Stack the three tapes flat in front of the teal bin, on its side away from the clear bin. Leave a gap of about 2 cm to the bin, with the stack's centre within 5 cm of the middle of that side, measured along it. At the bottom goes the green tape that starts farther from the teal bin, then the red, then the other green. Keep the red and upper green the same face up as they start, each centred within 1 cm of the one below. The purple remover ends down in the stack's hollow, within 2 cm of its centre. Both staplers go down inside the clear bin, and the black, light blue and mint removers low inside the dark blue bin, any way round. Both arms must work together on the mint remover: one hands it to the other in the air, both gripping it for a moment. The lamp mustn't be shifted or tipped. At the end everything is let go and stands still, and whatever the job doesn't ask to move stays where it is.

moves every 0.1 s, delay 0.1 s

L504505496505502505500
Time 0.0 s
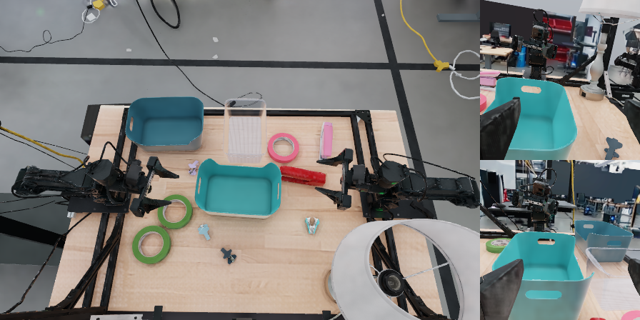C565 R554704331402499517517493598080 L450703321599495484483487402080

L507511493510504511500
R500504502499500496500 L507511491513505513500
R500507503499501491500 L506510490514505513500
R500509504498501488500 L506510490514505513500
R501509504497501488500 L506509490513505513500
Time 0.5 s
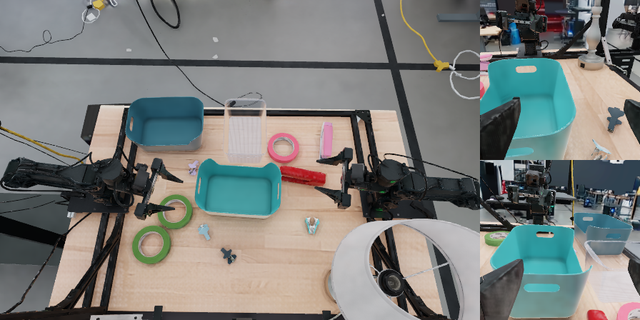C565 R555706333402508519518492598080 L453709317596519478477504403080

R501508505497501488500 L505509490513505513500
R501507503497500488500 L505509490514505513500
R500507504497501488500 L505510491514505513494
R500508504498501489500 L506509492513506513494
R501508504497501489495 L506510492513506513493
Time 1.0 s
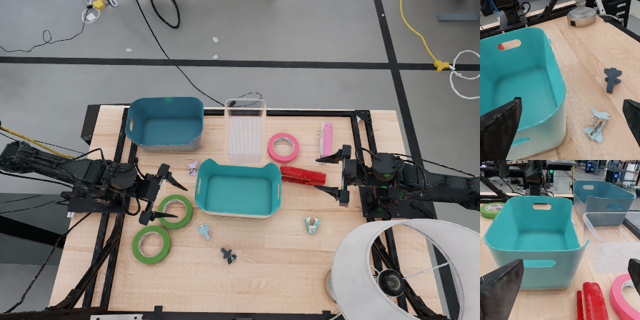C565 R555710335406528520519494598080 L455714313586546477465520409075

R501508504497501488495 L505510492513505513500
R501508504497500487494 L505510491513505513495
R501508504498500488500 L505509491514505513500
R501508504498501488495 L505509491514506513495
R501508504497501488500 L505509492513505513500
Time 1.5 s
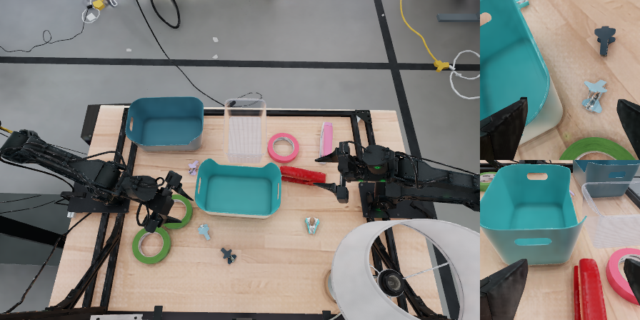C565 R556713337414548519519495598072 L457719308570570484449531420068

R502508505497501488495 L505510492513505513495
R502508505497501488500 L504509491513506513500
R501508505497500488495 L504509492513506513500
R501507505497500488500 L505509492514506513500
R502508505497500489500 L505509492514505513500
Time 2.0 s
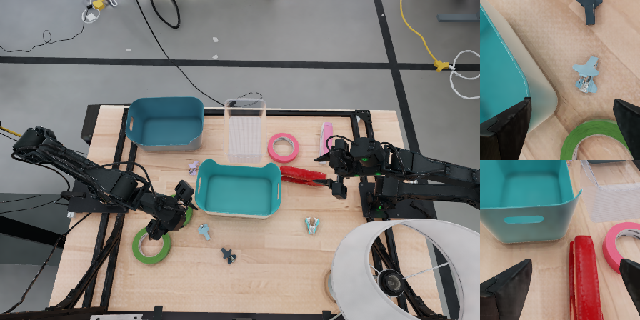C565 R557717340426565517520497598066 L459724305550586496434535434063

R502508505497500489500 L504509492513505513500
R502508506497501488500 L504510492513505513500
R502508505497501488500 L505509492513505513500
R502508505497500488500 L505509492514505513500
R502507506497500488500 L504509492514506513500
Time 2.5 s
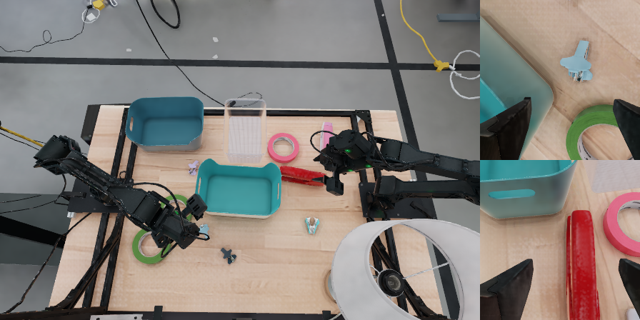C565 R558721342442580513520498598065 L461728301530594514421533449063

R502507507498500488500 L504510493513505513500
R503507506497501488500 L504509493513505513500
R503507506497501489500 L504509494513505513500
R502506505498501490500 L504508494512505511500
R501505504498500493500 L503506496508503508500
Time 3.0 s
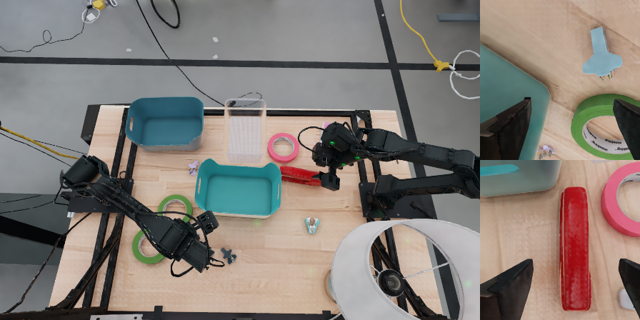C565 R559724345458590509521500598065 L463733298512593534410525464063

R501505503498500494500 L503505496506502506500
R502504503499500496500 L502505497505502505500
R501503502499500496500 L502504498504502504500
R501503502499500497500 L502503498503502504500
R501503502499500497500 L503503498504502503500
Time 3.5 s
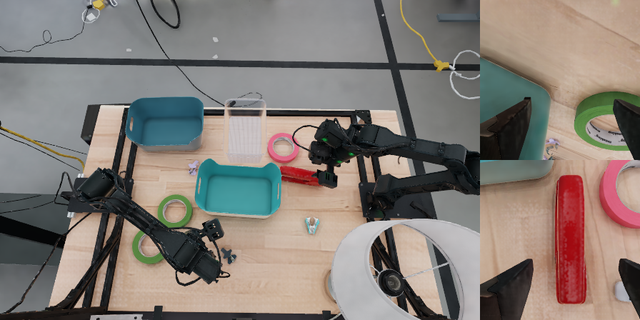C565 R559726346465593507521500598065 L464735296505591541407520469063

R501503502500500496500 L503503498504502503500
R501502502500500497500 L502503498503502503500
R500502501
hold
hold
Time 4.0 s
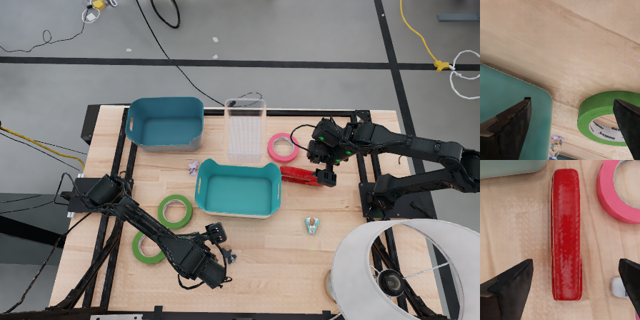C565 R560727347468594507521499598065 L465736296503589545406517472063

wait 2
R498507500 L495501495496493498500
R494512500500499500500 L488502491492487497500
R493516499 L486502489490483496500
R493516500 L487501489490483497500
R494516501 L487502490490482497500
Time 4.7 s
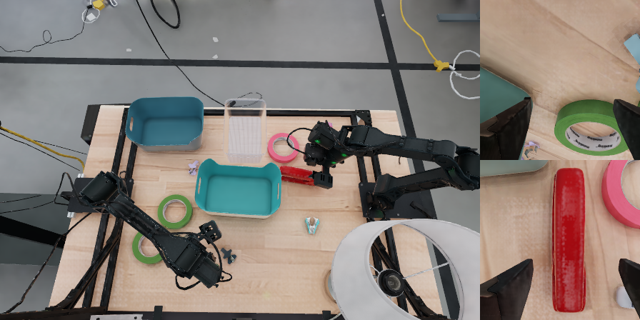C565 R557732347468594507520500598065 L460737292500594535414518451063

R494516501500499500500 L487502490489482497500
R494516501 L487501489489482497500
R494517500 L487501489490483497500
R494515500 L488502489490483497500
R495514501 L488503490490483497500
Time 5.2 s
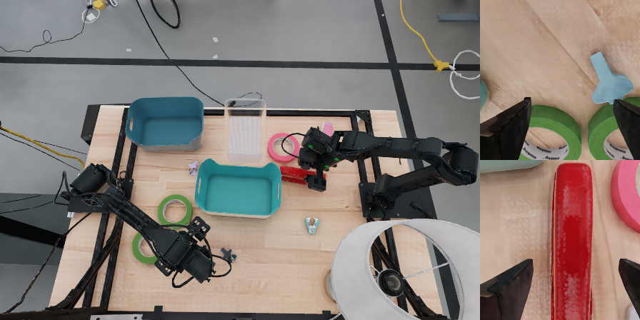C565 R554740348468594506519500598065 L454738287497598518435512425063

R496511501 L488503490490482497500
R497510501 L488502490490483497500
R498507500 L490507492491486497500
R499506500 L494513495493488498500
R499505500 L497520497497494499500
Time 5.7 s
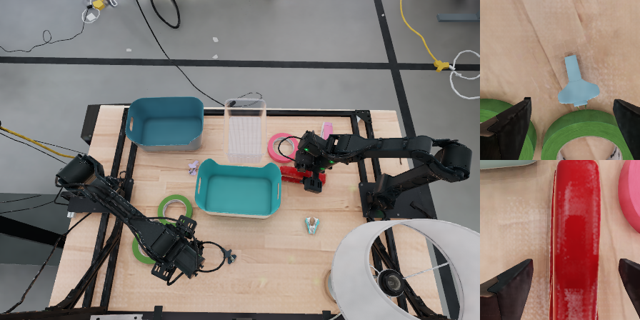C565 R553745348468594506519500598065 L448741283500600503458502409063

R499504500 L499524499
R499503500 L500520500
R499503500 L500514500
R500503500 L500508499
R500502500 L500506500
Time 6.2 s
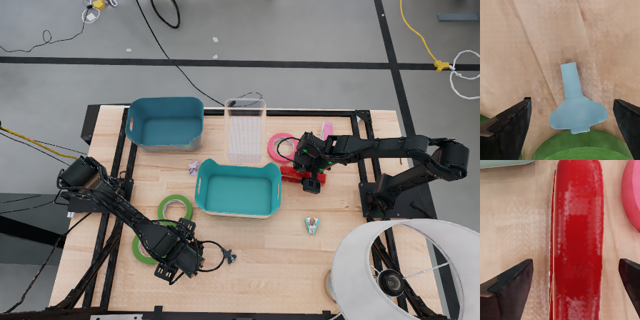C565 R552746348468594506519500598065 L448749283500600502460501408063

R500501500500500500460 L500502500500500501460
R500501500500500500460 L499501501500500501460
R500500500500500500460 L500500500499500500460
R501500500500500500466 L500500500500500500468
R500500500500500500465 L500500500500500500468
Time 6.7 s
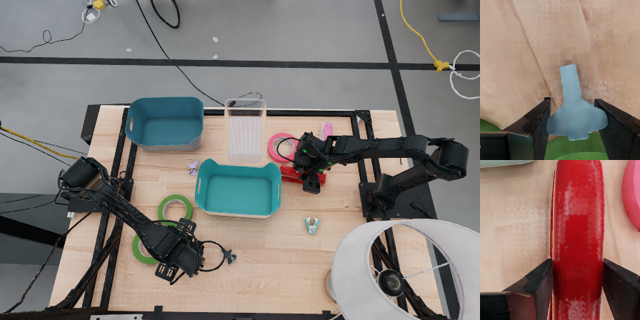C565 R552746348468594506519500598035 L448749283500600502460501408033

R500500500500500500465 L500500500500500500468
R502494500 L500494500
R502488500 L499488500
R503474500 L500474500
R504463500 L500463501
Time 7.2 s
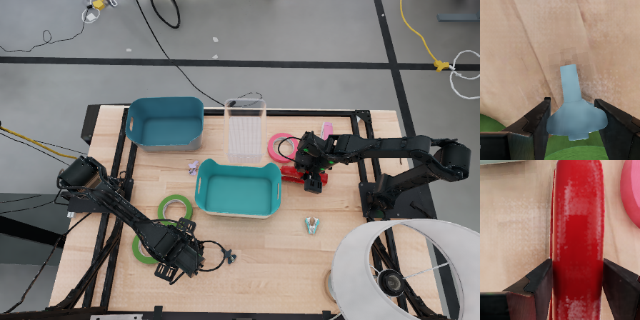C565 R553742348469595506519500598035 L448745283500600501460501408033

R503474500 L500475500
R500490500 L500492500
R499498500
R499498500
R499498500
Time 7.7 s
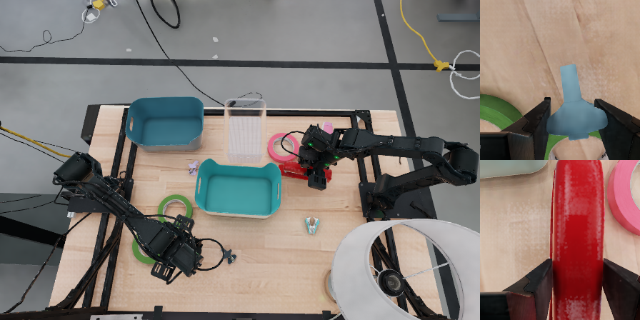C565 R554735348468595506519500598035 L448738283499600502460501408033

R499498500
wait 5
R499488502500505500490 L500491506
R499476504499509501490 L499482511
R494471508499512502490 L498482522500501500490
R491474511499513502490 L497487531
R491481510499512501490 L498491528
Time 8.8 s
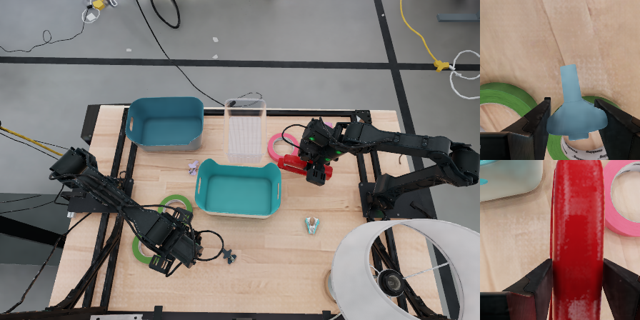C565 R552725350467594510532501595035 L448732291499600502459501409033

R490485510499511501490 L497494529500501501490
R488487511499511501490 L496495532
R486485512499512501490 L497495535
R484487513499512501490 L496495535501501501490
R483489513499512501490 L496495536
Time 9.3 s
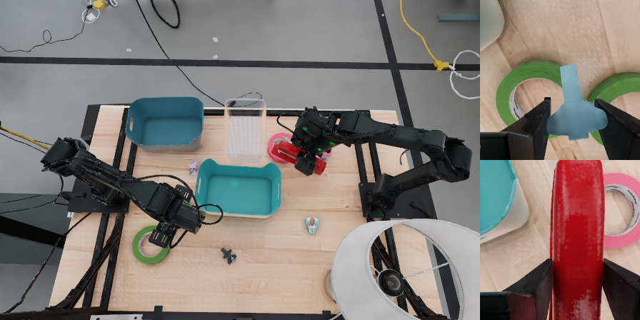C565 R546718356468594515550503586035 L447729307498600501459500409033

R483490513499512500490 L496495536
R482491513498512500490 L496494535
R481493513498512500490 L496494535501501500490
R480493513499512500490 L496494535
R480494513499512500490 L495494535
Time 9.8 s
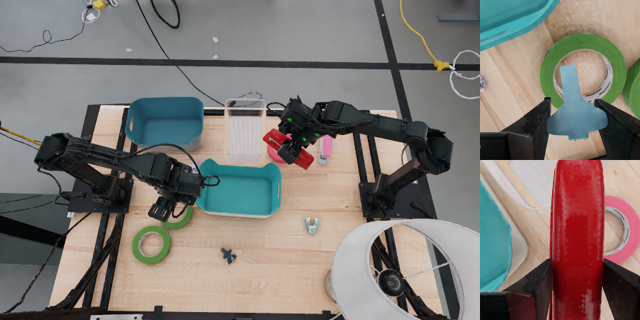C565 R536714363472594519567505574035 L445726324497600501457499410033

R480496514498512500490 L495495536501501501490
R480497514498512500490 L495495535
R480498514498512500490 L496495535
R480499514498512499490 L496495536501501501490
R480499514498512499490 L497494535
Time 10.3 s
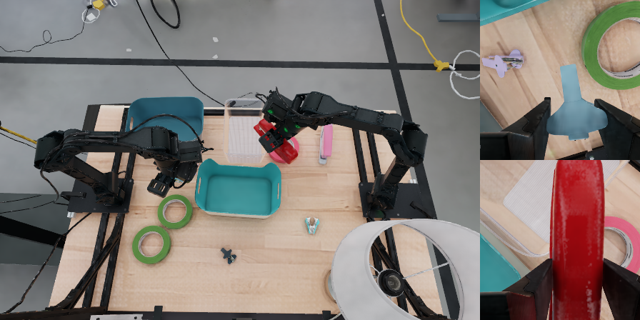C565 R526714370477595522581506559035 L443723342496600501457499410033

R480500513499512500490 L496495535
R479502512499512501490 L496495536501501500490
R480503513499512501490 L496496535
R481504513499512501490 L496497535
R482506512499512500490 L496497536
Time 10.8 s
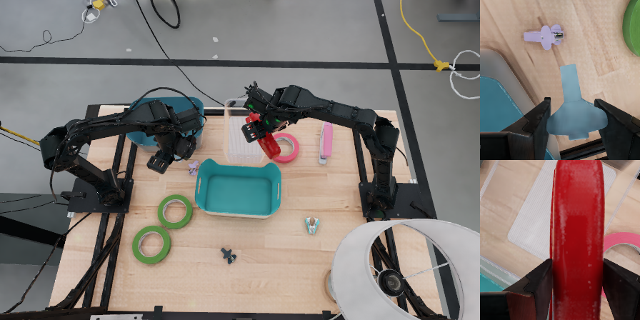C565 R516715376481595524591508541035 L442721359495600501455499411033

R482507511500512500490 L496498535501501500490
R485511512499512500490 L496503535
R487515513499513500490 L497507535
R490515513499512499490 L497508533
R494520513499512497490 L497515529
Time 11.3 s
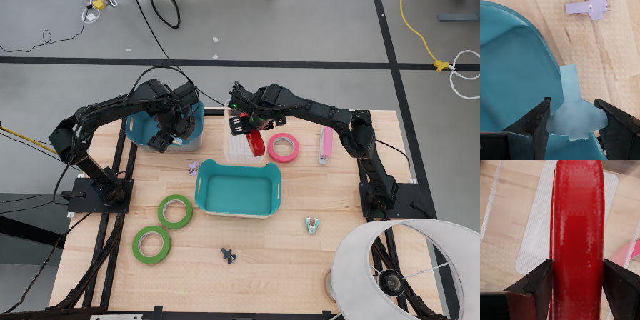C565 R508722383488596527598507520035 L440723377496600500455498411033

R497523514499512496490 L497523527500501499490
R498526513499511496490 L497525524
R500526511499510497490 L498528519
R501526509500508497490 L498532516499500499490
R501523506500507497490 L498530513
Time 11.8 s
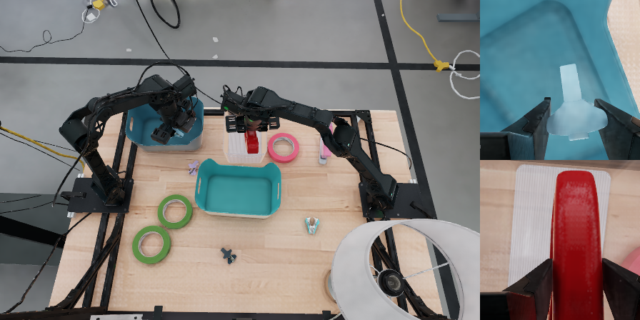C565 R508734388498596527600501503035 L439736387497600500454499411033

R501519504500505498490 L499526508
R500517502500503499490 L501525503499500499490
R500513501 L500520500
R500510500 L500514500
R501507500 L500507500
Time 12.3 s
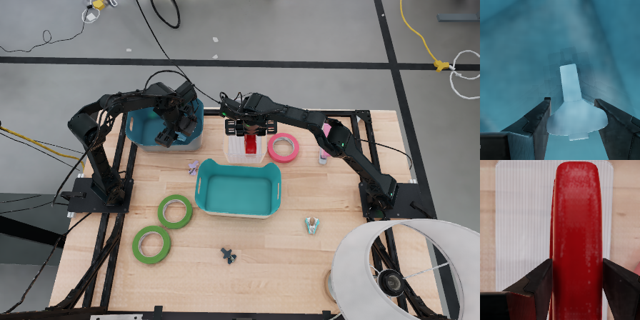C565 R508743389501596527600499498035 L439747389498600498454498411033

R500504500 L500505500
R500501500500500500514 L500503500500500500518
R500500500500500500512 L500501500500500500518
R500500500500500500511 L500501500500500500516
R501502500
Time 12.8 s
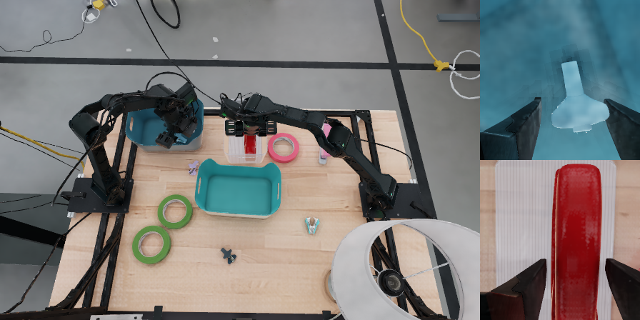C565 R508742389501596527600500498045 L439748389498600499454498411049

R501502500
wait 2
R501490498500501500500 L501484497500501500500
R501480496501501501500 L503468494500502500500
R501468497502501503500 L509456484501503500505
R503463499502501504500 L514454475501504500505
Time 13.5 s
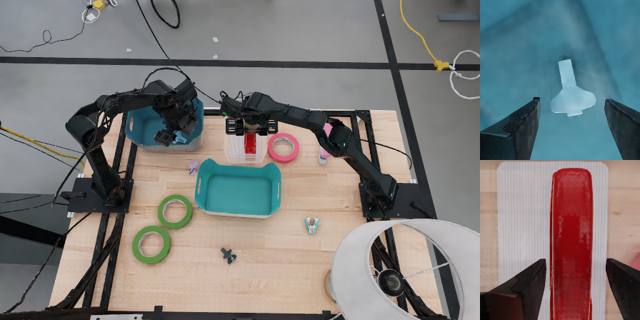C565 R508736388500596528600501497046 L440738387498600499451498413051

R504469500502501504507 L515463472501503500510
R507478501502501503507 L513474472500502500508
R507485500501501502505 L512480474500502500505
R509488500501501502506 L512483472500502500500
R511491499501501502505 L513486469501503500500
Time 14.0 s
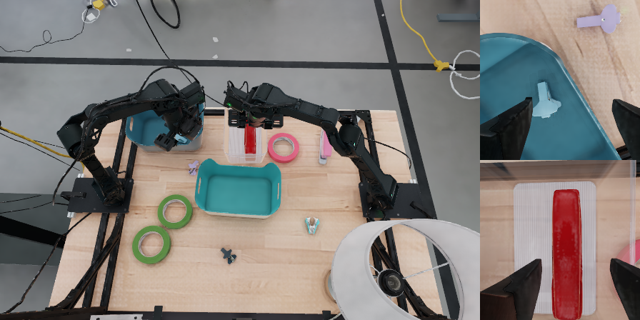C565 R511724388496595531600506496054 L447724373498600500447499415061

R512493498 L512488469
R515494498500502501508 L512491468500502499500
R518496497500502501508 L513493467
R518497497500502501505 L512495467500502500500
R519499496500502501500 L513496467500502500500
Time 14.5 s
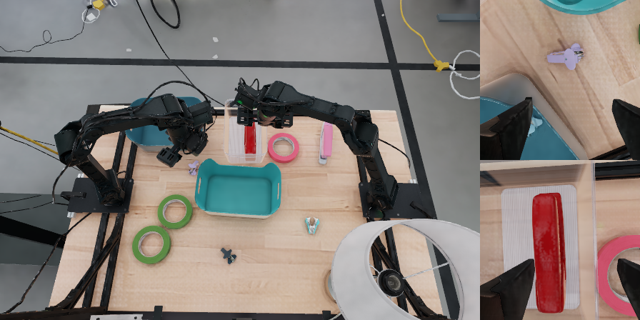C565 R519722388495595531599508493064 L453720357498600501444500417061

R521500495500502501500 L513497467500502499500
R522500496500502501500 L514497467499502499500
R523500496500502502500 L513498467499502500500
R525500496500502502500 L514499467500502500500
R524500495500502502500 L514500467500502500500
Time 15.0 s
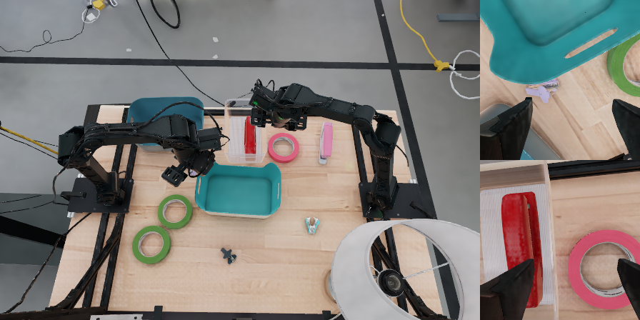C565 R531722385494595532599510489064 L459719340499600501441500419061

R524500496501502502500 L514499467500502500500
R525499496501502502500 L514499467499502500500
R525500496501502502500 L513499467
R526500496 L513499467500502500500
R525500495500502502500 L514500466500502500500
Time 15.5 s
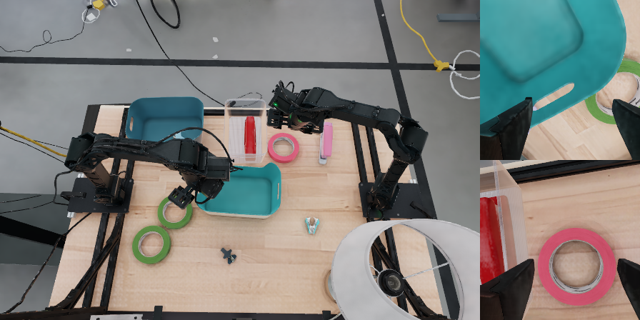C565 R544721383492594533598513485064 L466718324499600502438500421061

R525500495 L513499467500502499500
R525500495501502502500 L513501467500502499500
R526500495501502502500 L514502467500502500500
R525500495500502502500 L514503468
R525501495500502501500 L514506468499502500500
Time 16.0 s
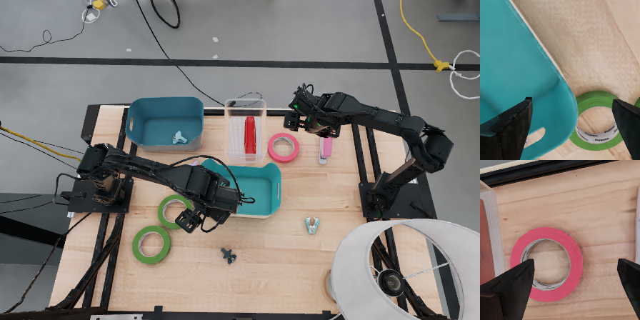C565 R557721380491594534597516482064 L472719307499600502435501424061

R525501495501502501500 L514509469499502500500
R525501495501502501500 L514510470500503500500
R525500495500502502500 L515514471
R525500494500502502500 L515517472500502500500
R523500494501502501500 L514516475
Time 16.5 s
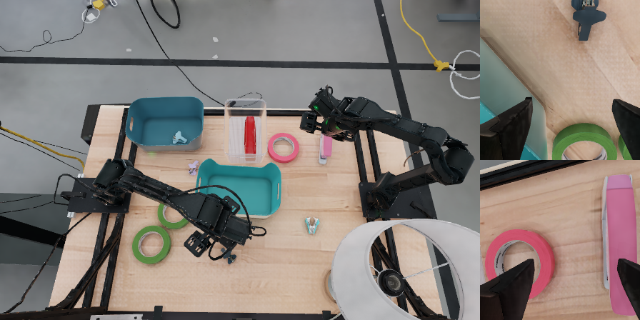C565 R570721377490593535596519478064 L480727291499600502432501427061

R514500496 L509510484499501500500
R511500498 L507508488
R512500497500501501500 L508509489
R512500497 L507510489500501500500
R509499498 L506508491
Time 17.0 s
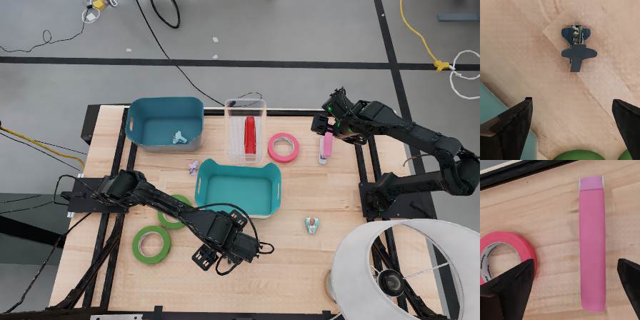C565 R576721376490593536595520476064 L483732286499600502431501428061

R507499498 L505505492
R506500498 L504505494
R505500498 L503504495
R504500499 L503503496
R503500499501501500500 L502502496
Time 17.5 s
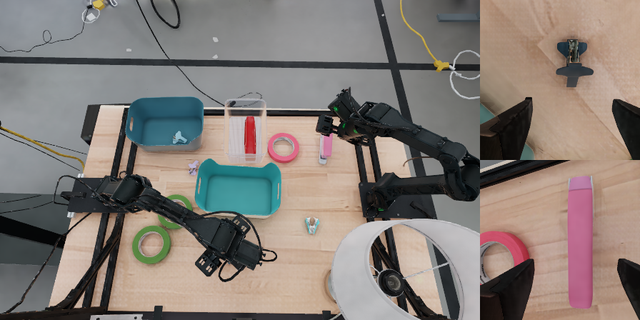C565 R579721375490593536595520476064 L485734283499600502431501428061

R503500499 L502503497
R503500499 L502503496499501500500
R503499500 L502502497
L501501498
hold
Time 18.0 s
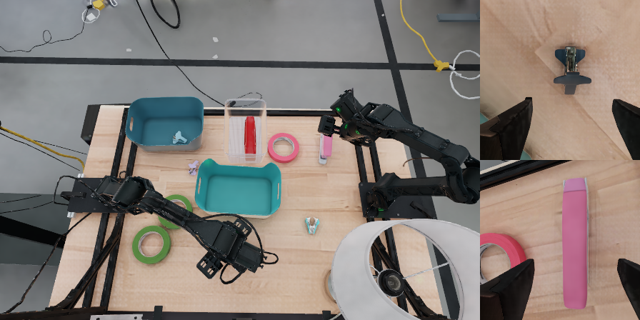C565 R581721375490592537595520475064 L486735281499600501430500428061

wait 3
R501511506500498500500 L502509497
R503522511 L504517494499501499500
R502528514500497500500 L503523495
R499528513 L501523498
R497528513 L500519500
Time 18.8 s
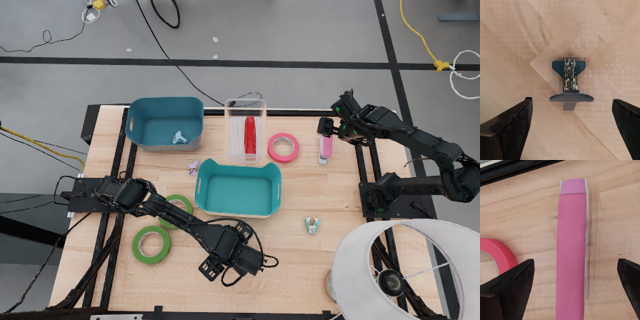C565 R581731379489592536596520479064 L486743280500600500430500429061

R496528512 L500515500
R497522510 L500511500
R497517507 L500509500
R498511505 L500507500
R499508503 L499505500
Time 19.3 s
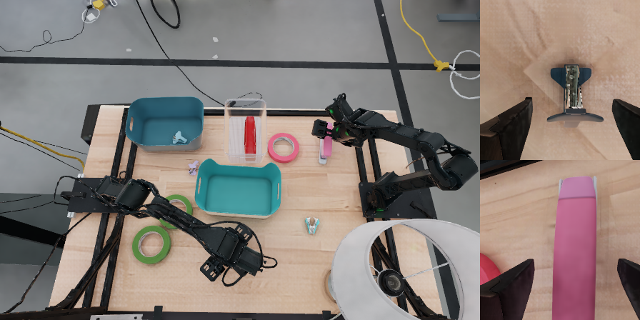C565 R580741383489592536596520479064 L487749280500600500430500429061

R499505502 L499503500
R500504502 L499502500
R500502501500500500460 L500501501500500500460
R500501500500500500460 L500501501501500500460
R499500500500500500460 L500501500501500500460
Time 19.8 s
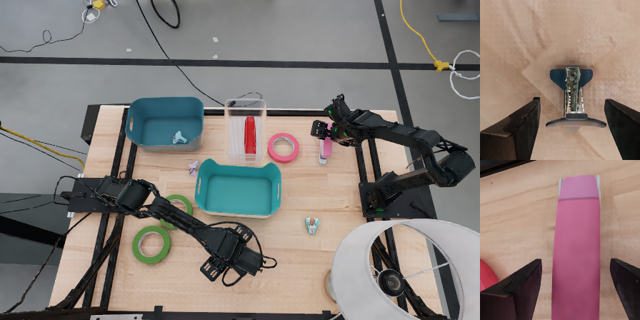C565 R580743384489592536596520479033 L486750280500600500430500429034

R499500500500500500467 L499500500500500500467
R499500500500500500467 L499500501500499500467
R500500500500500500468 L500501500500500500467
R500494500 L500495500
R500488500 L500488500
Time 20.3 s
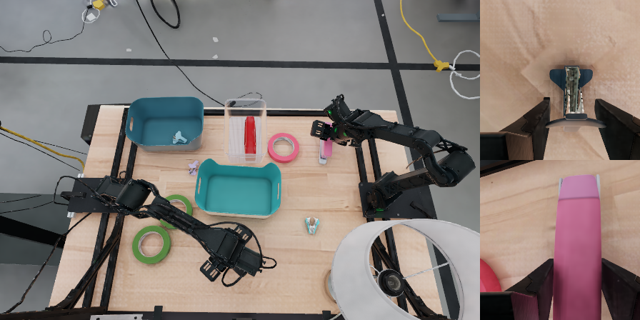C565 R580742384489593536596519479033 L486749280500600501430500429034

R500473501 L499474500
R500463500 L499463500
R500474500 L499474501
R500491500 L500491500
hold
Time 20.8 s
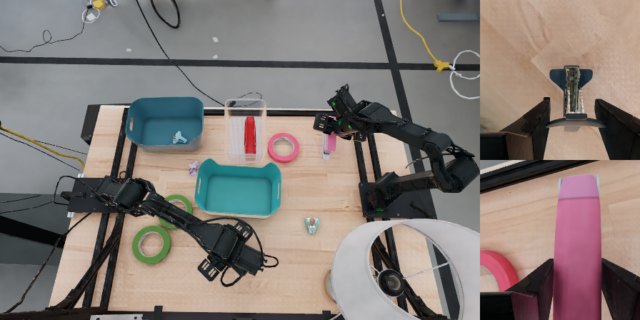C565 R580732384489593536596520479033 L486738280500600501430500429034

hold
hold
R497491501 L496485505500497500490
R493483501500499501490 L493471511499495500490
R488482501 L489466517499494499490
R485487501501498501490 L487471521499495499490
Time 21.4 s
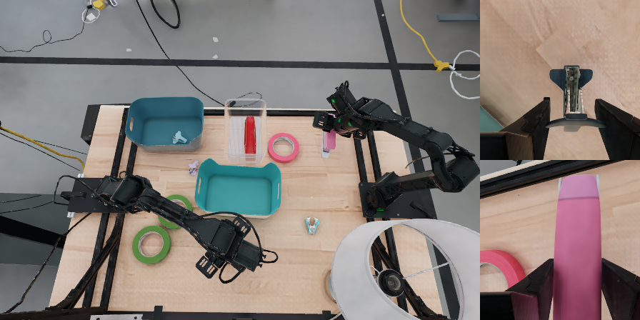C565 R578727384488592536596520480033 L484729284500600500433500426034

R483489501 L486476523499495499490
R479490502 L485478525499495499490
R474490502500498501490 L483480526500495500490
R473492501 L484482526500495500490
R474492502 L484484528499494500490
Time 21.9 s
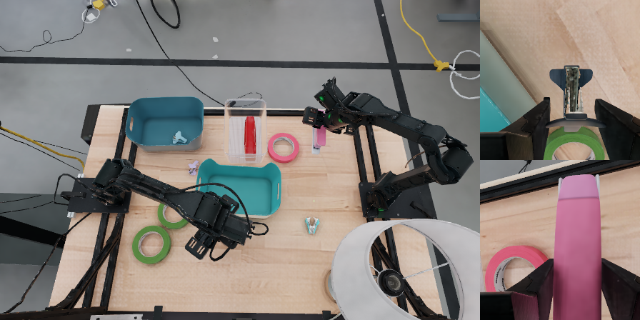C565 R566722385485592536596522483033 L477718296501600499440500420034

R473492502500498501490 L483487529499494500490
R474492502 L483488529500495500490
R474492502500498501490 L483491529500495500490
R473491502 L483493531500495500490
R474491501501498501490 L483494531500495500490
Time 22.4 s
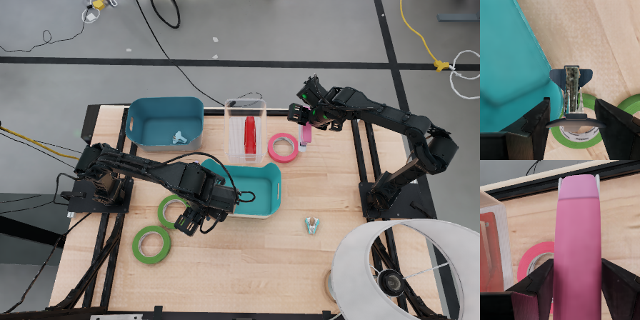C565 R553718387483592536596523486033 L469713311501600499449500414034

R474491502 L483496531500495500490
R474492502500498501490 L482499532500495500490
R474491502 L482500531500495500490
R473491501 L483501531501495500490
R473492501500499501490 L483503532501495500490
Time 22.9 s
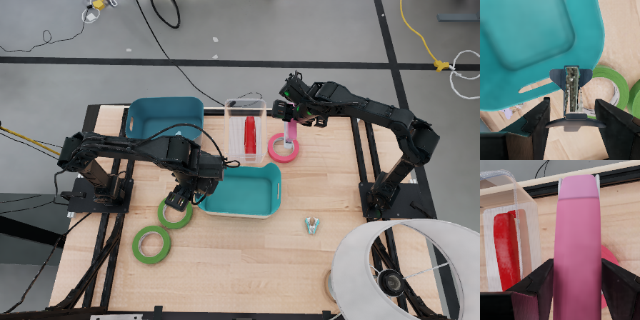C565 R539715388482592535596524488033 L460711327501600499456499410034

R474492502 L483504531500495501490
R474493501500498501490 L483504531500495500490
R473495501 L483505531501495500490
R473495502501498500490 L482505532501495500490
R472498501 L483505532501495501490
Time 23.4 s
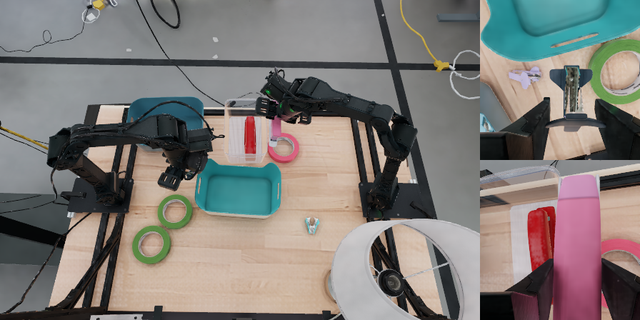C565 R526712388480591535596525491033 L452713343501600499465499406034

R472499501501498501490 L483505532501495501490
R473501501 L483505531501495500490
R474503501501498502490 L483505532501495500490
R474506502 L483505532501495500490
R474508502501499501490 L483505532501495500490
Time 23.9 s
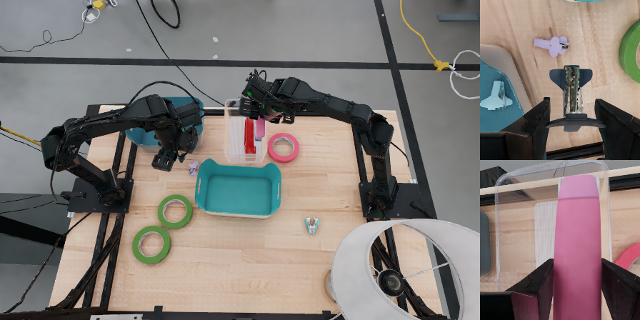C565 R512714389477591536596526494033 L444716359500600500473500404034

R474509502501499501490 L482506531500495500490
R476512501501498501490 L482507531500495500490
R477513501 L482508531501495501490
R479515501 L482511529501495501490
R482518501500499499490 L481514528500495501490
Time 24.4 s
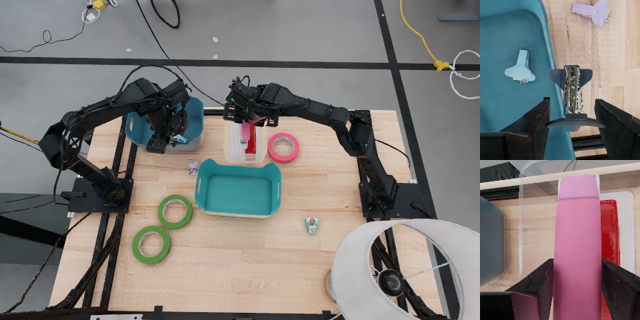C565 R500721390476590536596527497033 L435720374500600500482500402034

R483519501 L481516527500495501490
R487520502499499498490 L481519524500495500490
R492522501499500497490 L481522521500494500490
R493523501499500496490 L482523520500494500490
R495520500 L484527517500495500490
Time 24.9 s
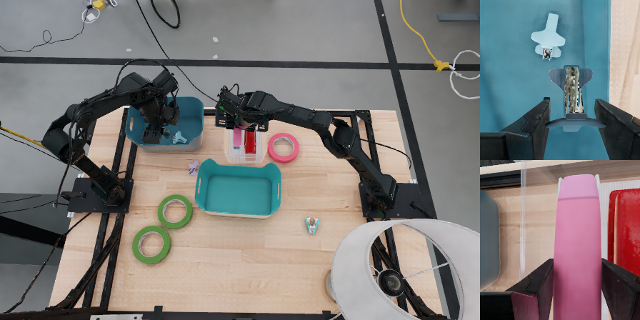C565 R495732390479592534597523497033 L426729386499600500492500400034

R498516500500500498490 L488528513500496500490
R500513500 L490525509500497500490
R499509501 L493517506500498500490
R499506500 L496515503
R500505500 L499514502500499500490
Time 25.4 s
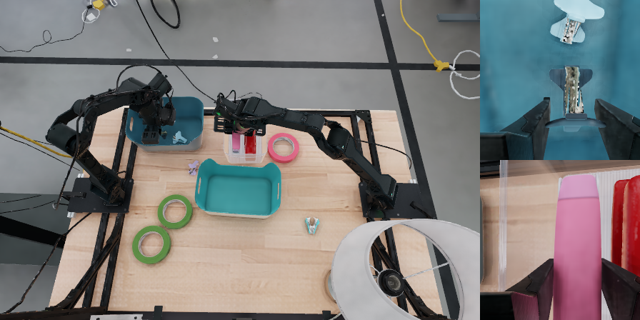C565 R494738390481592534598521498032 L421740390499600500497500400034

R500505501 L499512502
R500504501 L499510501500498500490
R500503500 L499507501
R500503500 L500506500
R500502500 L500506500
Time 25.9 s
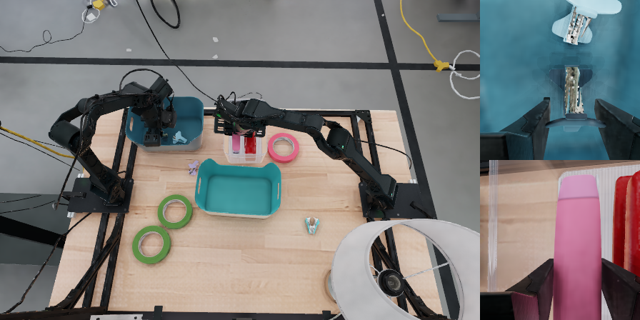C565 R494741390481592534598521498032 L421745390499600500498500400034

R500502500 L500505500
R501503501 L500505500
R500502500 L500505500
R500502500 L500504500
R500501500500500499514 L499503500500500500518
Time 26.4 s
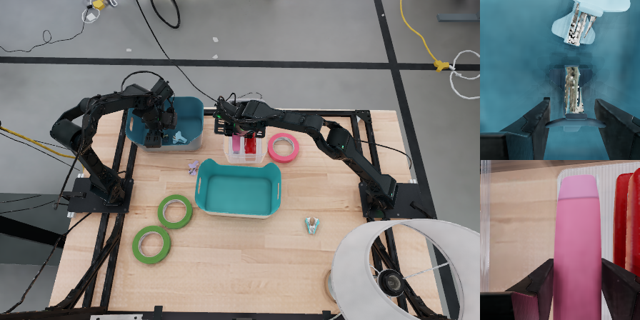C565 R494742390481592534598521498032 L421747390499600500498500400034

R500500501500500499512 L499501500500500500518
R500499501500500500511 L500500500500500500516
hold
hold
hold
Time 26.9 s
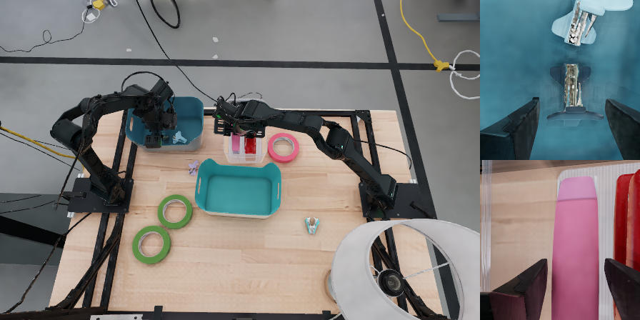C565 R494742390481592534598521498043 L421748390500600500498500400050

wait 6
R502493498 L500486497
R504487496499501500500 L500471495500500501500
R504489497 L500473496
R505490497498502499500 L500476490
R508488495497503499500 L501473484500500501500
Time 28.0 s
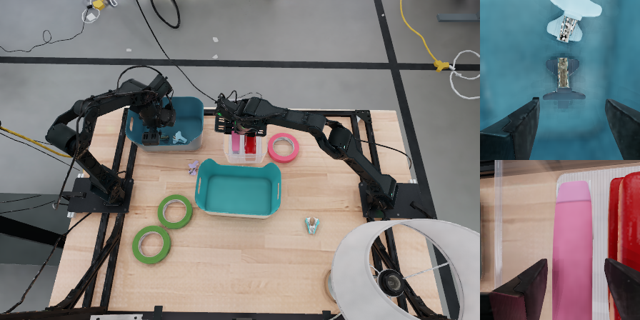C565 R495737389482592534598521496043 L421738388499600500498500400050

R509488495497503499500 L502472483
R512488494497504499500 L502480476
R515487494496505499500 L503486470500500501500
R515489495496504499500 L502490470
R515491495496504498505 L502496470
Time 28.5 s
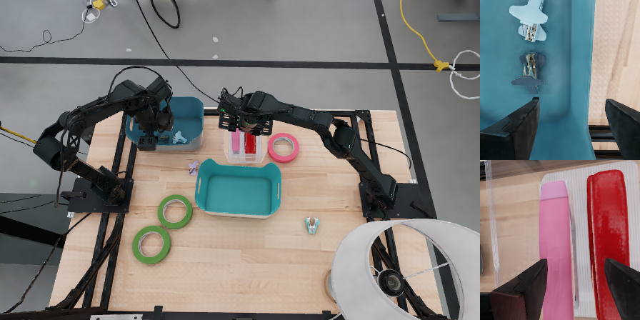C565 R501730387486595529598519488043 L422728376497600499497499400050

R516491494496504498505 L503500467
R516490493496505499500 L504502464
R517491493496504499505 L503503463
R518493494496504498500 L502505463
R518493494496504499500 L502505464
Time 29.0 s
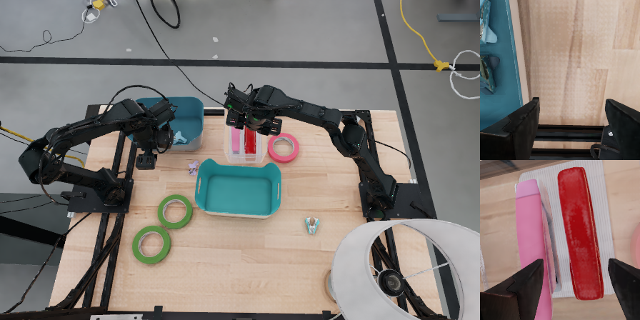C565 R510725383490597523597515479052 L423729356496600501497500400050

R511496496498503499500 L501503478
R512498496498503499500 L501503478
R516498495497503499500 L501504470
R519498494496504499500 L502505463499500500500
R511500497498503499500 L501502478
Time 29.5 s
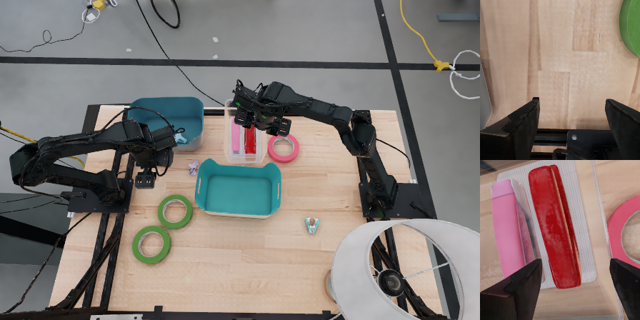C565 R517723381492598519596513474052 L424730344496600502497502400050

R512502497498503499500 L501502478
R517503495497504499500 L501503470499500500500
R520504494496504499500 L501504464
R520505495497504499500 L500504464499500500500
R520506495497504499500 L501504464
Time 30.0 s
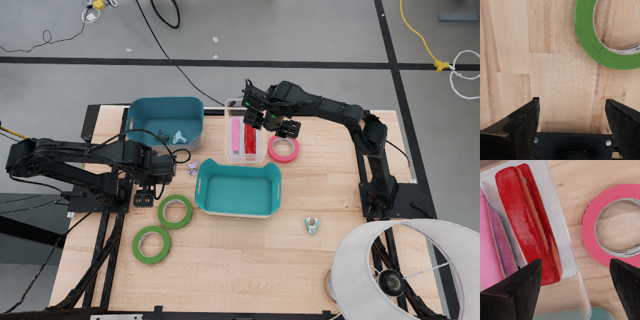C565 R525723379495599515594510467052 L424732330496600502496502400050

R519506495496504499500 L500504465499500499500
R518507495496505499500 L501504465
R517509495497504499500 L500505464498500500500
R518510495497504499500 L500504463
R511506497498503500500 L500502477
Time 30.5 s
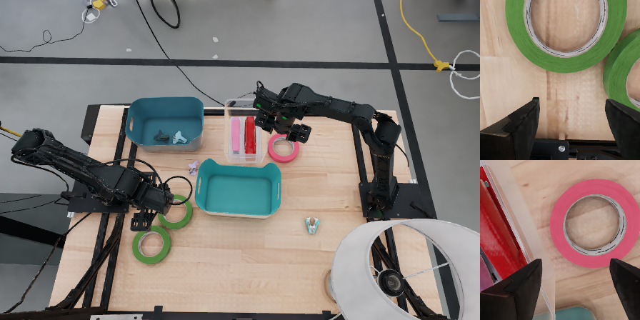C565 R534727376497599510591507460052 L424734312497600501496501400050

R511507497498503499500 L501502477
R514510496497503499500 L500504471500500499500
R517513495496504499500 L500504462
R511508498498503499500 L500502478
R510508498498503499500 L500502478
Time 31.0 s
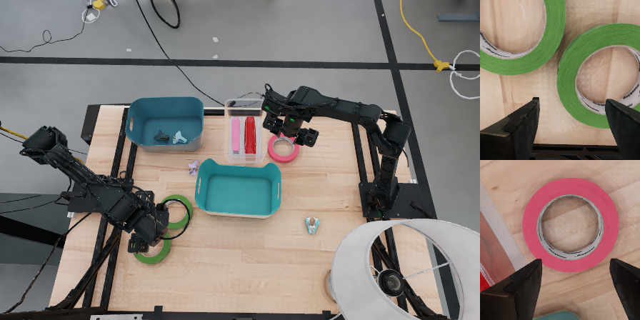C565 R540731374498600505589504454052 L423736299498600501496501400050

R513511497497503499500 L499503471499500499500
R514513496496504499500 L498503465
R509508497498503499500 L500502477
R507506497 L500502482
R508507498499501499500 L500501483
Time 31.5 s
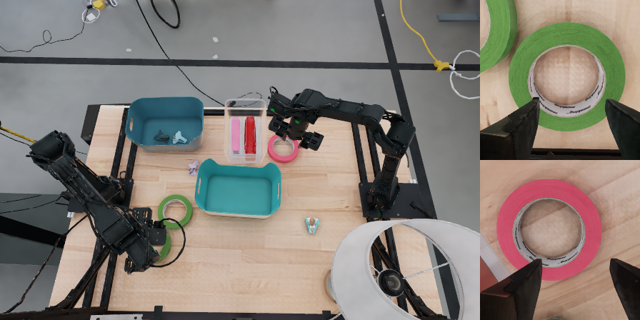C565 R545735373500600502587501450052 L423737287499600501495501400050

R508507499 L499501483
R507506499499501500500 L499501486
R505504498 L500501489
R504503498499501500500 L500500491
R503503499 L500500493
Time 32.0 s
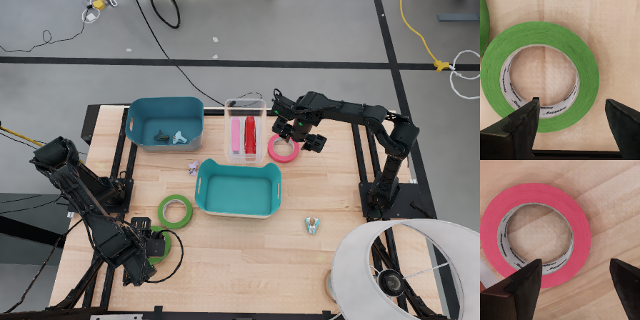C565 R548737372500600501586500449052 L422738281499600501496501400050

R503503499 L500500494
R503503499 L500501495
R503502499 L500501495
R502502499499501499500 L500500494
R502502499 L500500495
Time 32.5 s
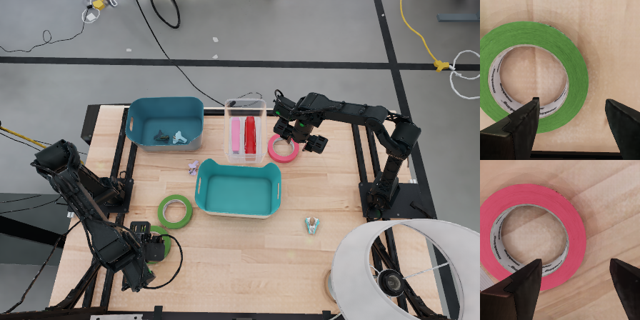C565 R549738372500600500585500448052 L422738278500600501496501400050

R501502500 L500500497
hold
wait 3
R501515499 L500514498
R501528498 L501528497
R502532499 L501532498
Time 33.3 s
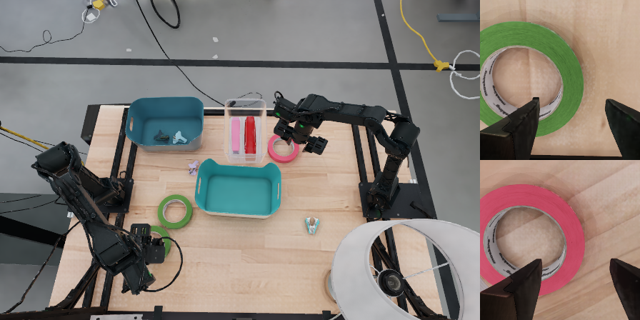C565 R550744372501600500585499448052 L422744277500600501496501400050

R501528501 L501528499
R500519501 L500519500
R500513500 L500512500
R499507500 L500507500
R500505500 L499506501
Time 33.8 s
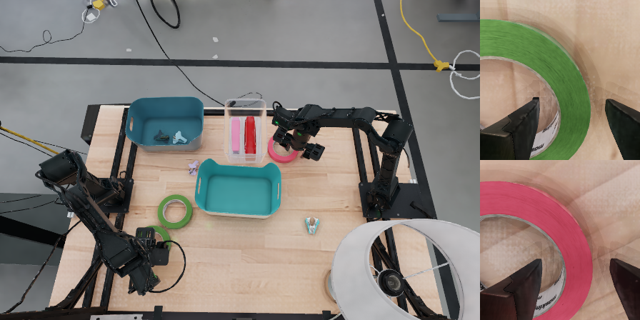C565 R550753372501600500585499448052 L422753277500600501496501400050

R500502500500500500460 L500503500500500499460
R501501500500500500460 L500501501500500500460
R501501500500500500460 L500500501500500500462
R500500500500500500479 L500500501500500500476
R500501499500500500478 L499500500500500500476
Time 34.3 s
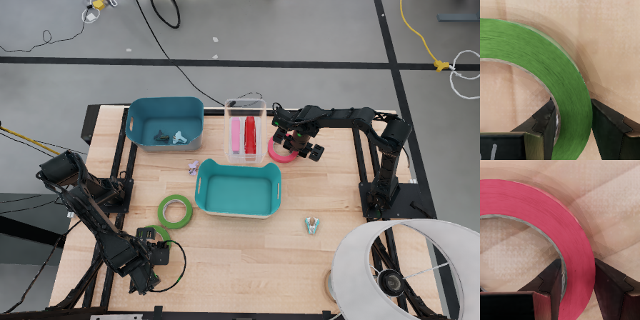C565 R550753372501600500585499448022 L422753277500600501496501400024

R500500500500500500478 L499500500500500500476
R501494500 L500494500
R500488500 L500488501
R500474500 L500474500
R500463500 L500463500
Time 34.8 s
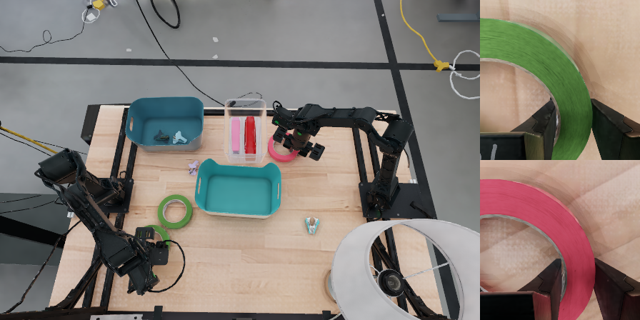C565 R550749372501600500585499448022 L422749276500600501496501400024

R499474500 L500474500
R499491500 L500492500
hold
hold
hold
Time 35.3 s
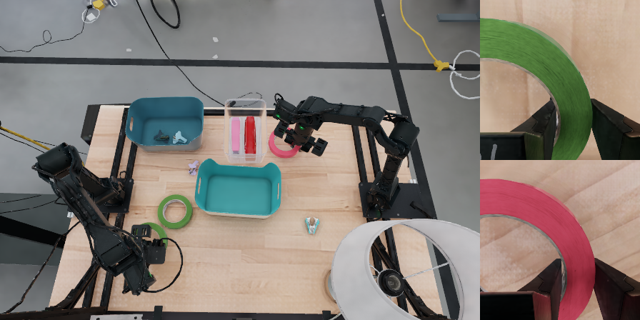C565 R550742372501600499585499448022 L422742277500600501496501400024

hold
L504491500500501500490
L508482501500502500490
L520485501500504499490
L530494500501506499490
L536499500500507499490
L537501501500507499490
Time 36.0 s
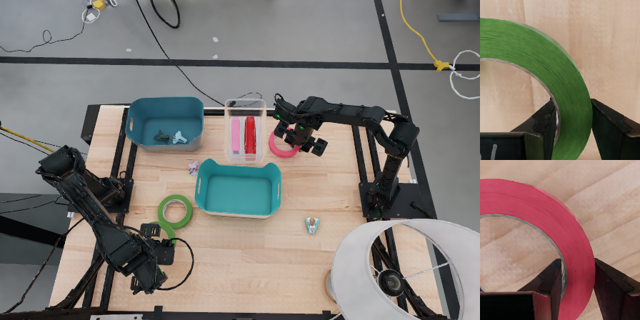C565 R550742372501600499585499448022 L433737276501600501489501401024

L535503501500506499490
L535502500501506500490
L536501500501506500490
L535501501500505499490
L535503501500505499490
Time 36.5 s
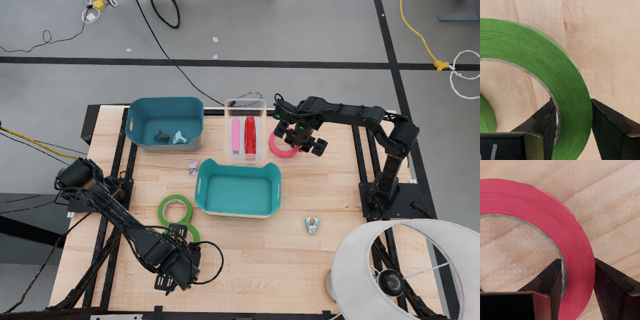C565 R550742372501600499585499447022 L451739276500600501479501402024

L536503501500506499490
L535502501500506500490
L535502501500506499490
L536503501500506499490
L535504502500506500490
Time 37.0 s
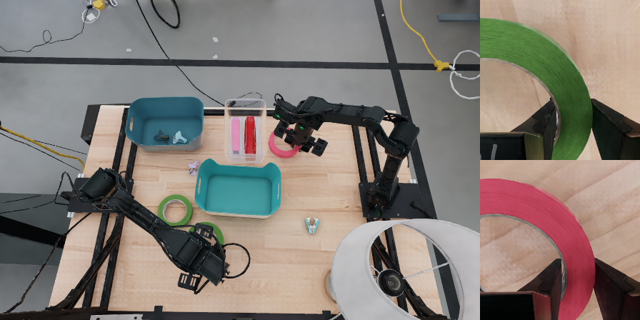C565 R550742372501600499585499447022 L469741276501600501469501405024

L535503502500506500490
L536502501500506499490
L534502501500506499490
L530506501501505500490
L528510501501505500490
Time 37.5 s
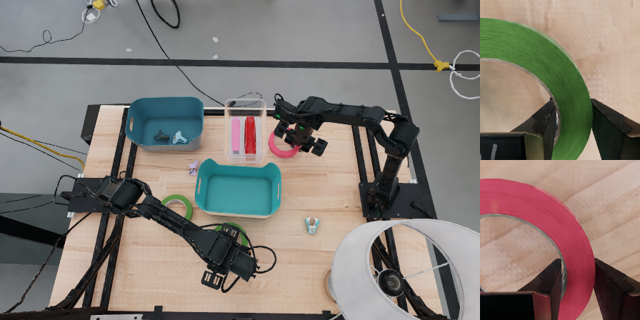C565 R550742372501600499585499447022 L486744277501600500460501408024

L519516500500504500490
L510520500500503500490
L503517500
L501512499
L500507499
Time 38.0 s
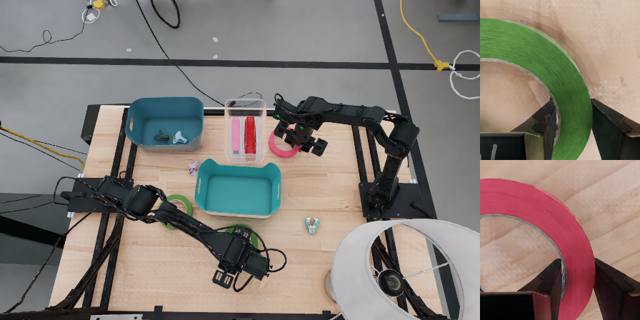C565 R550742372501600499585499447022 L491752277500600501456501410024

L500504499
L500503500500500500524
L500501500500500500524
L499500500500500500521
hold
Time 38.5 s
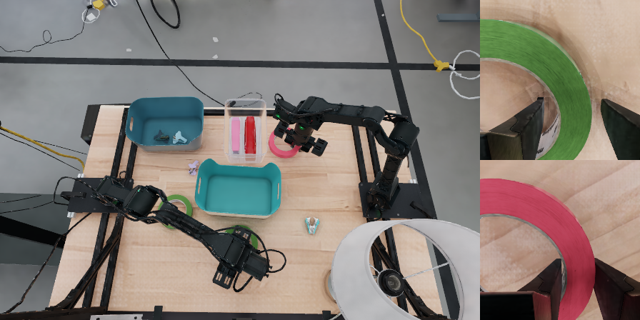C565 R550742372501600499585499447022 L491753277500600501456501410047

hold
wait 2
L495487503500496497500
L491475506501493494500
L482469511501489491500
L474471515501486490500
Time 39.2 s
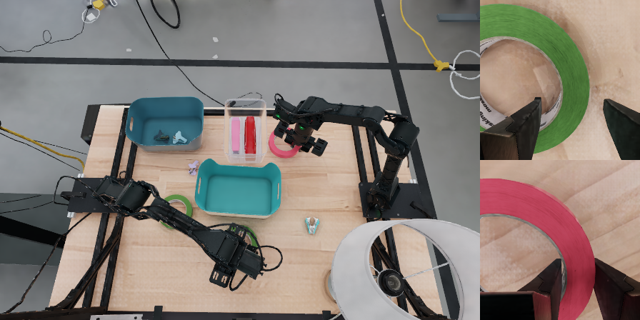C565 R550742372501600499585499447022 L487745279508600502463505407047

L468473519501485489507
L464474520501485488507
L467477519500487489505
L471481518500488491500
L476484516500490492500
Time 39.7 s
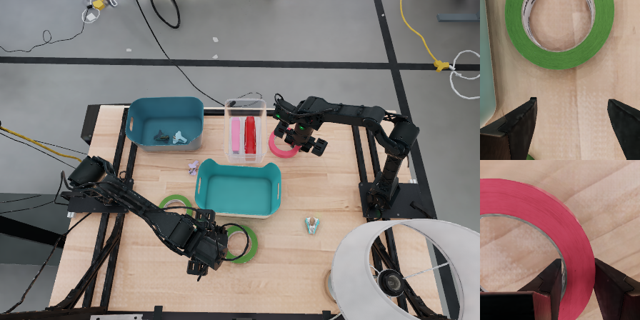C565 R550742372501600499585499447022 L471732289526596508488511401054

L477487518500490492500
L476488521500489491500
L479490520500490492500
L481493522500490492500
L481495527500489491500
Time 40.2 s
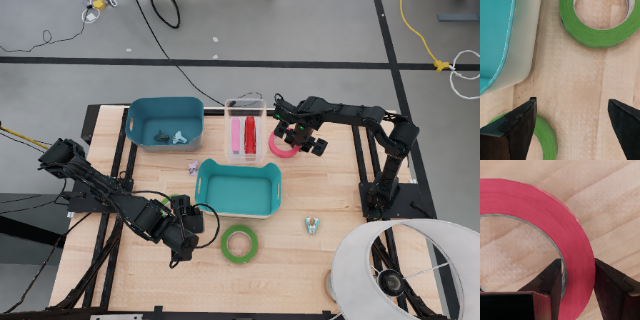C565 R550742372501600499585499447022 L461726299538592513507512401054

L483497524501491492500
L486499526500491492500
L486502530500490491500
L488503528500490492500
L489505528501491492500
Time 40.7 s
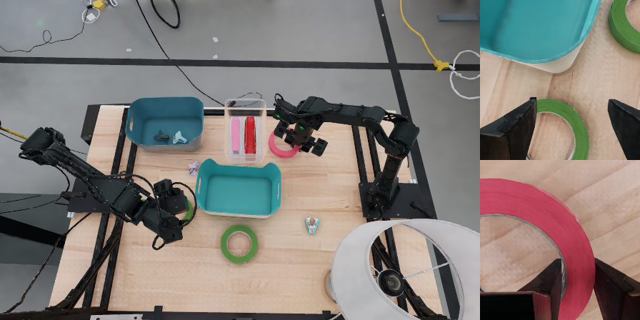C565 R550742372501600499585499447022 L453725313549585522525510404054

L489505532500490491500
L490506531501491491500
L491507531501491491500
L491508532501490490500
L491508530500491492500
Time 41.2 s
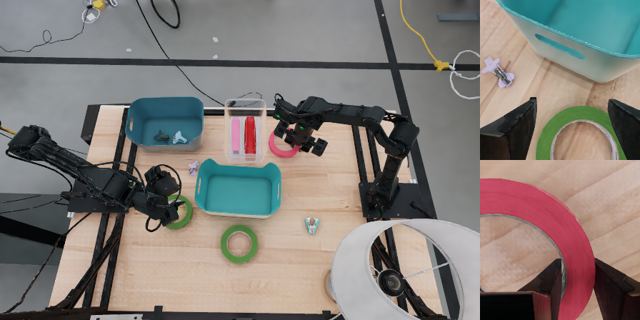C565 R550742372501600499585499447022 L449729329557576531542505409055

L490507530501491491500
L490507530501490491500
L491507527501491492500
L495503514500495496500
L496503511501496497500
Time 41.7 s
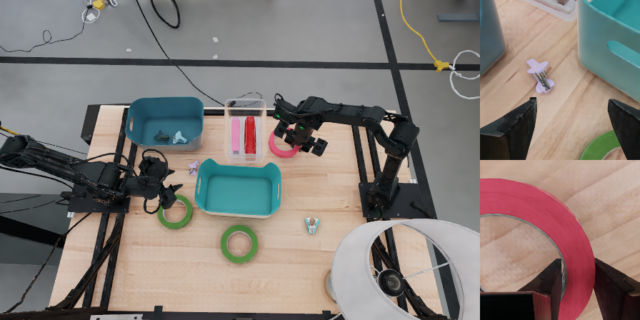C565 R550742372501600499585499447022 L445732341562568540555500416055

L496503512501496496500
L495504514502495497500
L496503511502497498500
L497502508501497498500
L497502507501498498500
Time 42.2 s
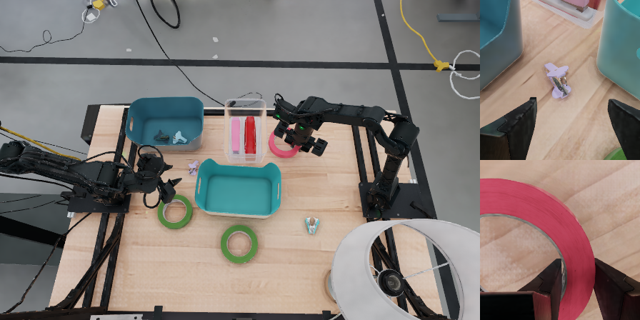C565 R550742372501600499585499447022 L443733346562564545560499420055

L498502505500498498500
L498502506
L498501505501499499500
L498501505501498499500
L498501504
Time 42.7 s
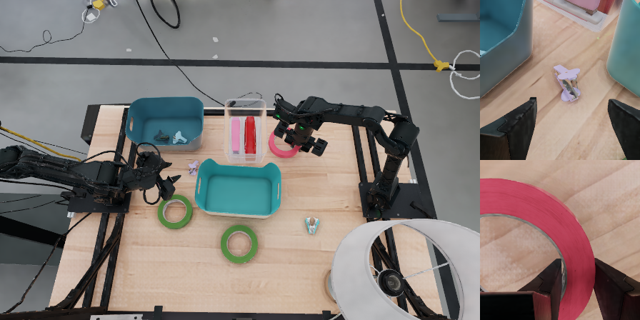C565 R550742372501600499585499447022 L442734349562562548562498422055

L499501502
L500500501
hold
hold
hold
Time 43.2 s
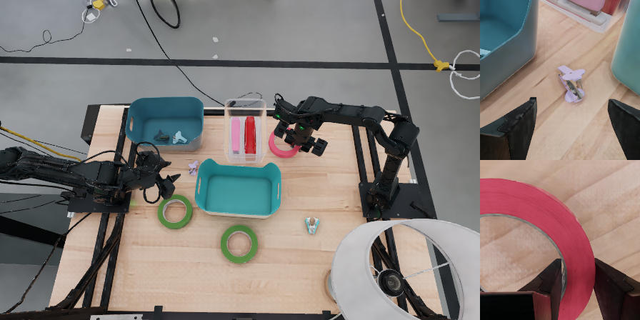C565 R550742372501600499585499447022 L441734350562562548563498422055

hold
R502486495499500501490 L509506504504503501500
R504472490499501502490 L518513508507507504500
R503477492 L515510506506506504500
R504481487499500502490 L511508505503503503500
R504478480498499503490 L511511507502501502500
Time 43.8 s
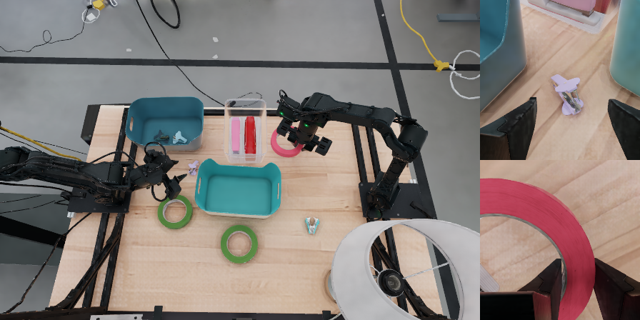C565 R551734368498600499585501447022 L447738352563561548557505418055

R505473475498500504490 L514511509502502501500
R502476471497500503490 L514513509
R497479470498499503490 L513514511
R496482470498499502490 L512513511
R492485470498499502490 L510511508
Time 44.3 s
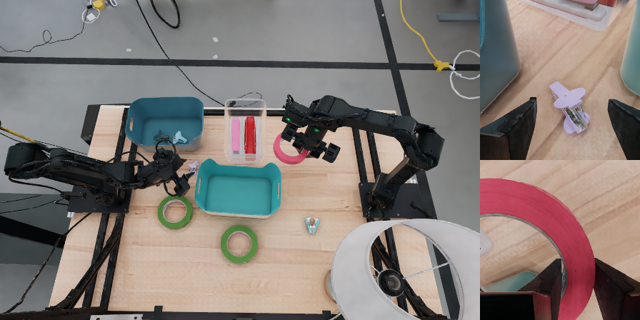C565 R551722354494600495585503448022 L453745357562562548556507417055

R487487469498499502490 L509509507
R485488470498499502490 L509509507
R484490470498498501490 L507507505
R483492469498498501490 L504504503
R483493470498498501490 L503503502
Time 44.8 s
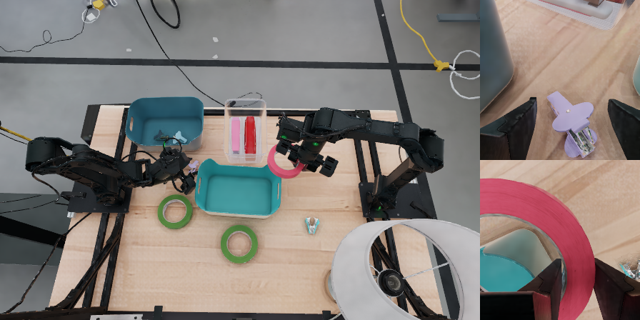C565 R543717339491599492586503450022 L457749359562562547556507417055

R483493469498499501490 L502503502
R483494469498499500490 L502502502
R483495469 L501502501
R483495469498498500490 L501501500500500500460
R484496468 L501500500500500500460
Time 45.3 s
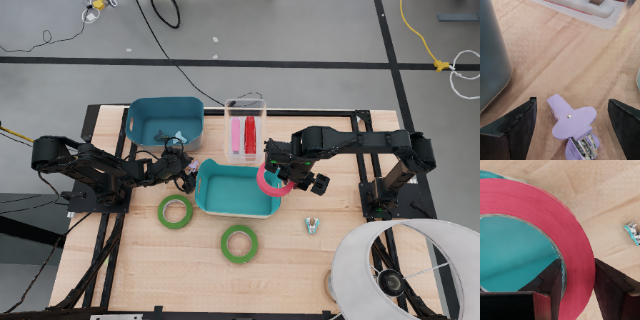C565 R534714323491599489587503452022 L458749360562562547556507417042

R485496469498499500490 L500500500500500500460
R485496468498499501490 L499501501500500500476
R484497468498498501490 L499501500500500500476
R484497469 L500500500500500500476
R484498469498498500490
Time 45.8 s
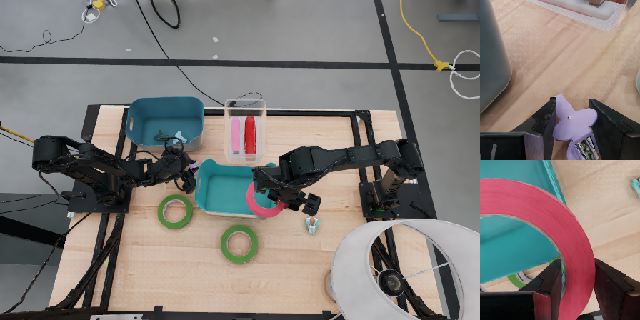C565 R526712307491599486589502454022 L458749360562562547556507417024

R483499468497498501490
R484500469497498501490
R483502469497499501490
R481503469497499501490
R482505470497498500490
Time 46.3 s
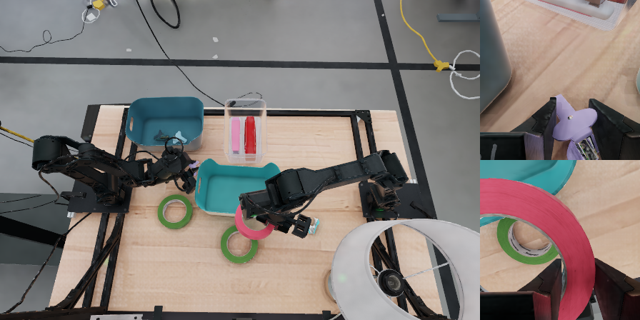C565 R517713291490598482590501456022 L458749360562562547556507417024

R482511474499499499490
R482518476501501498490
R487515484
R490520491503503498490 L498496499
R490526495505504497490 L497492498
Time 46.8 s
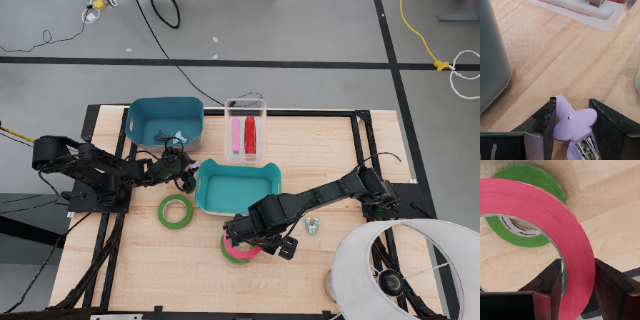C565 R510721281492598482590499456022 L458749360562562547556507417024

R490528496506504496490 L497492497
R494516497504502497490 L499494498
R497512500504502498490 L498491498
R499514501505502498490 L496488497
R498516501505503498490 L496487497
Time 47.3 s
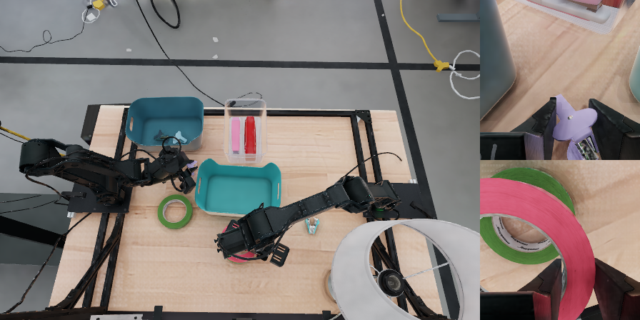C565 R507731281497600492587498451022 L456745358562563547555508417024

R498512500504502499490 L497490497
R499509501503501499490 L498492498
R499507500503501499490 L498493499
R499506500 L499494499
R499505501502501499490 L499494499
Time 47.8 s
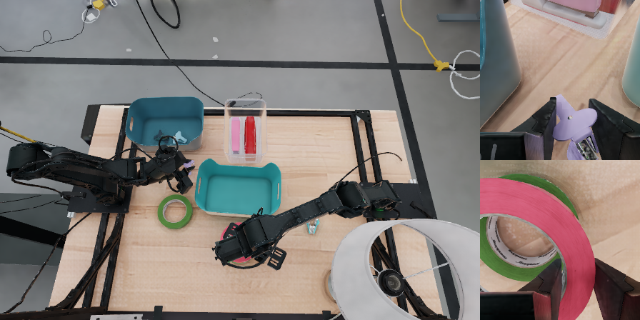C565 R507736281499600497586499449022 L454741357562563547555508417024

R499505501 L500494499
R499505500502501499490 L500495499
R499504501 L499495499
R499503501 L499497499
L500498500
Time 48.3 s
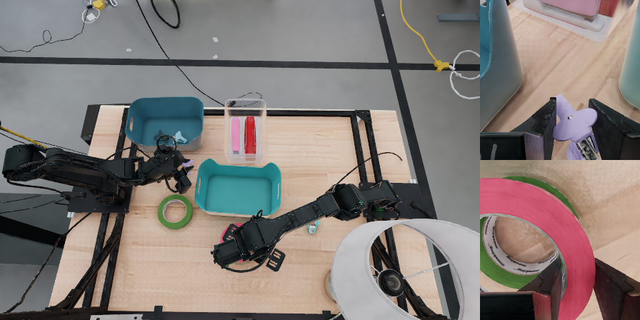C565 R507739281500600499585499448022 L454740357562563547555508417024

L501498501
L501498501
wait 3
R500509502
R499517505
R500518503
R500514501
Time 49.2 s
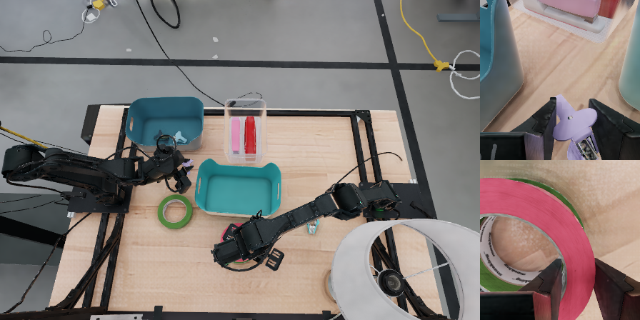C565 R506744282500600499585499447022 L454739357562562547555508417024

R500509500
R500507500
R501505500
R500504500
R500502500501500500524
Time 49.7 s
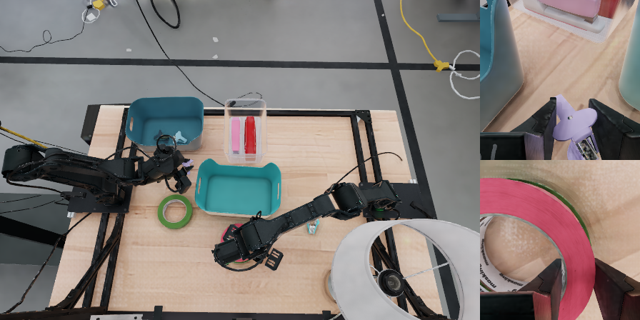C565 R506747282500600499585499447022 L454739357562562547555508417024

R501501500501500500524
R500501500500500500521
hold
hold
hold
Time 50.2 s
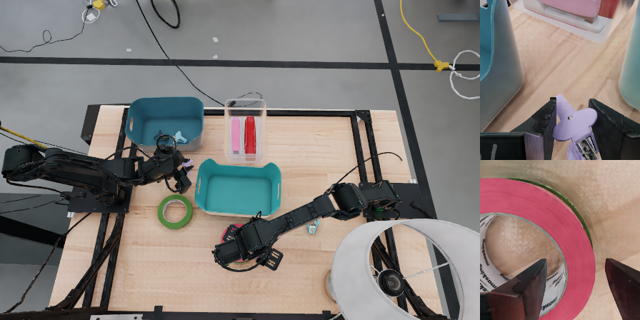C565 R506747282500600500585500447045 L454739357562562547555508417024

hold
R502487503498498499500
R504475506496496499500
R510474513495493499500
R515480516495490500500
R525488513497490500513
R532490509499491500513
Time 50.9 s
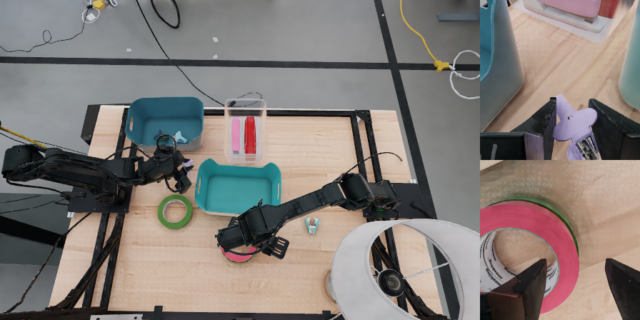C565 R512737288501600493591496459049 L454739357562562547555508417024

R529493505500492500509
R529495507501492501511
R533496508501492501510
R533496507501492500506
R533499511501493500500
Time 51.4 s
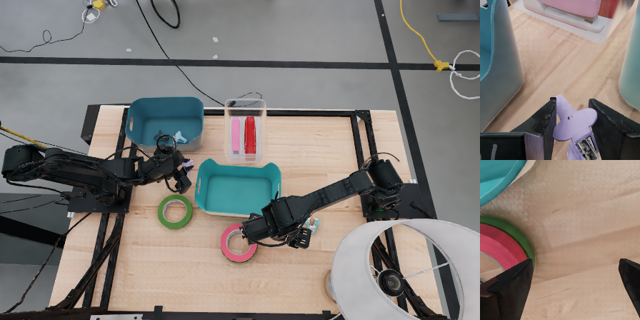C565 R528733291502600493596496471066 L454739357562562547555508417024

R533502513501493501500
R532504514502493500500
R531505515502493500500
R531507516503493500500
R528507516503493501500
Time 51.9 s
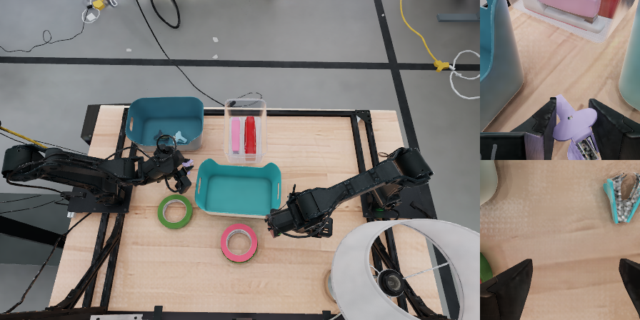C565 R545734298502600496598497483066 L454739357562562547555508417024

R517504510502496501500
R514503508501497500500
R514503507501497500500
R515504507
R512503506501498500500
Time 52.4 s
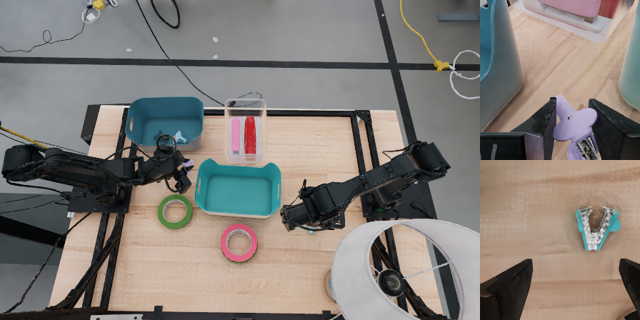C565 R553736302502600498599498489066 L454739357562562547555508417024

R509502505
R507502504501498500500
R506502503
R505501502
R505501502500499501500
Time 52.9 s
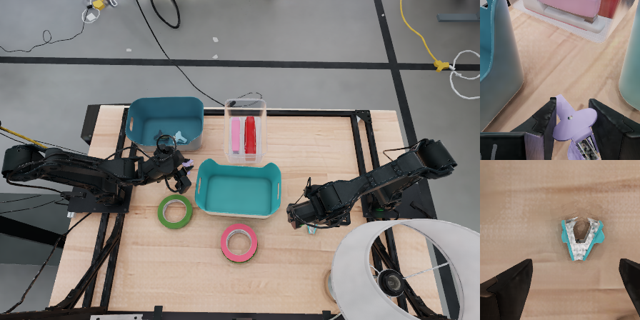C565 R556737304502600499600498491066 L454739357562562547555508417024

R505501502
R505501502
R504501502501499500500
R502501501
hold
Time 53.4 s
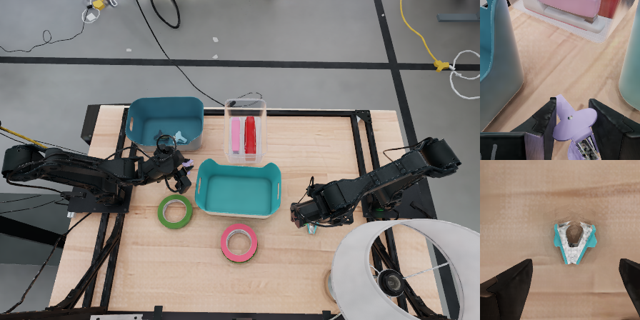C565 R558737305501600500600499492066 L454739357562562547555508417024

hold
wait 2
R501512503500502500500 L500487497499499501490
R502523505500503499500 L499473493498498502490
R502529504 L500468486497498504490
R500527501 L500470481496498504490
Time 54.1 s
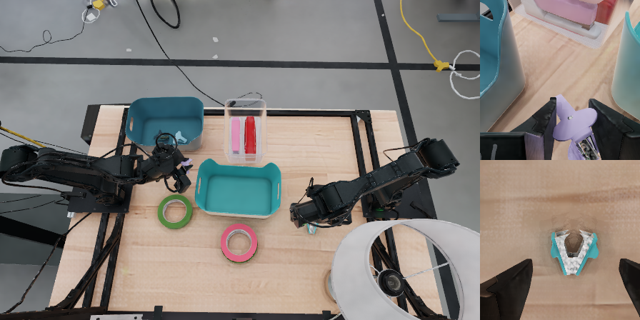C565 R559744306501600500599499490066 L454731354559565547556508418024

R500518500 L501479486497498502490
R500512500 L502481484497498503490
R500512500 L505478479496498504490
R502510501 L504480481497498503490
R500507500 L506483482497497503490
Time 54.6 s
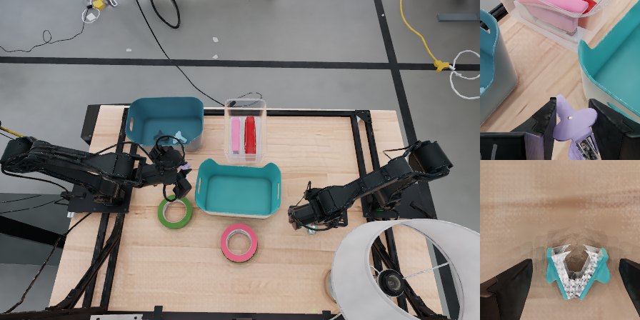C565 R559751306501600500599499490066 L456720345554570546559506420024

R500506500 L510482479496498504490
R501506500 L514481474495497504490
R501505500 L515484474496497504490
R501503500500500500460 L518488473496498504490
R501501500500500500460 L520490473496498503490
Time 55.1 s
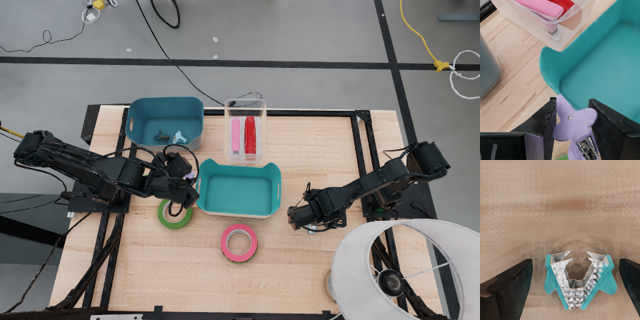C565 R559754306501600500599499490055 L462712333547577544562506422024

R501500499500500500460 L521494473496498503490
R500500500500500500464 L522496473496497503490
R501500500500500500474 L523499474497497503490
R500500500500500500475 L523500473497498503490
R501501500500500500475 L523501473497498503490
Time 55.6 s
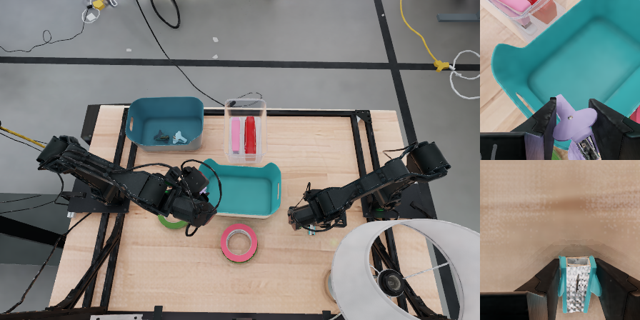C565 R559754306501600500599499490025 L473710319541581541565506424024

R500500500500500500475 L523502473496497503490
L523503474496497503490
L523504474497498503490
R500494500 L523506474497498503490
R500488500 L523507474497498502490
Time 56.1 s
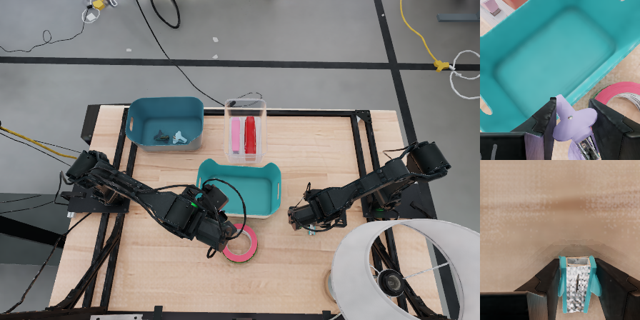C565 R559753306501600500600500490025 L485712305535585539568506426024

R499476500 L522509477497498502490
R500467500 L521510479497498502490
R500474500 L514508486498498502490
R500489500 L512509487498498501490
R500498499 L513512487498499501490
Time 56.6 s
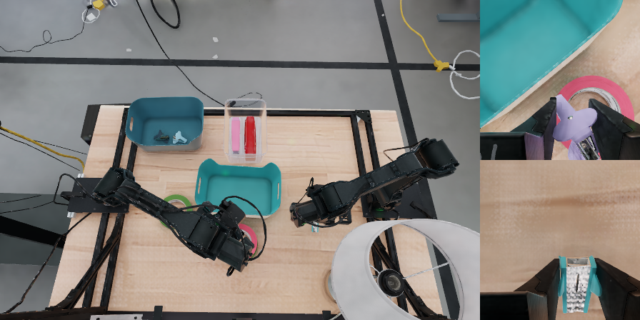C565 R559743306501600500599499490025 L493717296531588537570505429024

L513512488498499501490
L508507493
L504507496499499501490
L504508496
L503509497
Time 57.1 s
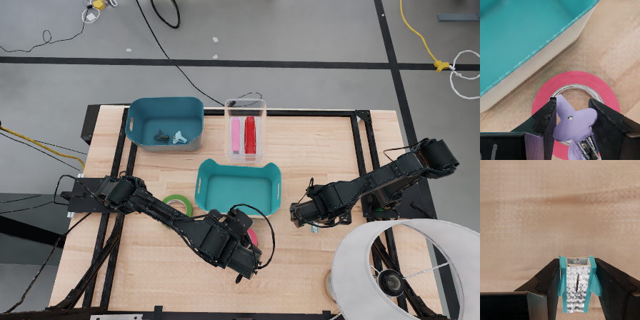C565 R559743306501600500600499490025 L497722292529589535571505430024

L503507497
L502506498499500501490
L502506498
L502505498
L502505499
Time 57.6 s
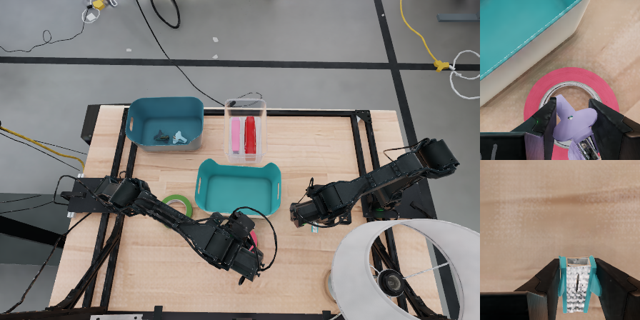C565 R559742306501600500600499490025 L498725291529589535571505430024

L502505499
L501504499500499500490
L500502499
hold
hold
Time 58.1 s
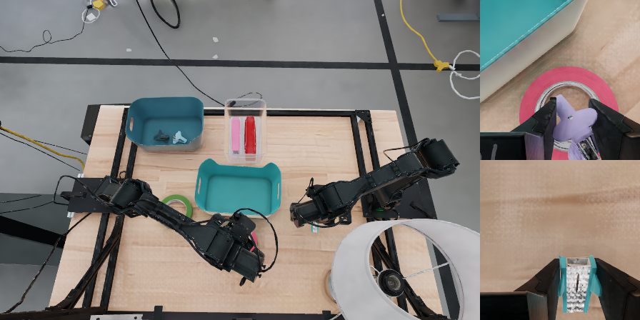C565 R559742306501600500600499490025 L499727291528589535571504430024

hold
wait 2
L501512501
L501524501
L501531501
L501531500
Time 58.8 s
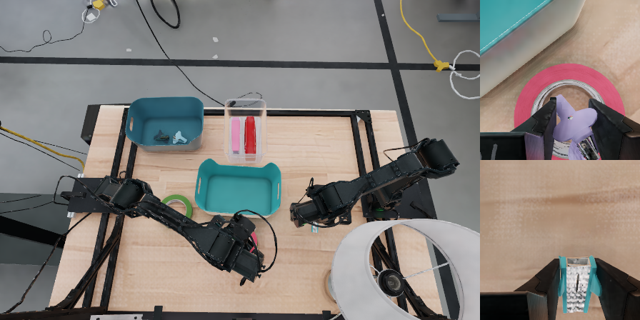C565 R559742306501600500600499490025 L499734291528589535572504430024

L500526500
L500521500
L500513500
L500509499
L500506500
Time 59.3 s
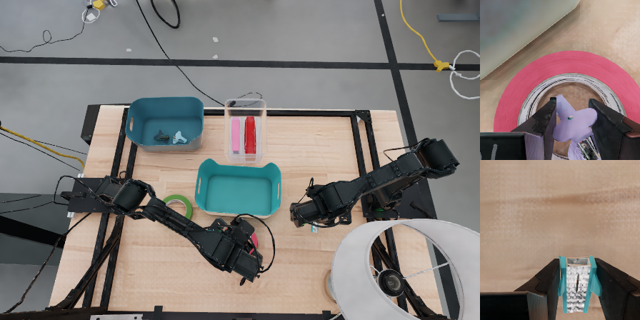C565 R559742306501600500600499490025 L499743291528589535572504430024

L500505500
L500502500500500501514
L500500500500500500512
L500500499500500500510
hold
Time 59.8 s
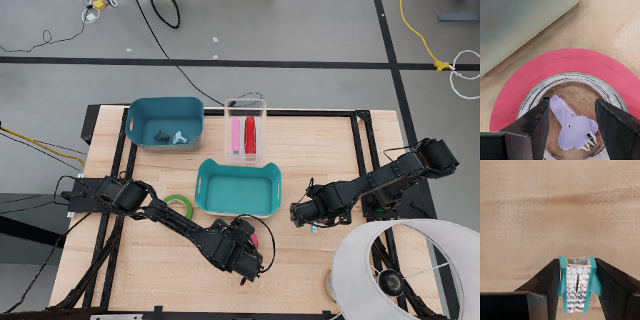C565 R559742306501600500600499490025 L499745291528589535572505431035

hold
hold
L497490501
L493480501
L484481502
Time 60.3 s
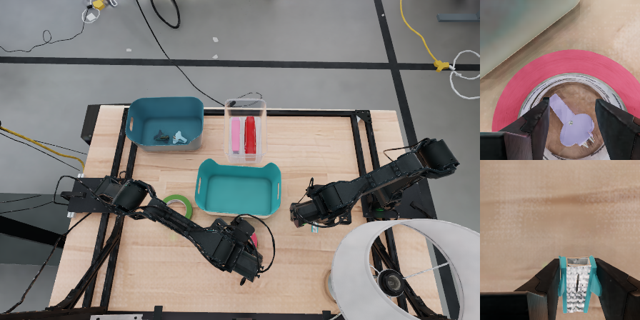C565 R559742306501600500600499490025 L498741291528589535572505430035

L477488505499500500500
L470495506499500501510
L466496507499500500510
L471499505499500500506
L471500506499500500510
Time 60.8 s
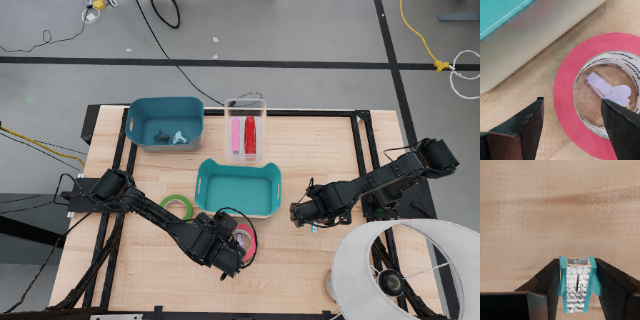C565 R559742306501600500600499490025 L484737294528590534572504430044

L467501506499500500510
L469502506499500500506
L470503506
L467503507
L469503506
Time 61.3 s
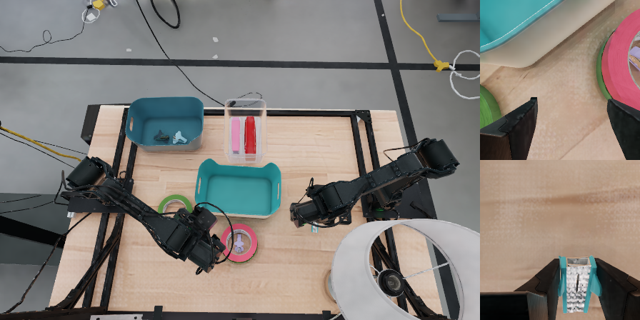C565 R559742306501600500600499490025 L468737298528590533572503430053

L470503506499500501500
L469502507
L471502506
L483502504
L487501503
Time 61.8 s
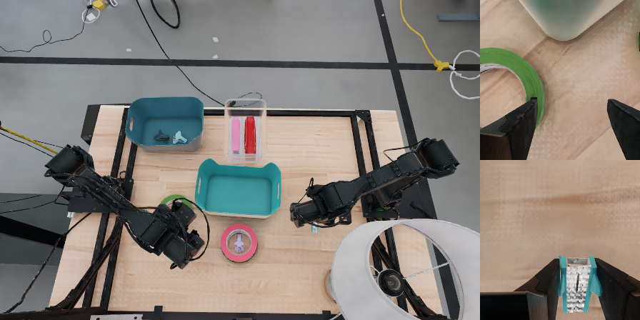C565 R559742306501600500600499490025 L454738302528591532572503430053

L486501503499500500500
L485501503
L488501503
L491500503
L493500502
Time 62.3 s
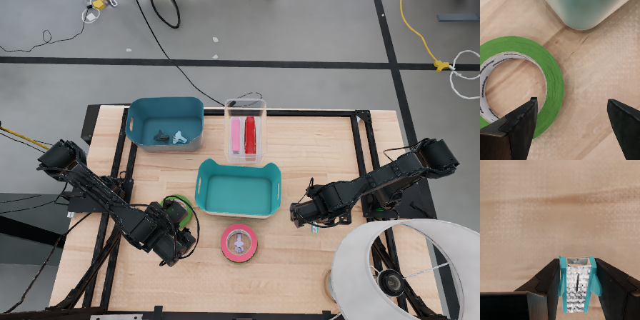C565 R559742306501600500600499490025 L449738303528591531572502430053

L494501501
L494501501
L494500501
L494500501
L495501502
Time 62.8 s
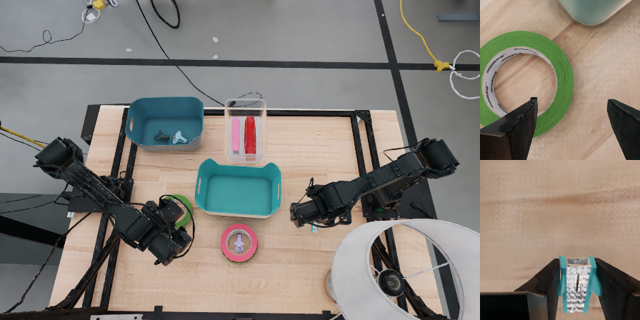C565 R559742306501600500600499490025 L446738304528591531572502430053

L497501501
hold
hold
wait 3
L503511504
L507522506
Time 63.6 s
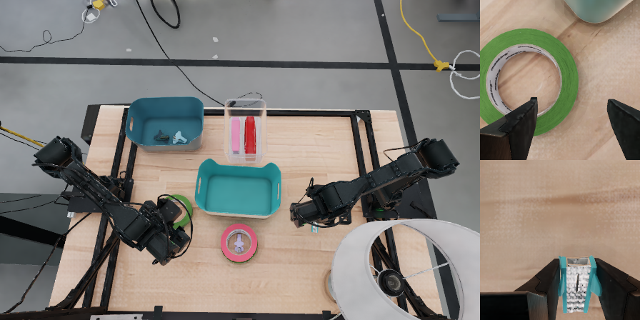C565 R559742306501600500600499490025 L446739304528591531572502431053

L509527508
L509526508
L506521507
L504517505
L503511503
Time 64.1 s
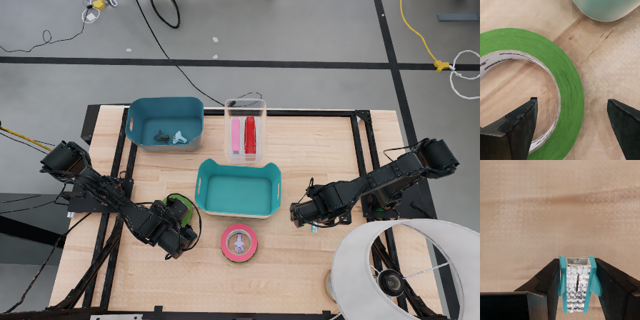C565 R559742306501600500600499490025 L449751308528591531572502431053

L502508503
L501505502
L500504501
L500502501500500500460
L500501500500500500460
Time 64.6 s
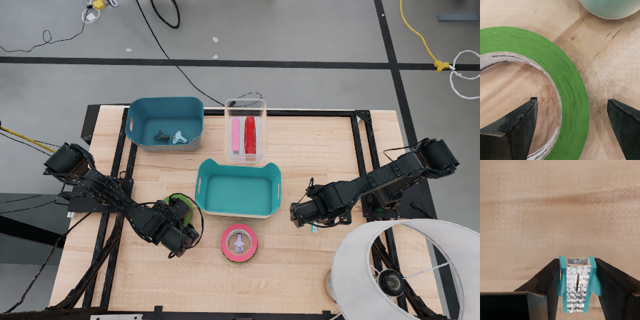C565 R559742306501600500600499490025 L450753309528591531572502430041

L500500500500500501460
L499500500500500501477
L500500500499500500478
L500500500500500500478
L500500500500500500478
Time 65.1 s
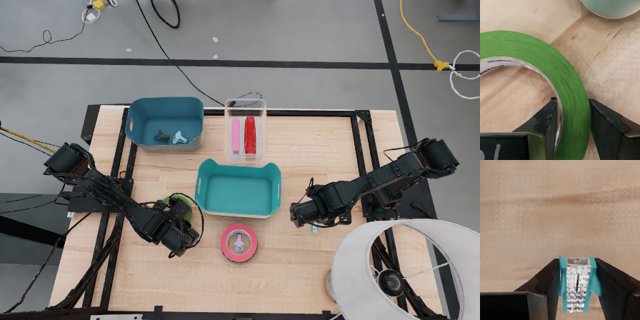C565 R559742306501600500600499490025 L450753309528591530572501431023

L500494500
L500488500
L501474499
L499464500
L500474500
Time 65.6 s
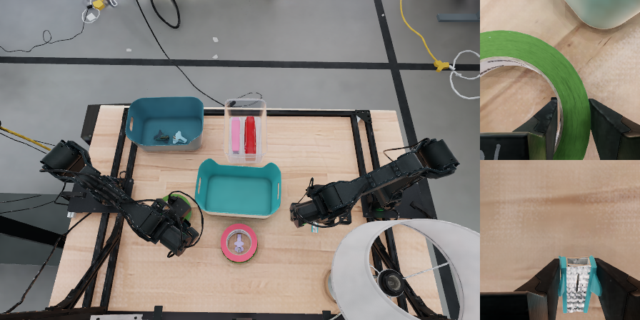C565 R559742306501600500600499490025 L450744308528591530572501430023

L499491500
hold
hold
hold
L501486495
L502472491500501499490
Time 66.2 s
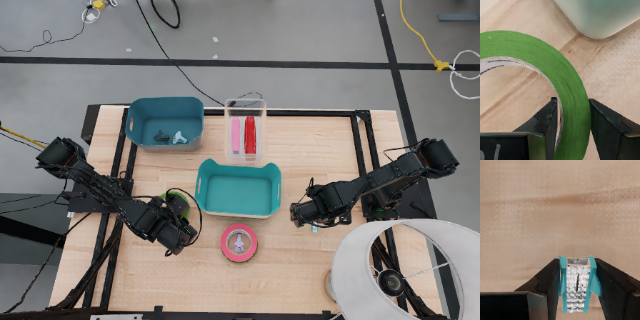C565 R559742306501600500600499490025 L450740308528591530572501430023

L502477493
L504481488501501499490
L507478479501502498490
L508474475500502498490
R500495501499501500490 L512477476500503498490
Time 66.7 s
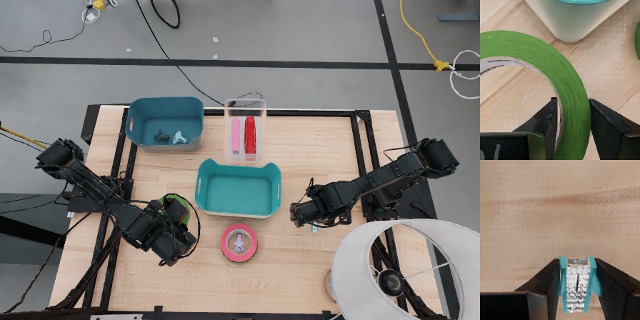C565 R559742306501600500600499490025 L453728299531590530569501428023

R498490501498502501490 L517479475500503497490
R498488501497502502490 L517481475500503497490
R497489501496502502490 L522485477500504498490
R496490502496503502490 L527489479500504498490
R496490502496503502490 L528491482500504497490
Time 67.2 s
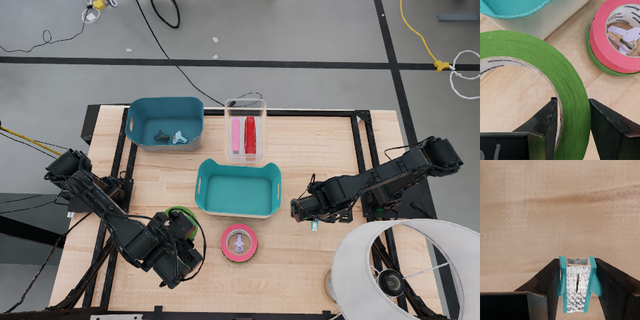C565 R558737307498600496599501485025 L463720287536589528565498424023

R495491503496504503490 L530495485500504498490
R493491504495504503490 L534498486500504498490
R493492504495504503490 L533500487500505498490
R492492504494504503490 L532504488499505498490
R492493504494505503490 L533508489499505498490
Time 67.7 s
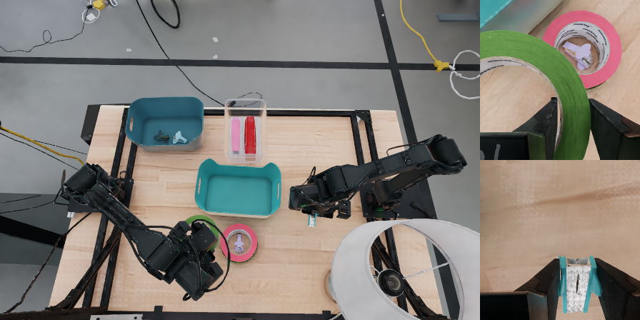C565 R555733309493599488598504478025 L478721280541588525559496419023

R491493505495505503490 L533510490499505498490
R492493505495504503490 L533511493499504500490
R491492505494504504490 L534512497500504501490
R492493504494504504490 L532512499500503502490
R490492504494505504490 L530515503501503504490
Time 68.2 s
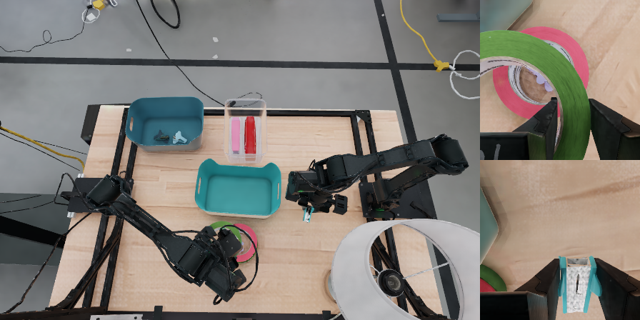C565 R551730311486597480595508470025 L495728277541589521553495415023

R489491506493506504490 L529518505501503506490
R492493505495504503490 L519513505501502504490
R493492505495504503490 L510515502501502503490
R490490505493505504490 L505519500
R488489507492507504490 L504518500
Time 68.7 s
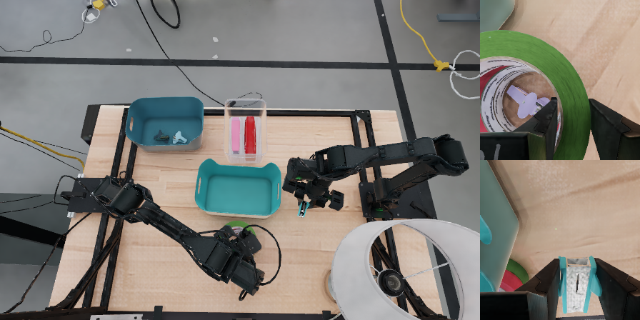C565 R546726314478593472591510460025 L503736278535591521550500413023

R487489507492507504490 L501512500
R487489508492507505490 L500506500
R488489508492506505490 L500504499
R488490508492506505490 L500502499500500501524
R487490507492506505490 L500500499500500500524
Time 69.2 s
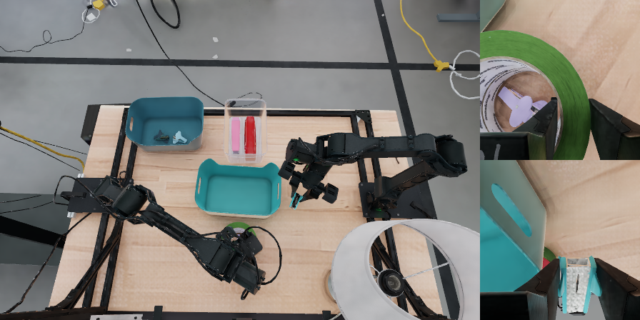C565 R540721318466587463585511449025 L503740279535591521550501414025

R486492508491507505490 L500499500500500500520
R486492509491507505490
R486493508491506504490 L500486504502500498500
R486494508492506504490 L499473509503499496500
R487496508493506504490 L499469518505499493500
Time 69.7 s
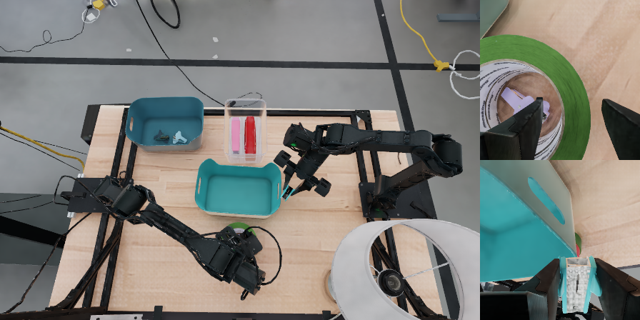C565 R533717323455577456577510438025 L503735280537590523551501414045

R488497507493505504490 L498472525506499491500
R491498505494504503490 L498479526506499492500
R491498505495504503490 L498480526505499493500
R490499506495504503490 L498478528506498492500
R490499506494504503490 L498478529506498492500
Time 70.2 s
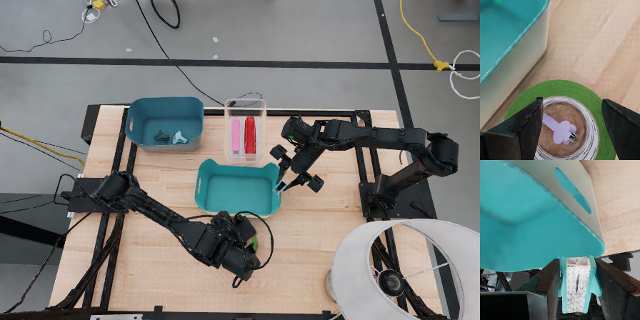C565 R527716326446570453571508430025 L503723293549581532552502415045

R491498506494504503490 L498478530506499491505
R491499506494505503490 L497479531506499491505
R490499506494504503490 L498479530506499491500
R490500506494504502490 L498479530506498491500
R490498506494504503490 L498480531507498492500
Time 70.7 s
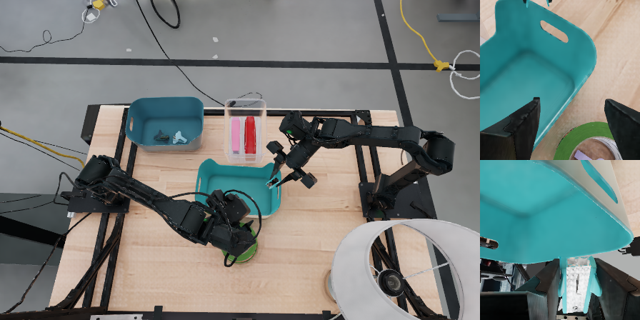C565 R523715330439562451565504424025 L502712307560569540554502416049

R490498506495504503490 L498480531507498492500
R494500503497503502490 L498489519504499495500
R495500503497502501490 L498491516503500495500
R494499503497502501490 L499490516503500495500
R494498504497502502490 L499489518504499495500
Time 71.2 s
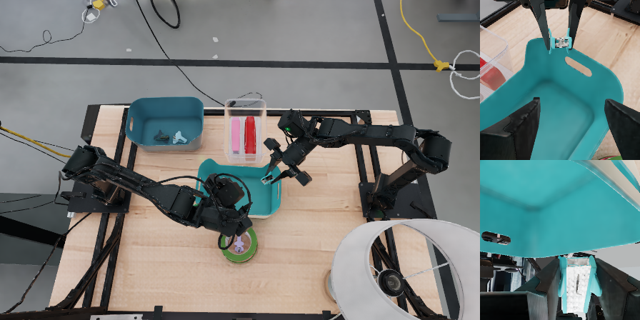C565 R519715332434557451561501421025 L502705318567559545555502416049

R495499504497502502490 L499490514503499496500
R496501502497502501490 L499493511502499497500
R497501501 L499496507
R496500502 L501498506502500498500
R495499503499501501490 L502498506
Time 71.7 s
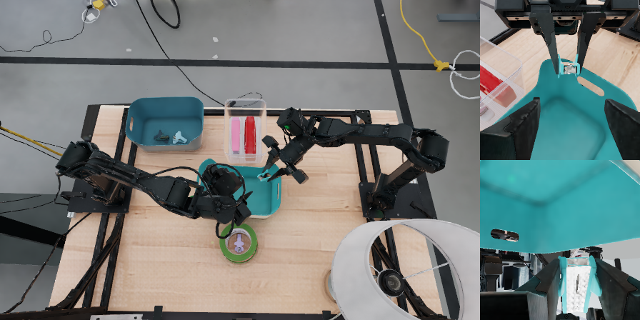C565 R517715333431554451558500419025 L502702323569554548556502417049

R495498503 L502499506502499498500
R496500502498501501490 L502499505
R496500503 L502500505
R496500502499501501490 L502500505501500499500
R496499502499501501490 L502500505
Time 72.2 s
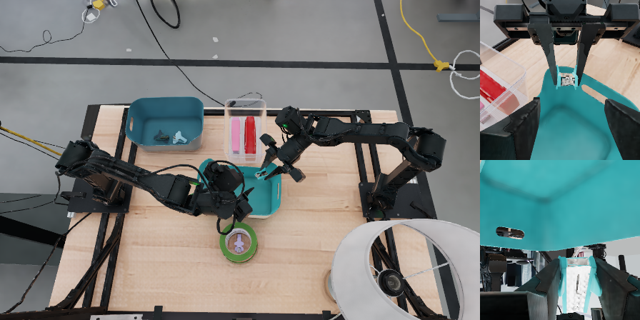C565 R515714335429551451557500418025 L504702326570551550557503418049

R497500501 L501500503501500499500
hold
hold
hold
hold
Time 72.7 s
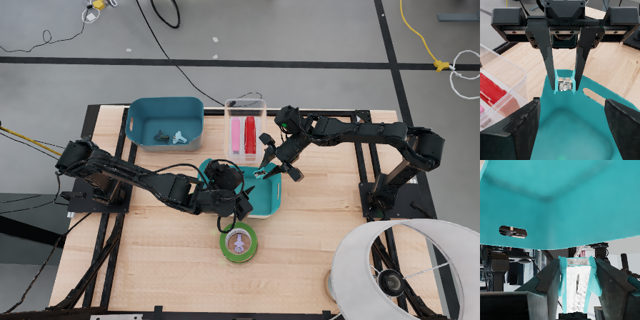C565 R514714335429551451556499417025 L504702327571550550556503418049

hold
L507505507
L512509513
L513510514
L508505507
L507505504
L508504505
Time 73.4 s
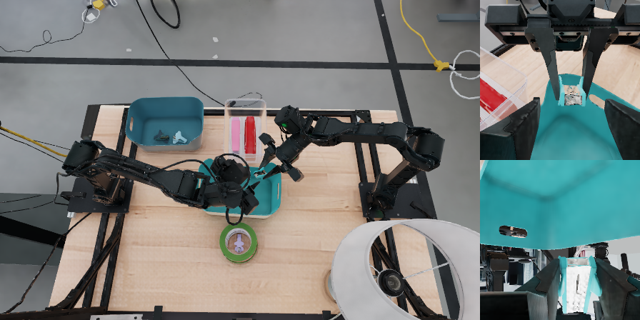C565 R514714335429551451556499417025 L508705331570550550557503418049

L508504506
L506503505
L504503503
L504502502
L504502502
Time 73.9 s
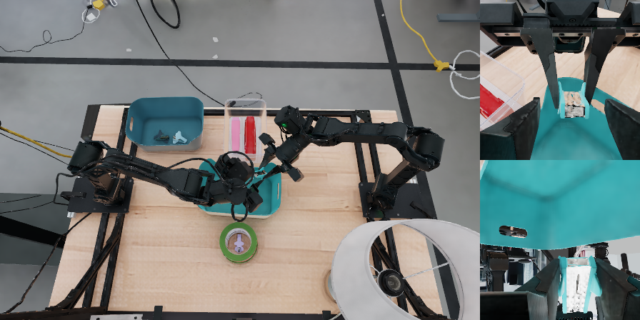C565 R514714335429551451556499417025 L511707334570550550557503418049

L504503502
L503502502
L503501502
L503501502
L503501500500500499460
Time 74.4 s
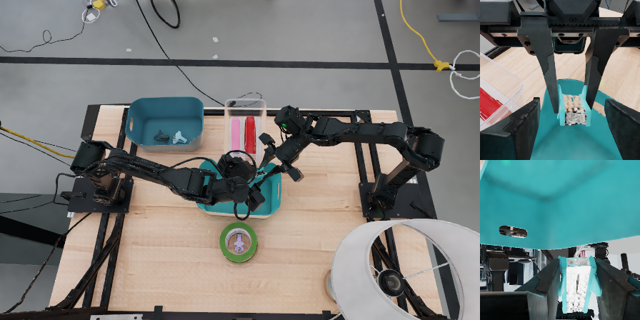C565 R514714335429551451556499417025 L513708335570551550557503418049

L501500500500500499460
L500500499500500500463
L500501500501500500480
L500500500500500500480
L499501500500500500480
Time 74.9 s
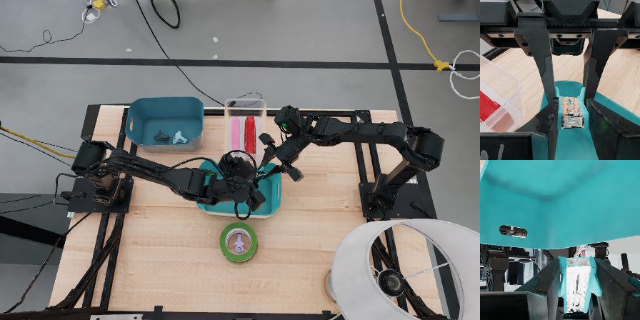C565 R514714335429551451556499417025 L513708334571550550557502418021

hold
hold
hold
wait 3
R500500500500500500526
R500500500500500500526
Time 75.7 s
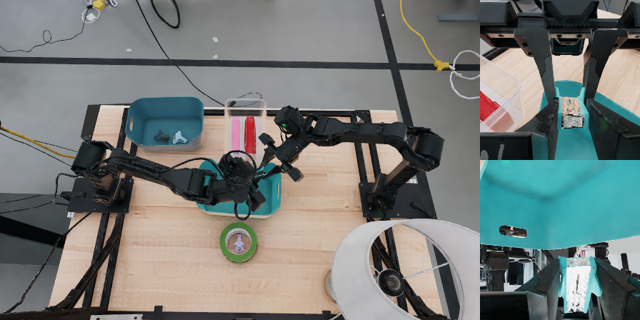C565 R514714335429551451556499417027 L513709334571550550556502418021

R500500500500500500523
R500500500500500500505
hold
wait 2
R509495506 L493491495
R517489512 L485481491499500501490
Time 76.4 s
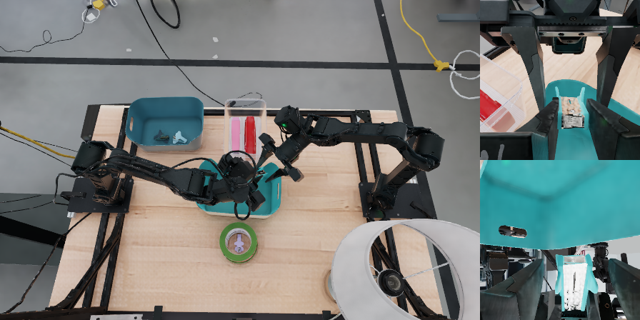C565 R515714336429551451556498417049 L512708334571550550556503418021

R521485515 L479483495498499502490
R520483514501501500500 L477489503496498503490
R519482513 L475497515495497504490
R519480513500500500500 L473501521494497505490
R518481511 L473506525495497505490
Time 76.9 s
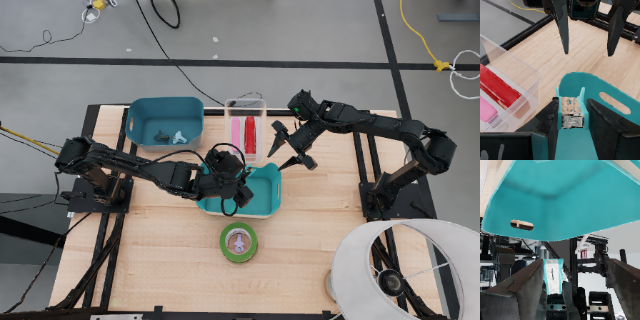C565 R526704344429551452555498417049 L499702339565558549560500420020

R516482511 L475506525495497504490
R509490506 L475507526495497504490
R503496502 L475506525495497505490
L474506525495497505490
L474506525495497505490
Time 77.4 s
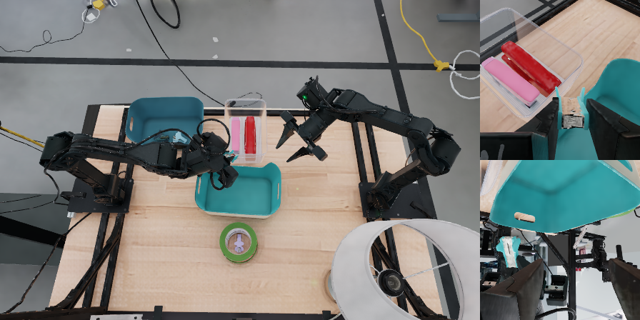C565 R529700346429551452556499417049 L488705351558566547565498424020

L474506524495497505490
L473506524496497505490
L473506524496496504490
L473507524495496505490
L473507523495497505490
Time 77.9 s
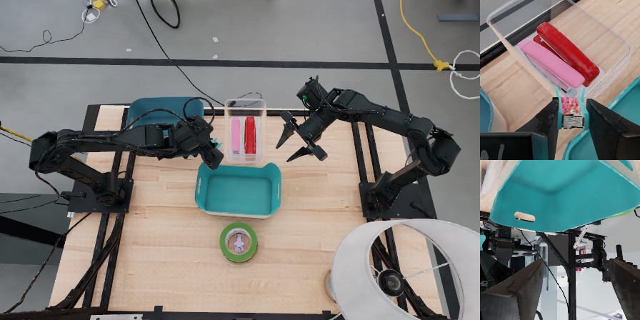C565 R529700346429551452556499417049 L475707363549574545570497429020

L473507523495497505490
L474508523496497505490
L474508524496496505490
L474511524496497505490
L474512523495497504490
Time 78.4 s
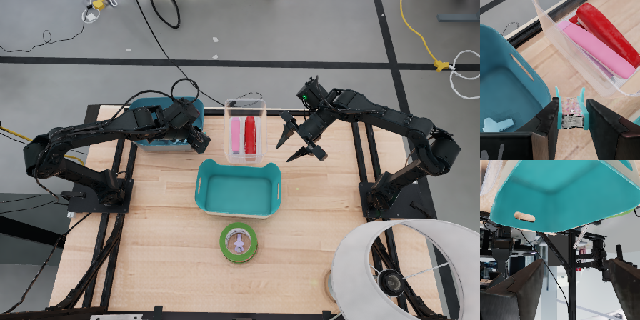C565 R529700346429551452556499417049 L462711375540582542575497433020

L475514523495497505490
L476514523495496505490
L476516523496496505490
L477517522495497505490
L477519521495497505490
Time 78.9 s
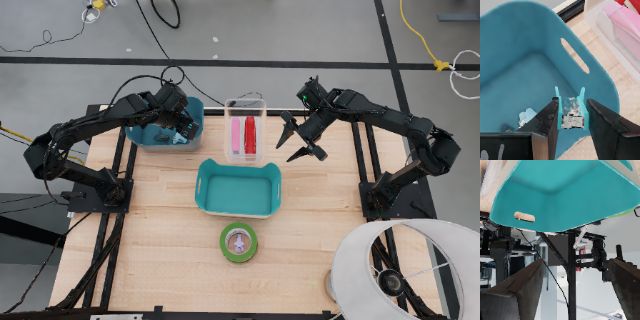C565 R529700346429551452556499417049 L450718387531588537579498439020

L477519521495497505490
L476521518495497505490
L476522517495497505490
L476523515495496505490
L476524514495496505490
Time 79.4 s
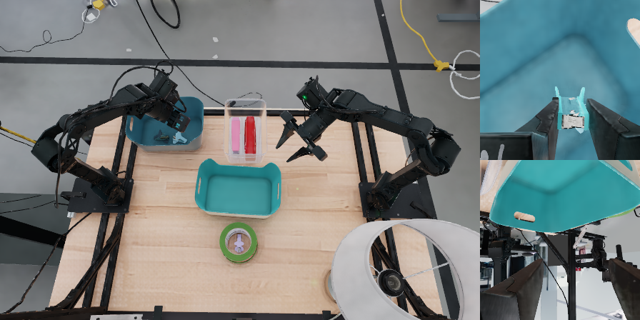C565 R529700346429551452556499417049 L438728396521593530583500444020

L477527511494496504490
L479529509494497504490
L486528506495497504490
L492527504496498503490
L497520501498499502490
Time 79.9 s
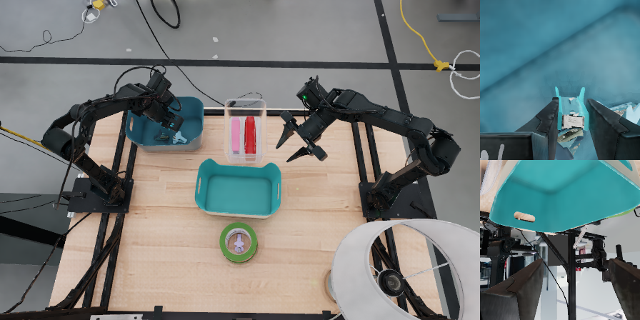C565 R529700346429551452556499417049 L430741400513596523585501448020

L499513500
L500508499
L500506500
L500503500499500500534
L500501500499500500534
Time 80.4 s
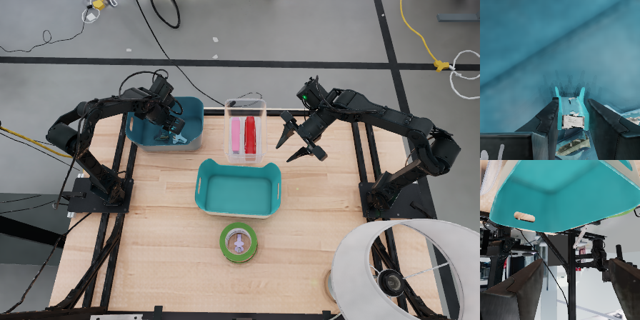C565 R529700346429551451556499417049 L429745400512597522586501448036

L500500500500500500527
L500500500500500500508
hold
hold
hold
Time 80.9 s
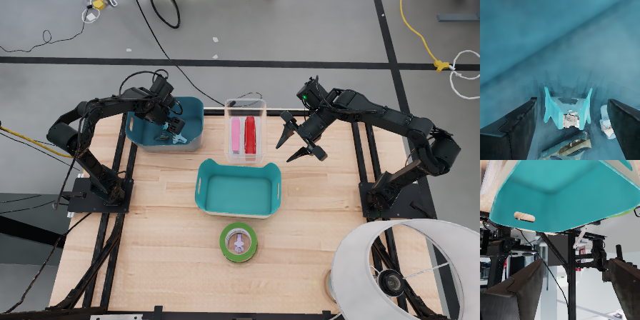C565 R529700346429551451556499417049 L429745400512597522586501448053

L499485499
L498470497
L499476498
L497477495
L495471492
L495467491
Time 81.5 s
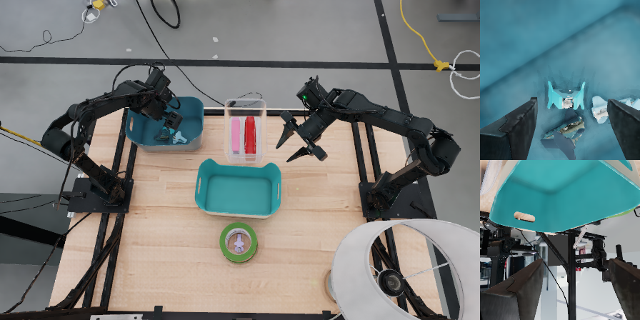C565 R529700346429551451556499417049 L428732398512597522586501449053

L497481494
L498484496
L497483496
L497483495
L498487496
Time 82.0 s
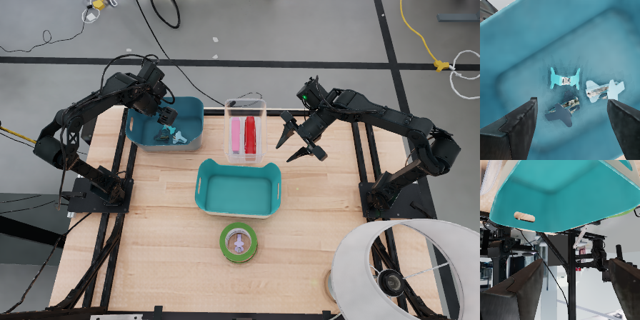C565 R529700346429551452556499417049 L427723396512597522586501449053

L498489497
L499491497
L499493498
L499494499
L499495499
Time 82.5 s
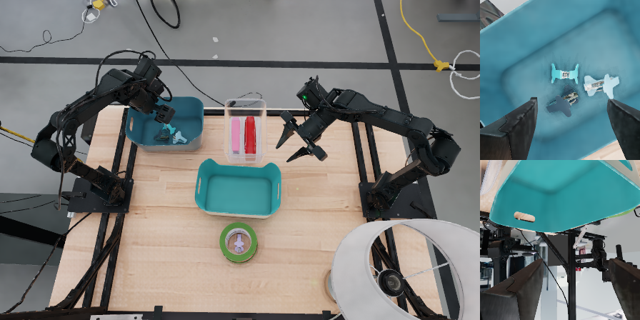C565 R529700346429551451556499417049 L426718395512597522586501449053

L499495498
L499495498
L500495499
L500497500
hold
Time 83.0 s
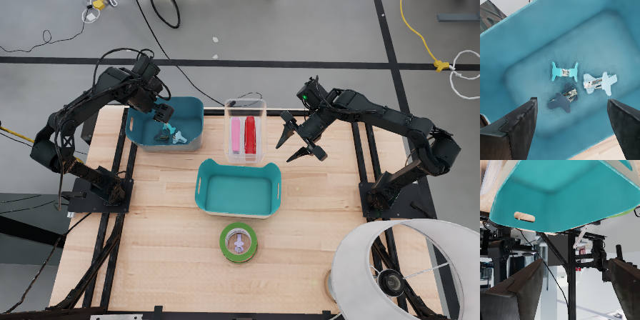C565 R529700346429551452556499417049 L426716395512597522586501449053

hold
hold
hold
hold
hold
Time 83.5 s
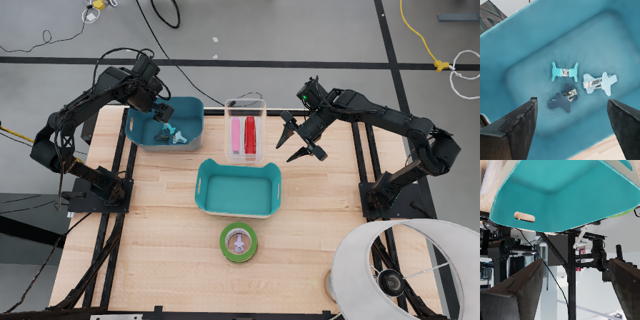C565 R529700346429551451556499417049 L426716395512597522586501449053

hold
hold
hold
hold
hold
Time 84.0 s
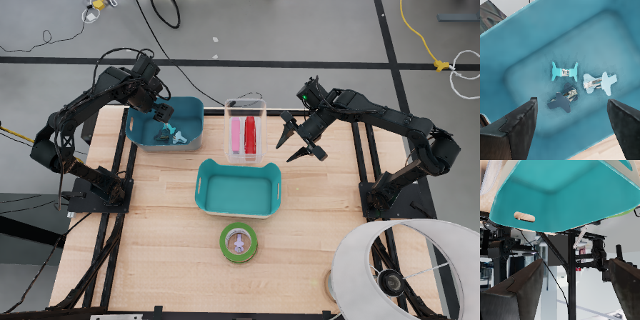C565 R529700346429551451556499417049 L426716395512597522586501449053

hold
hold
hold
hold
hold
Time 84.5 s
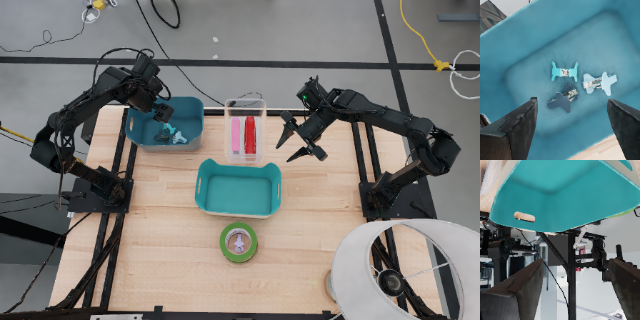C565 R529700346429551451556499417049 L426716395512597522586501449053

done
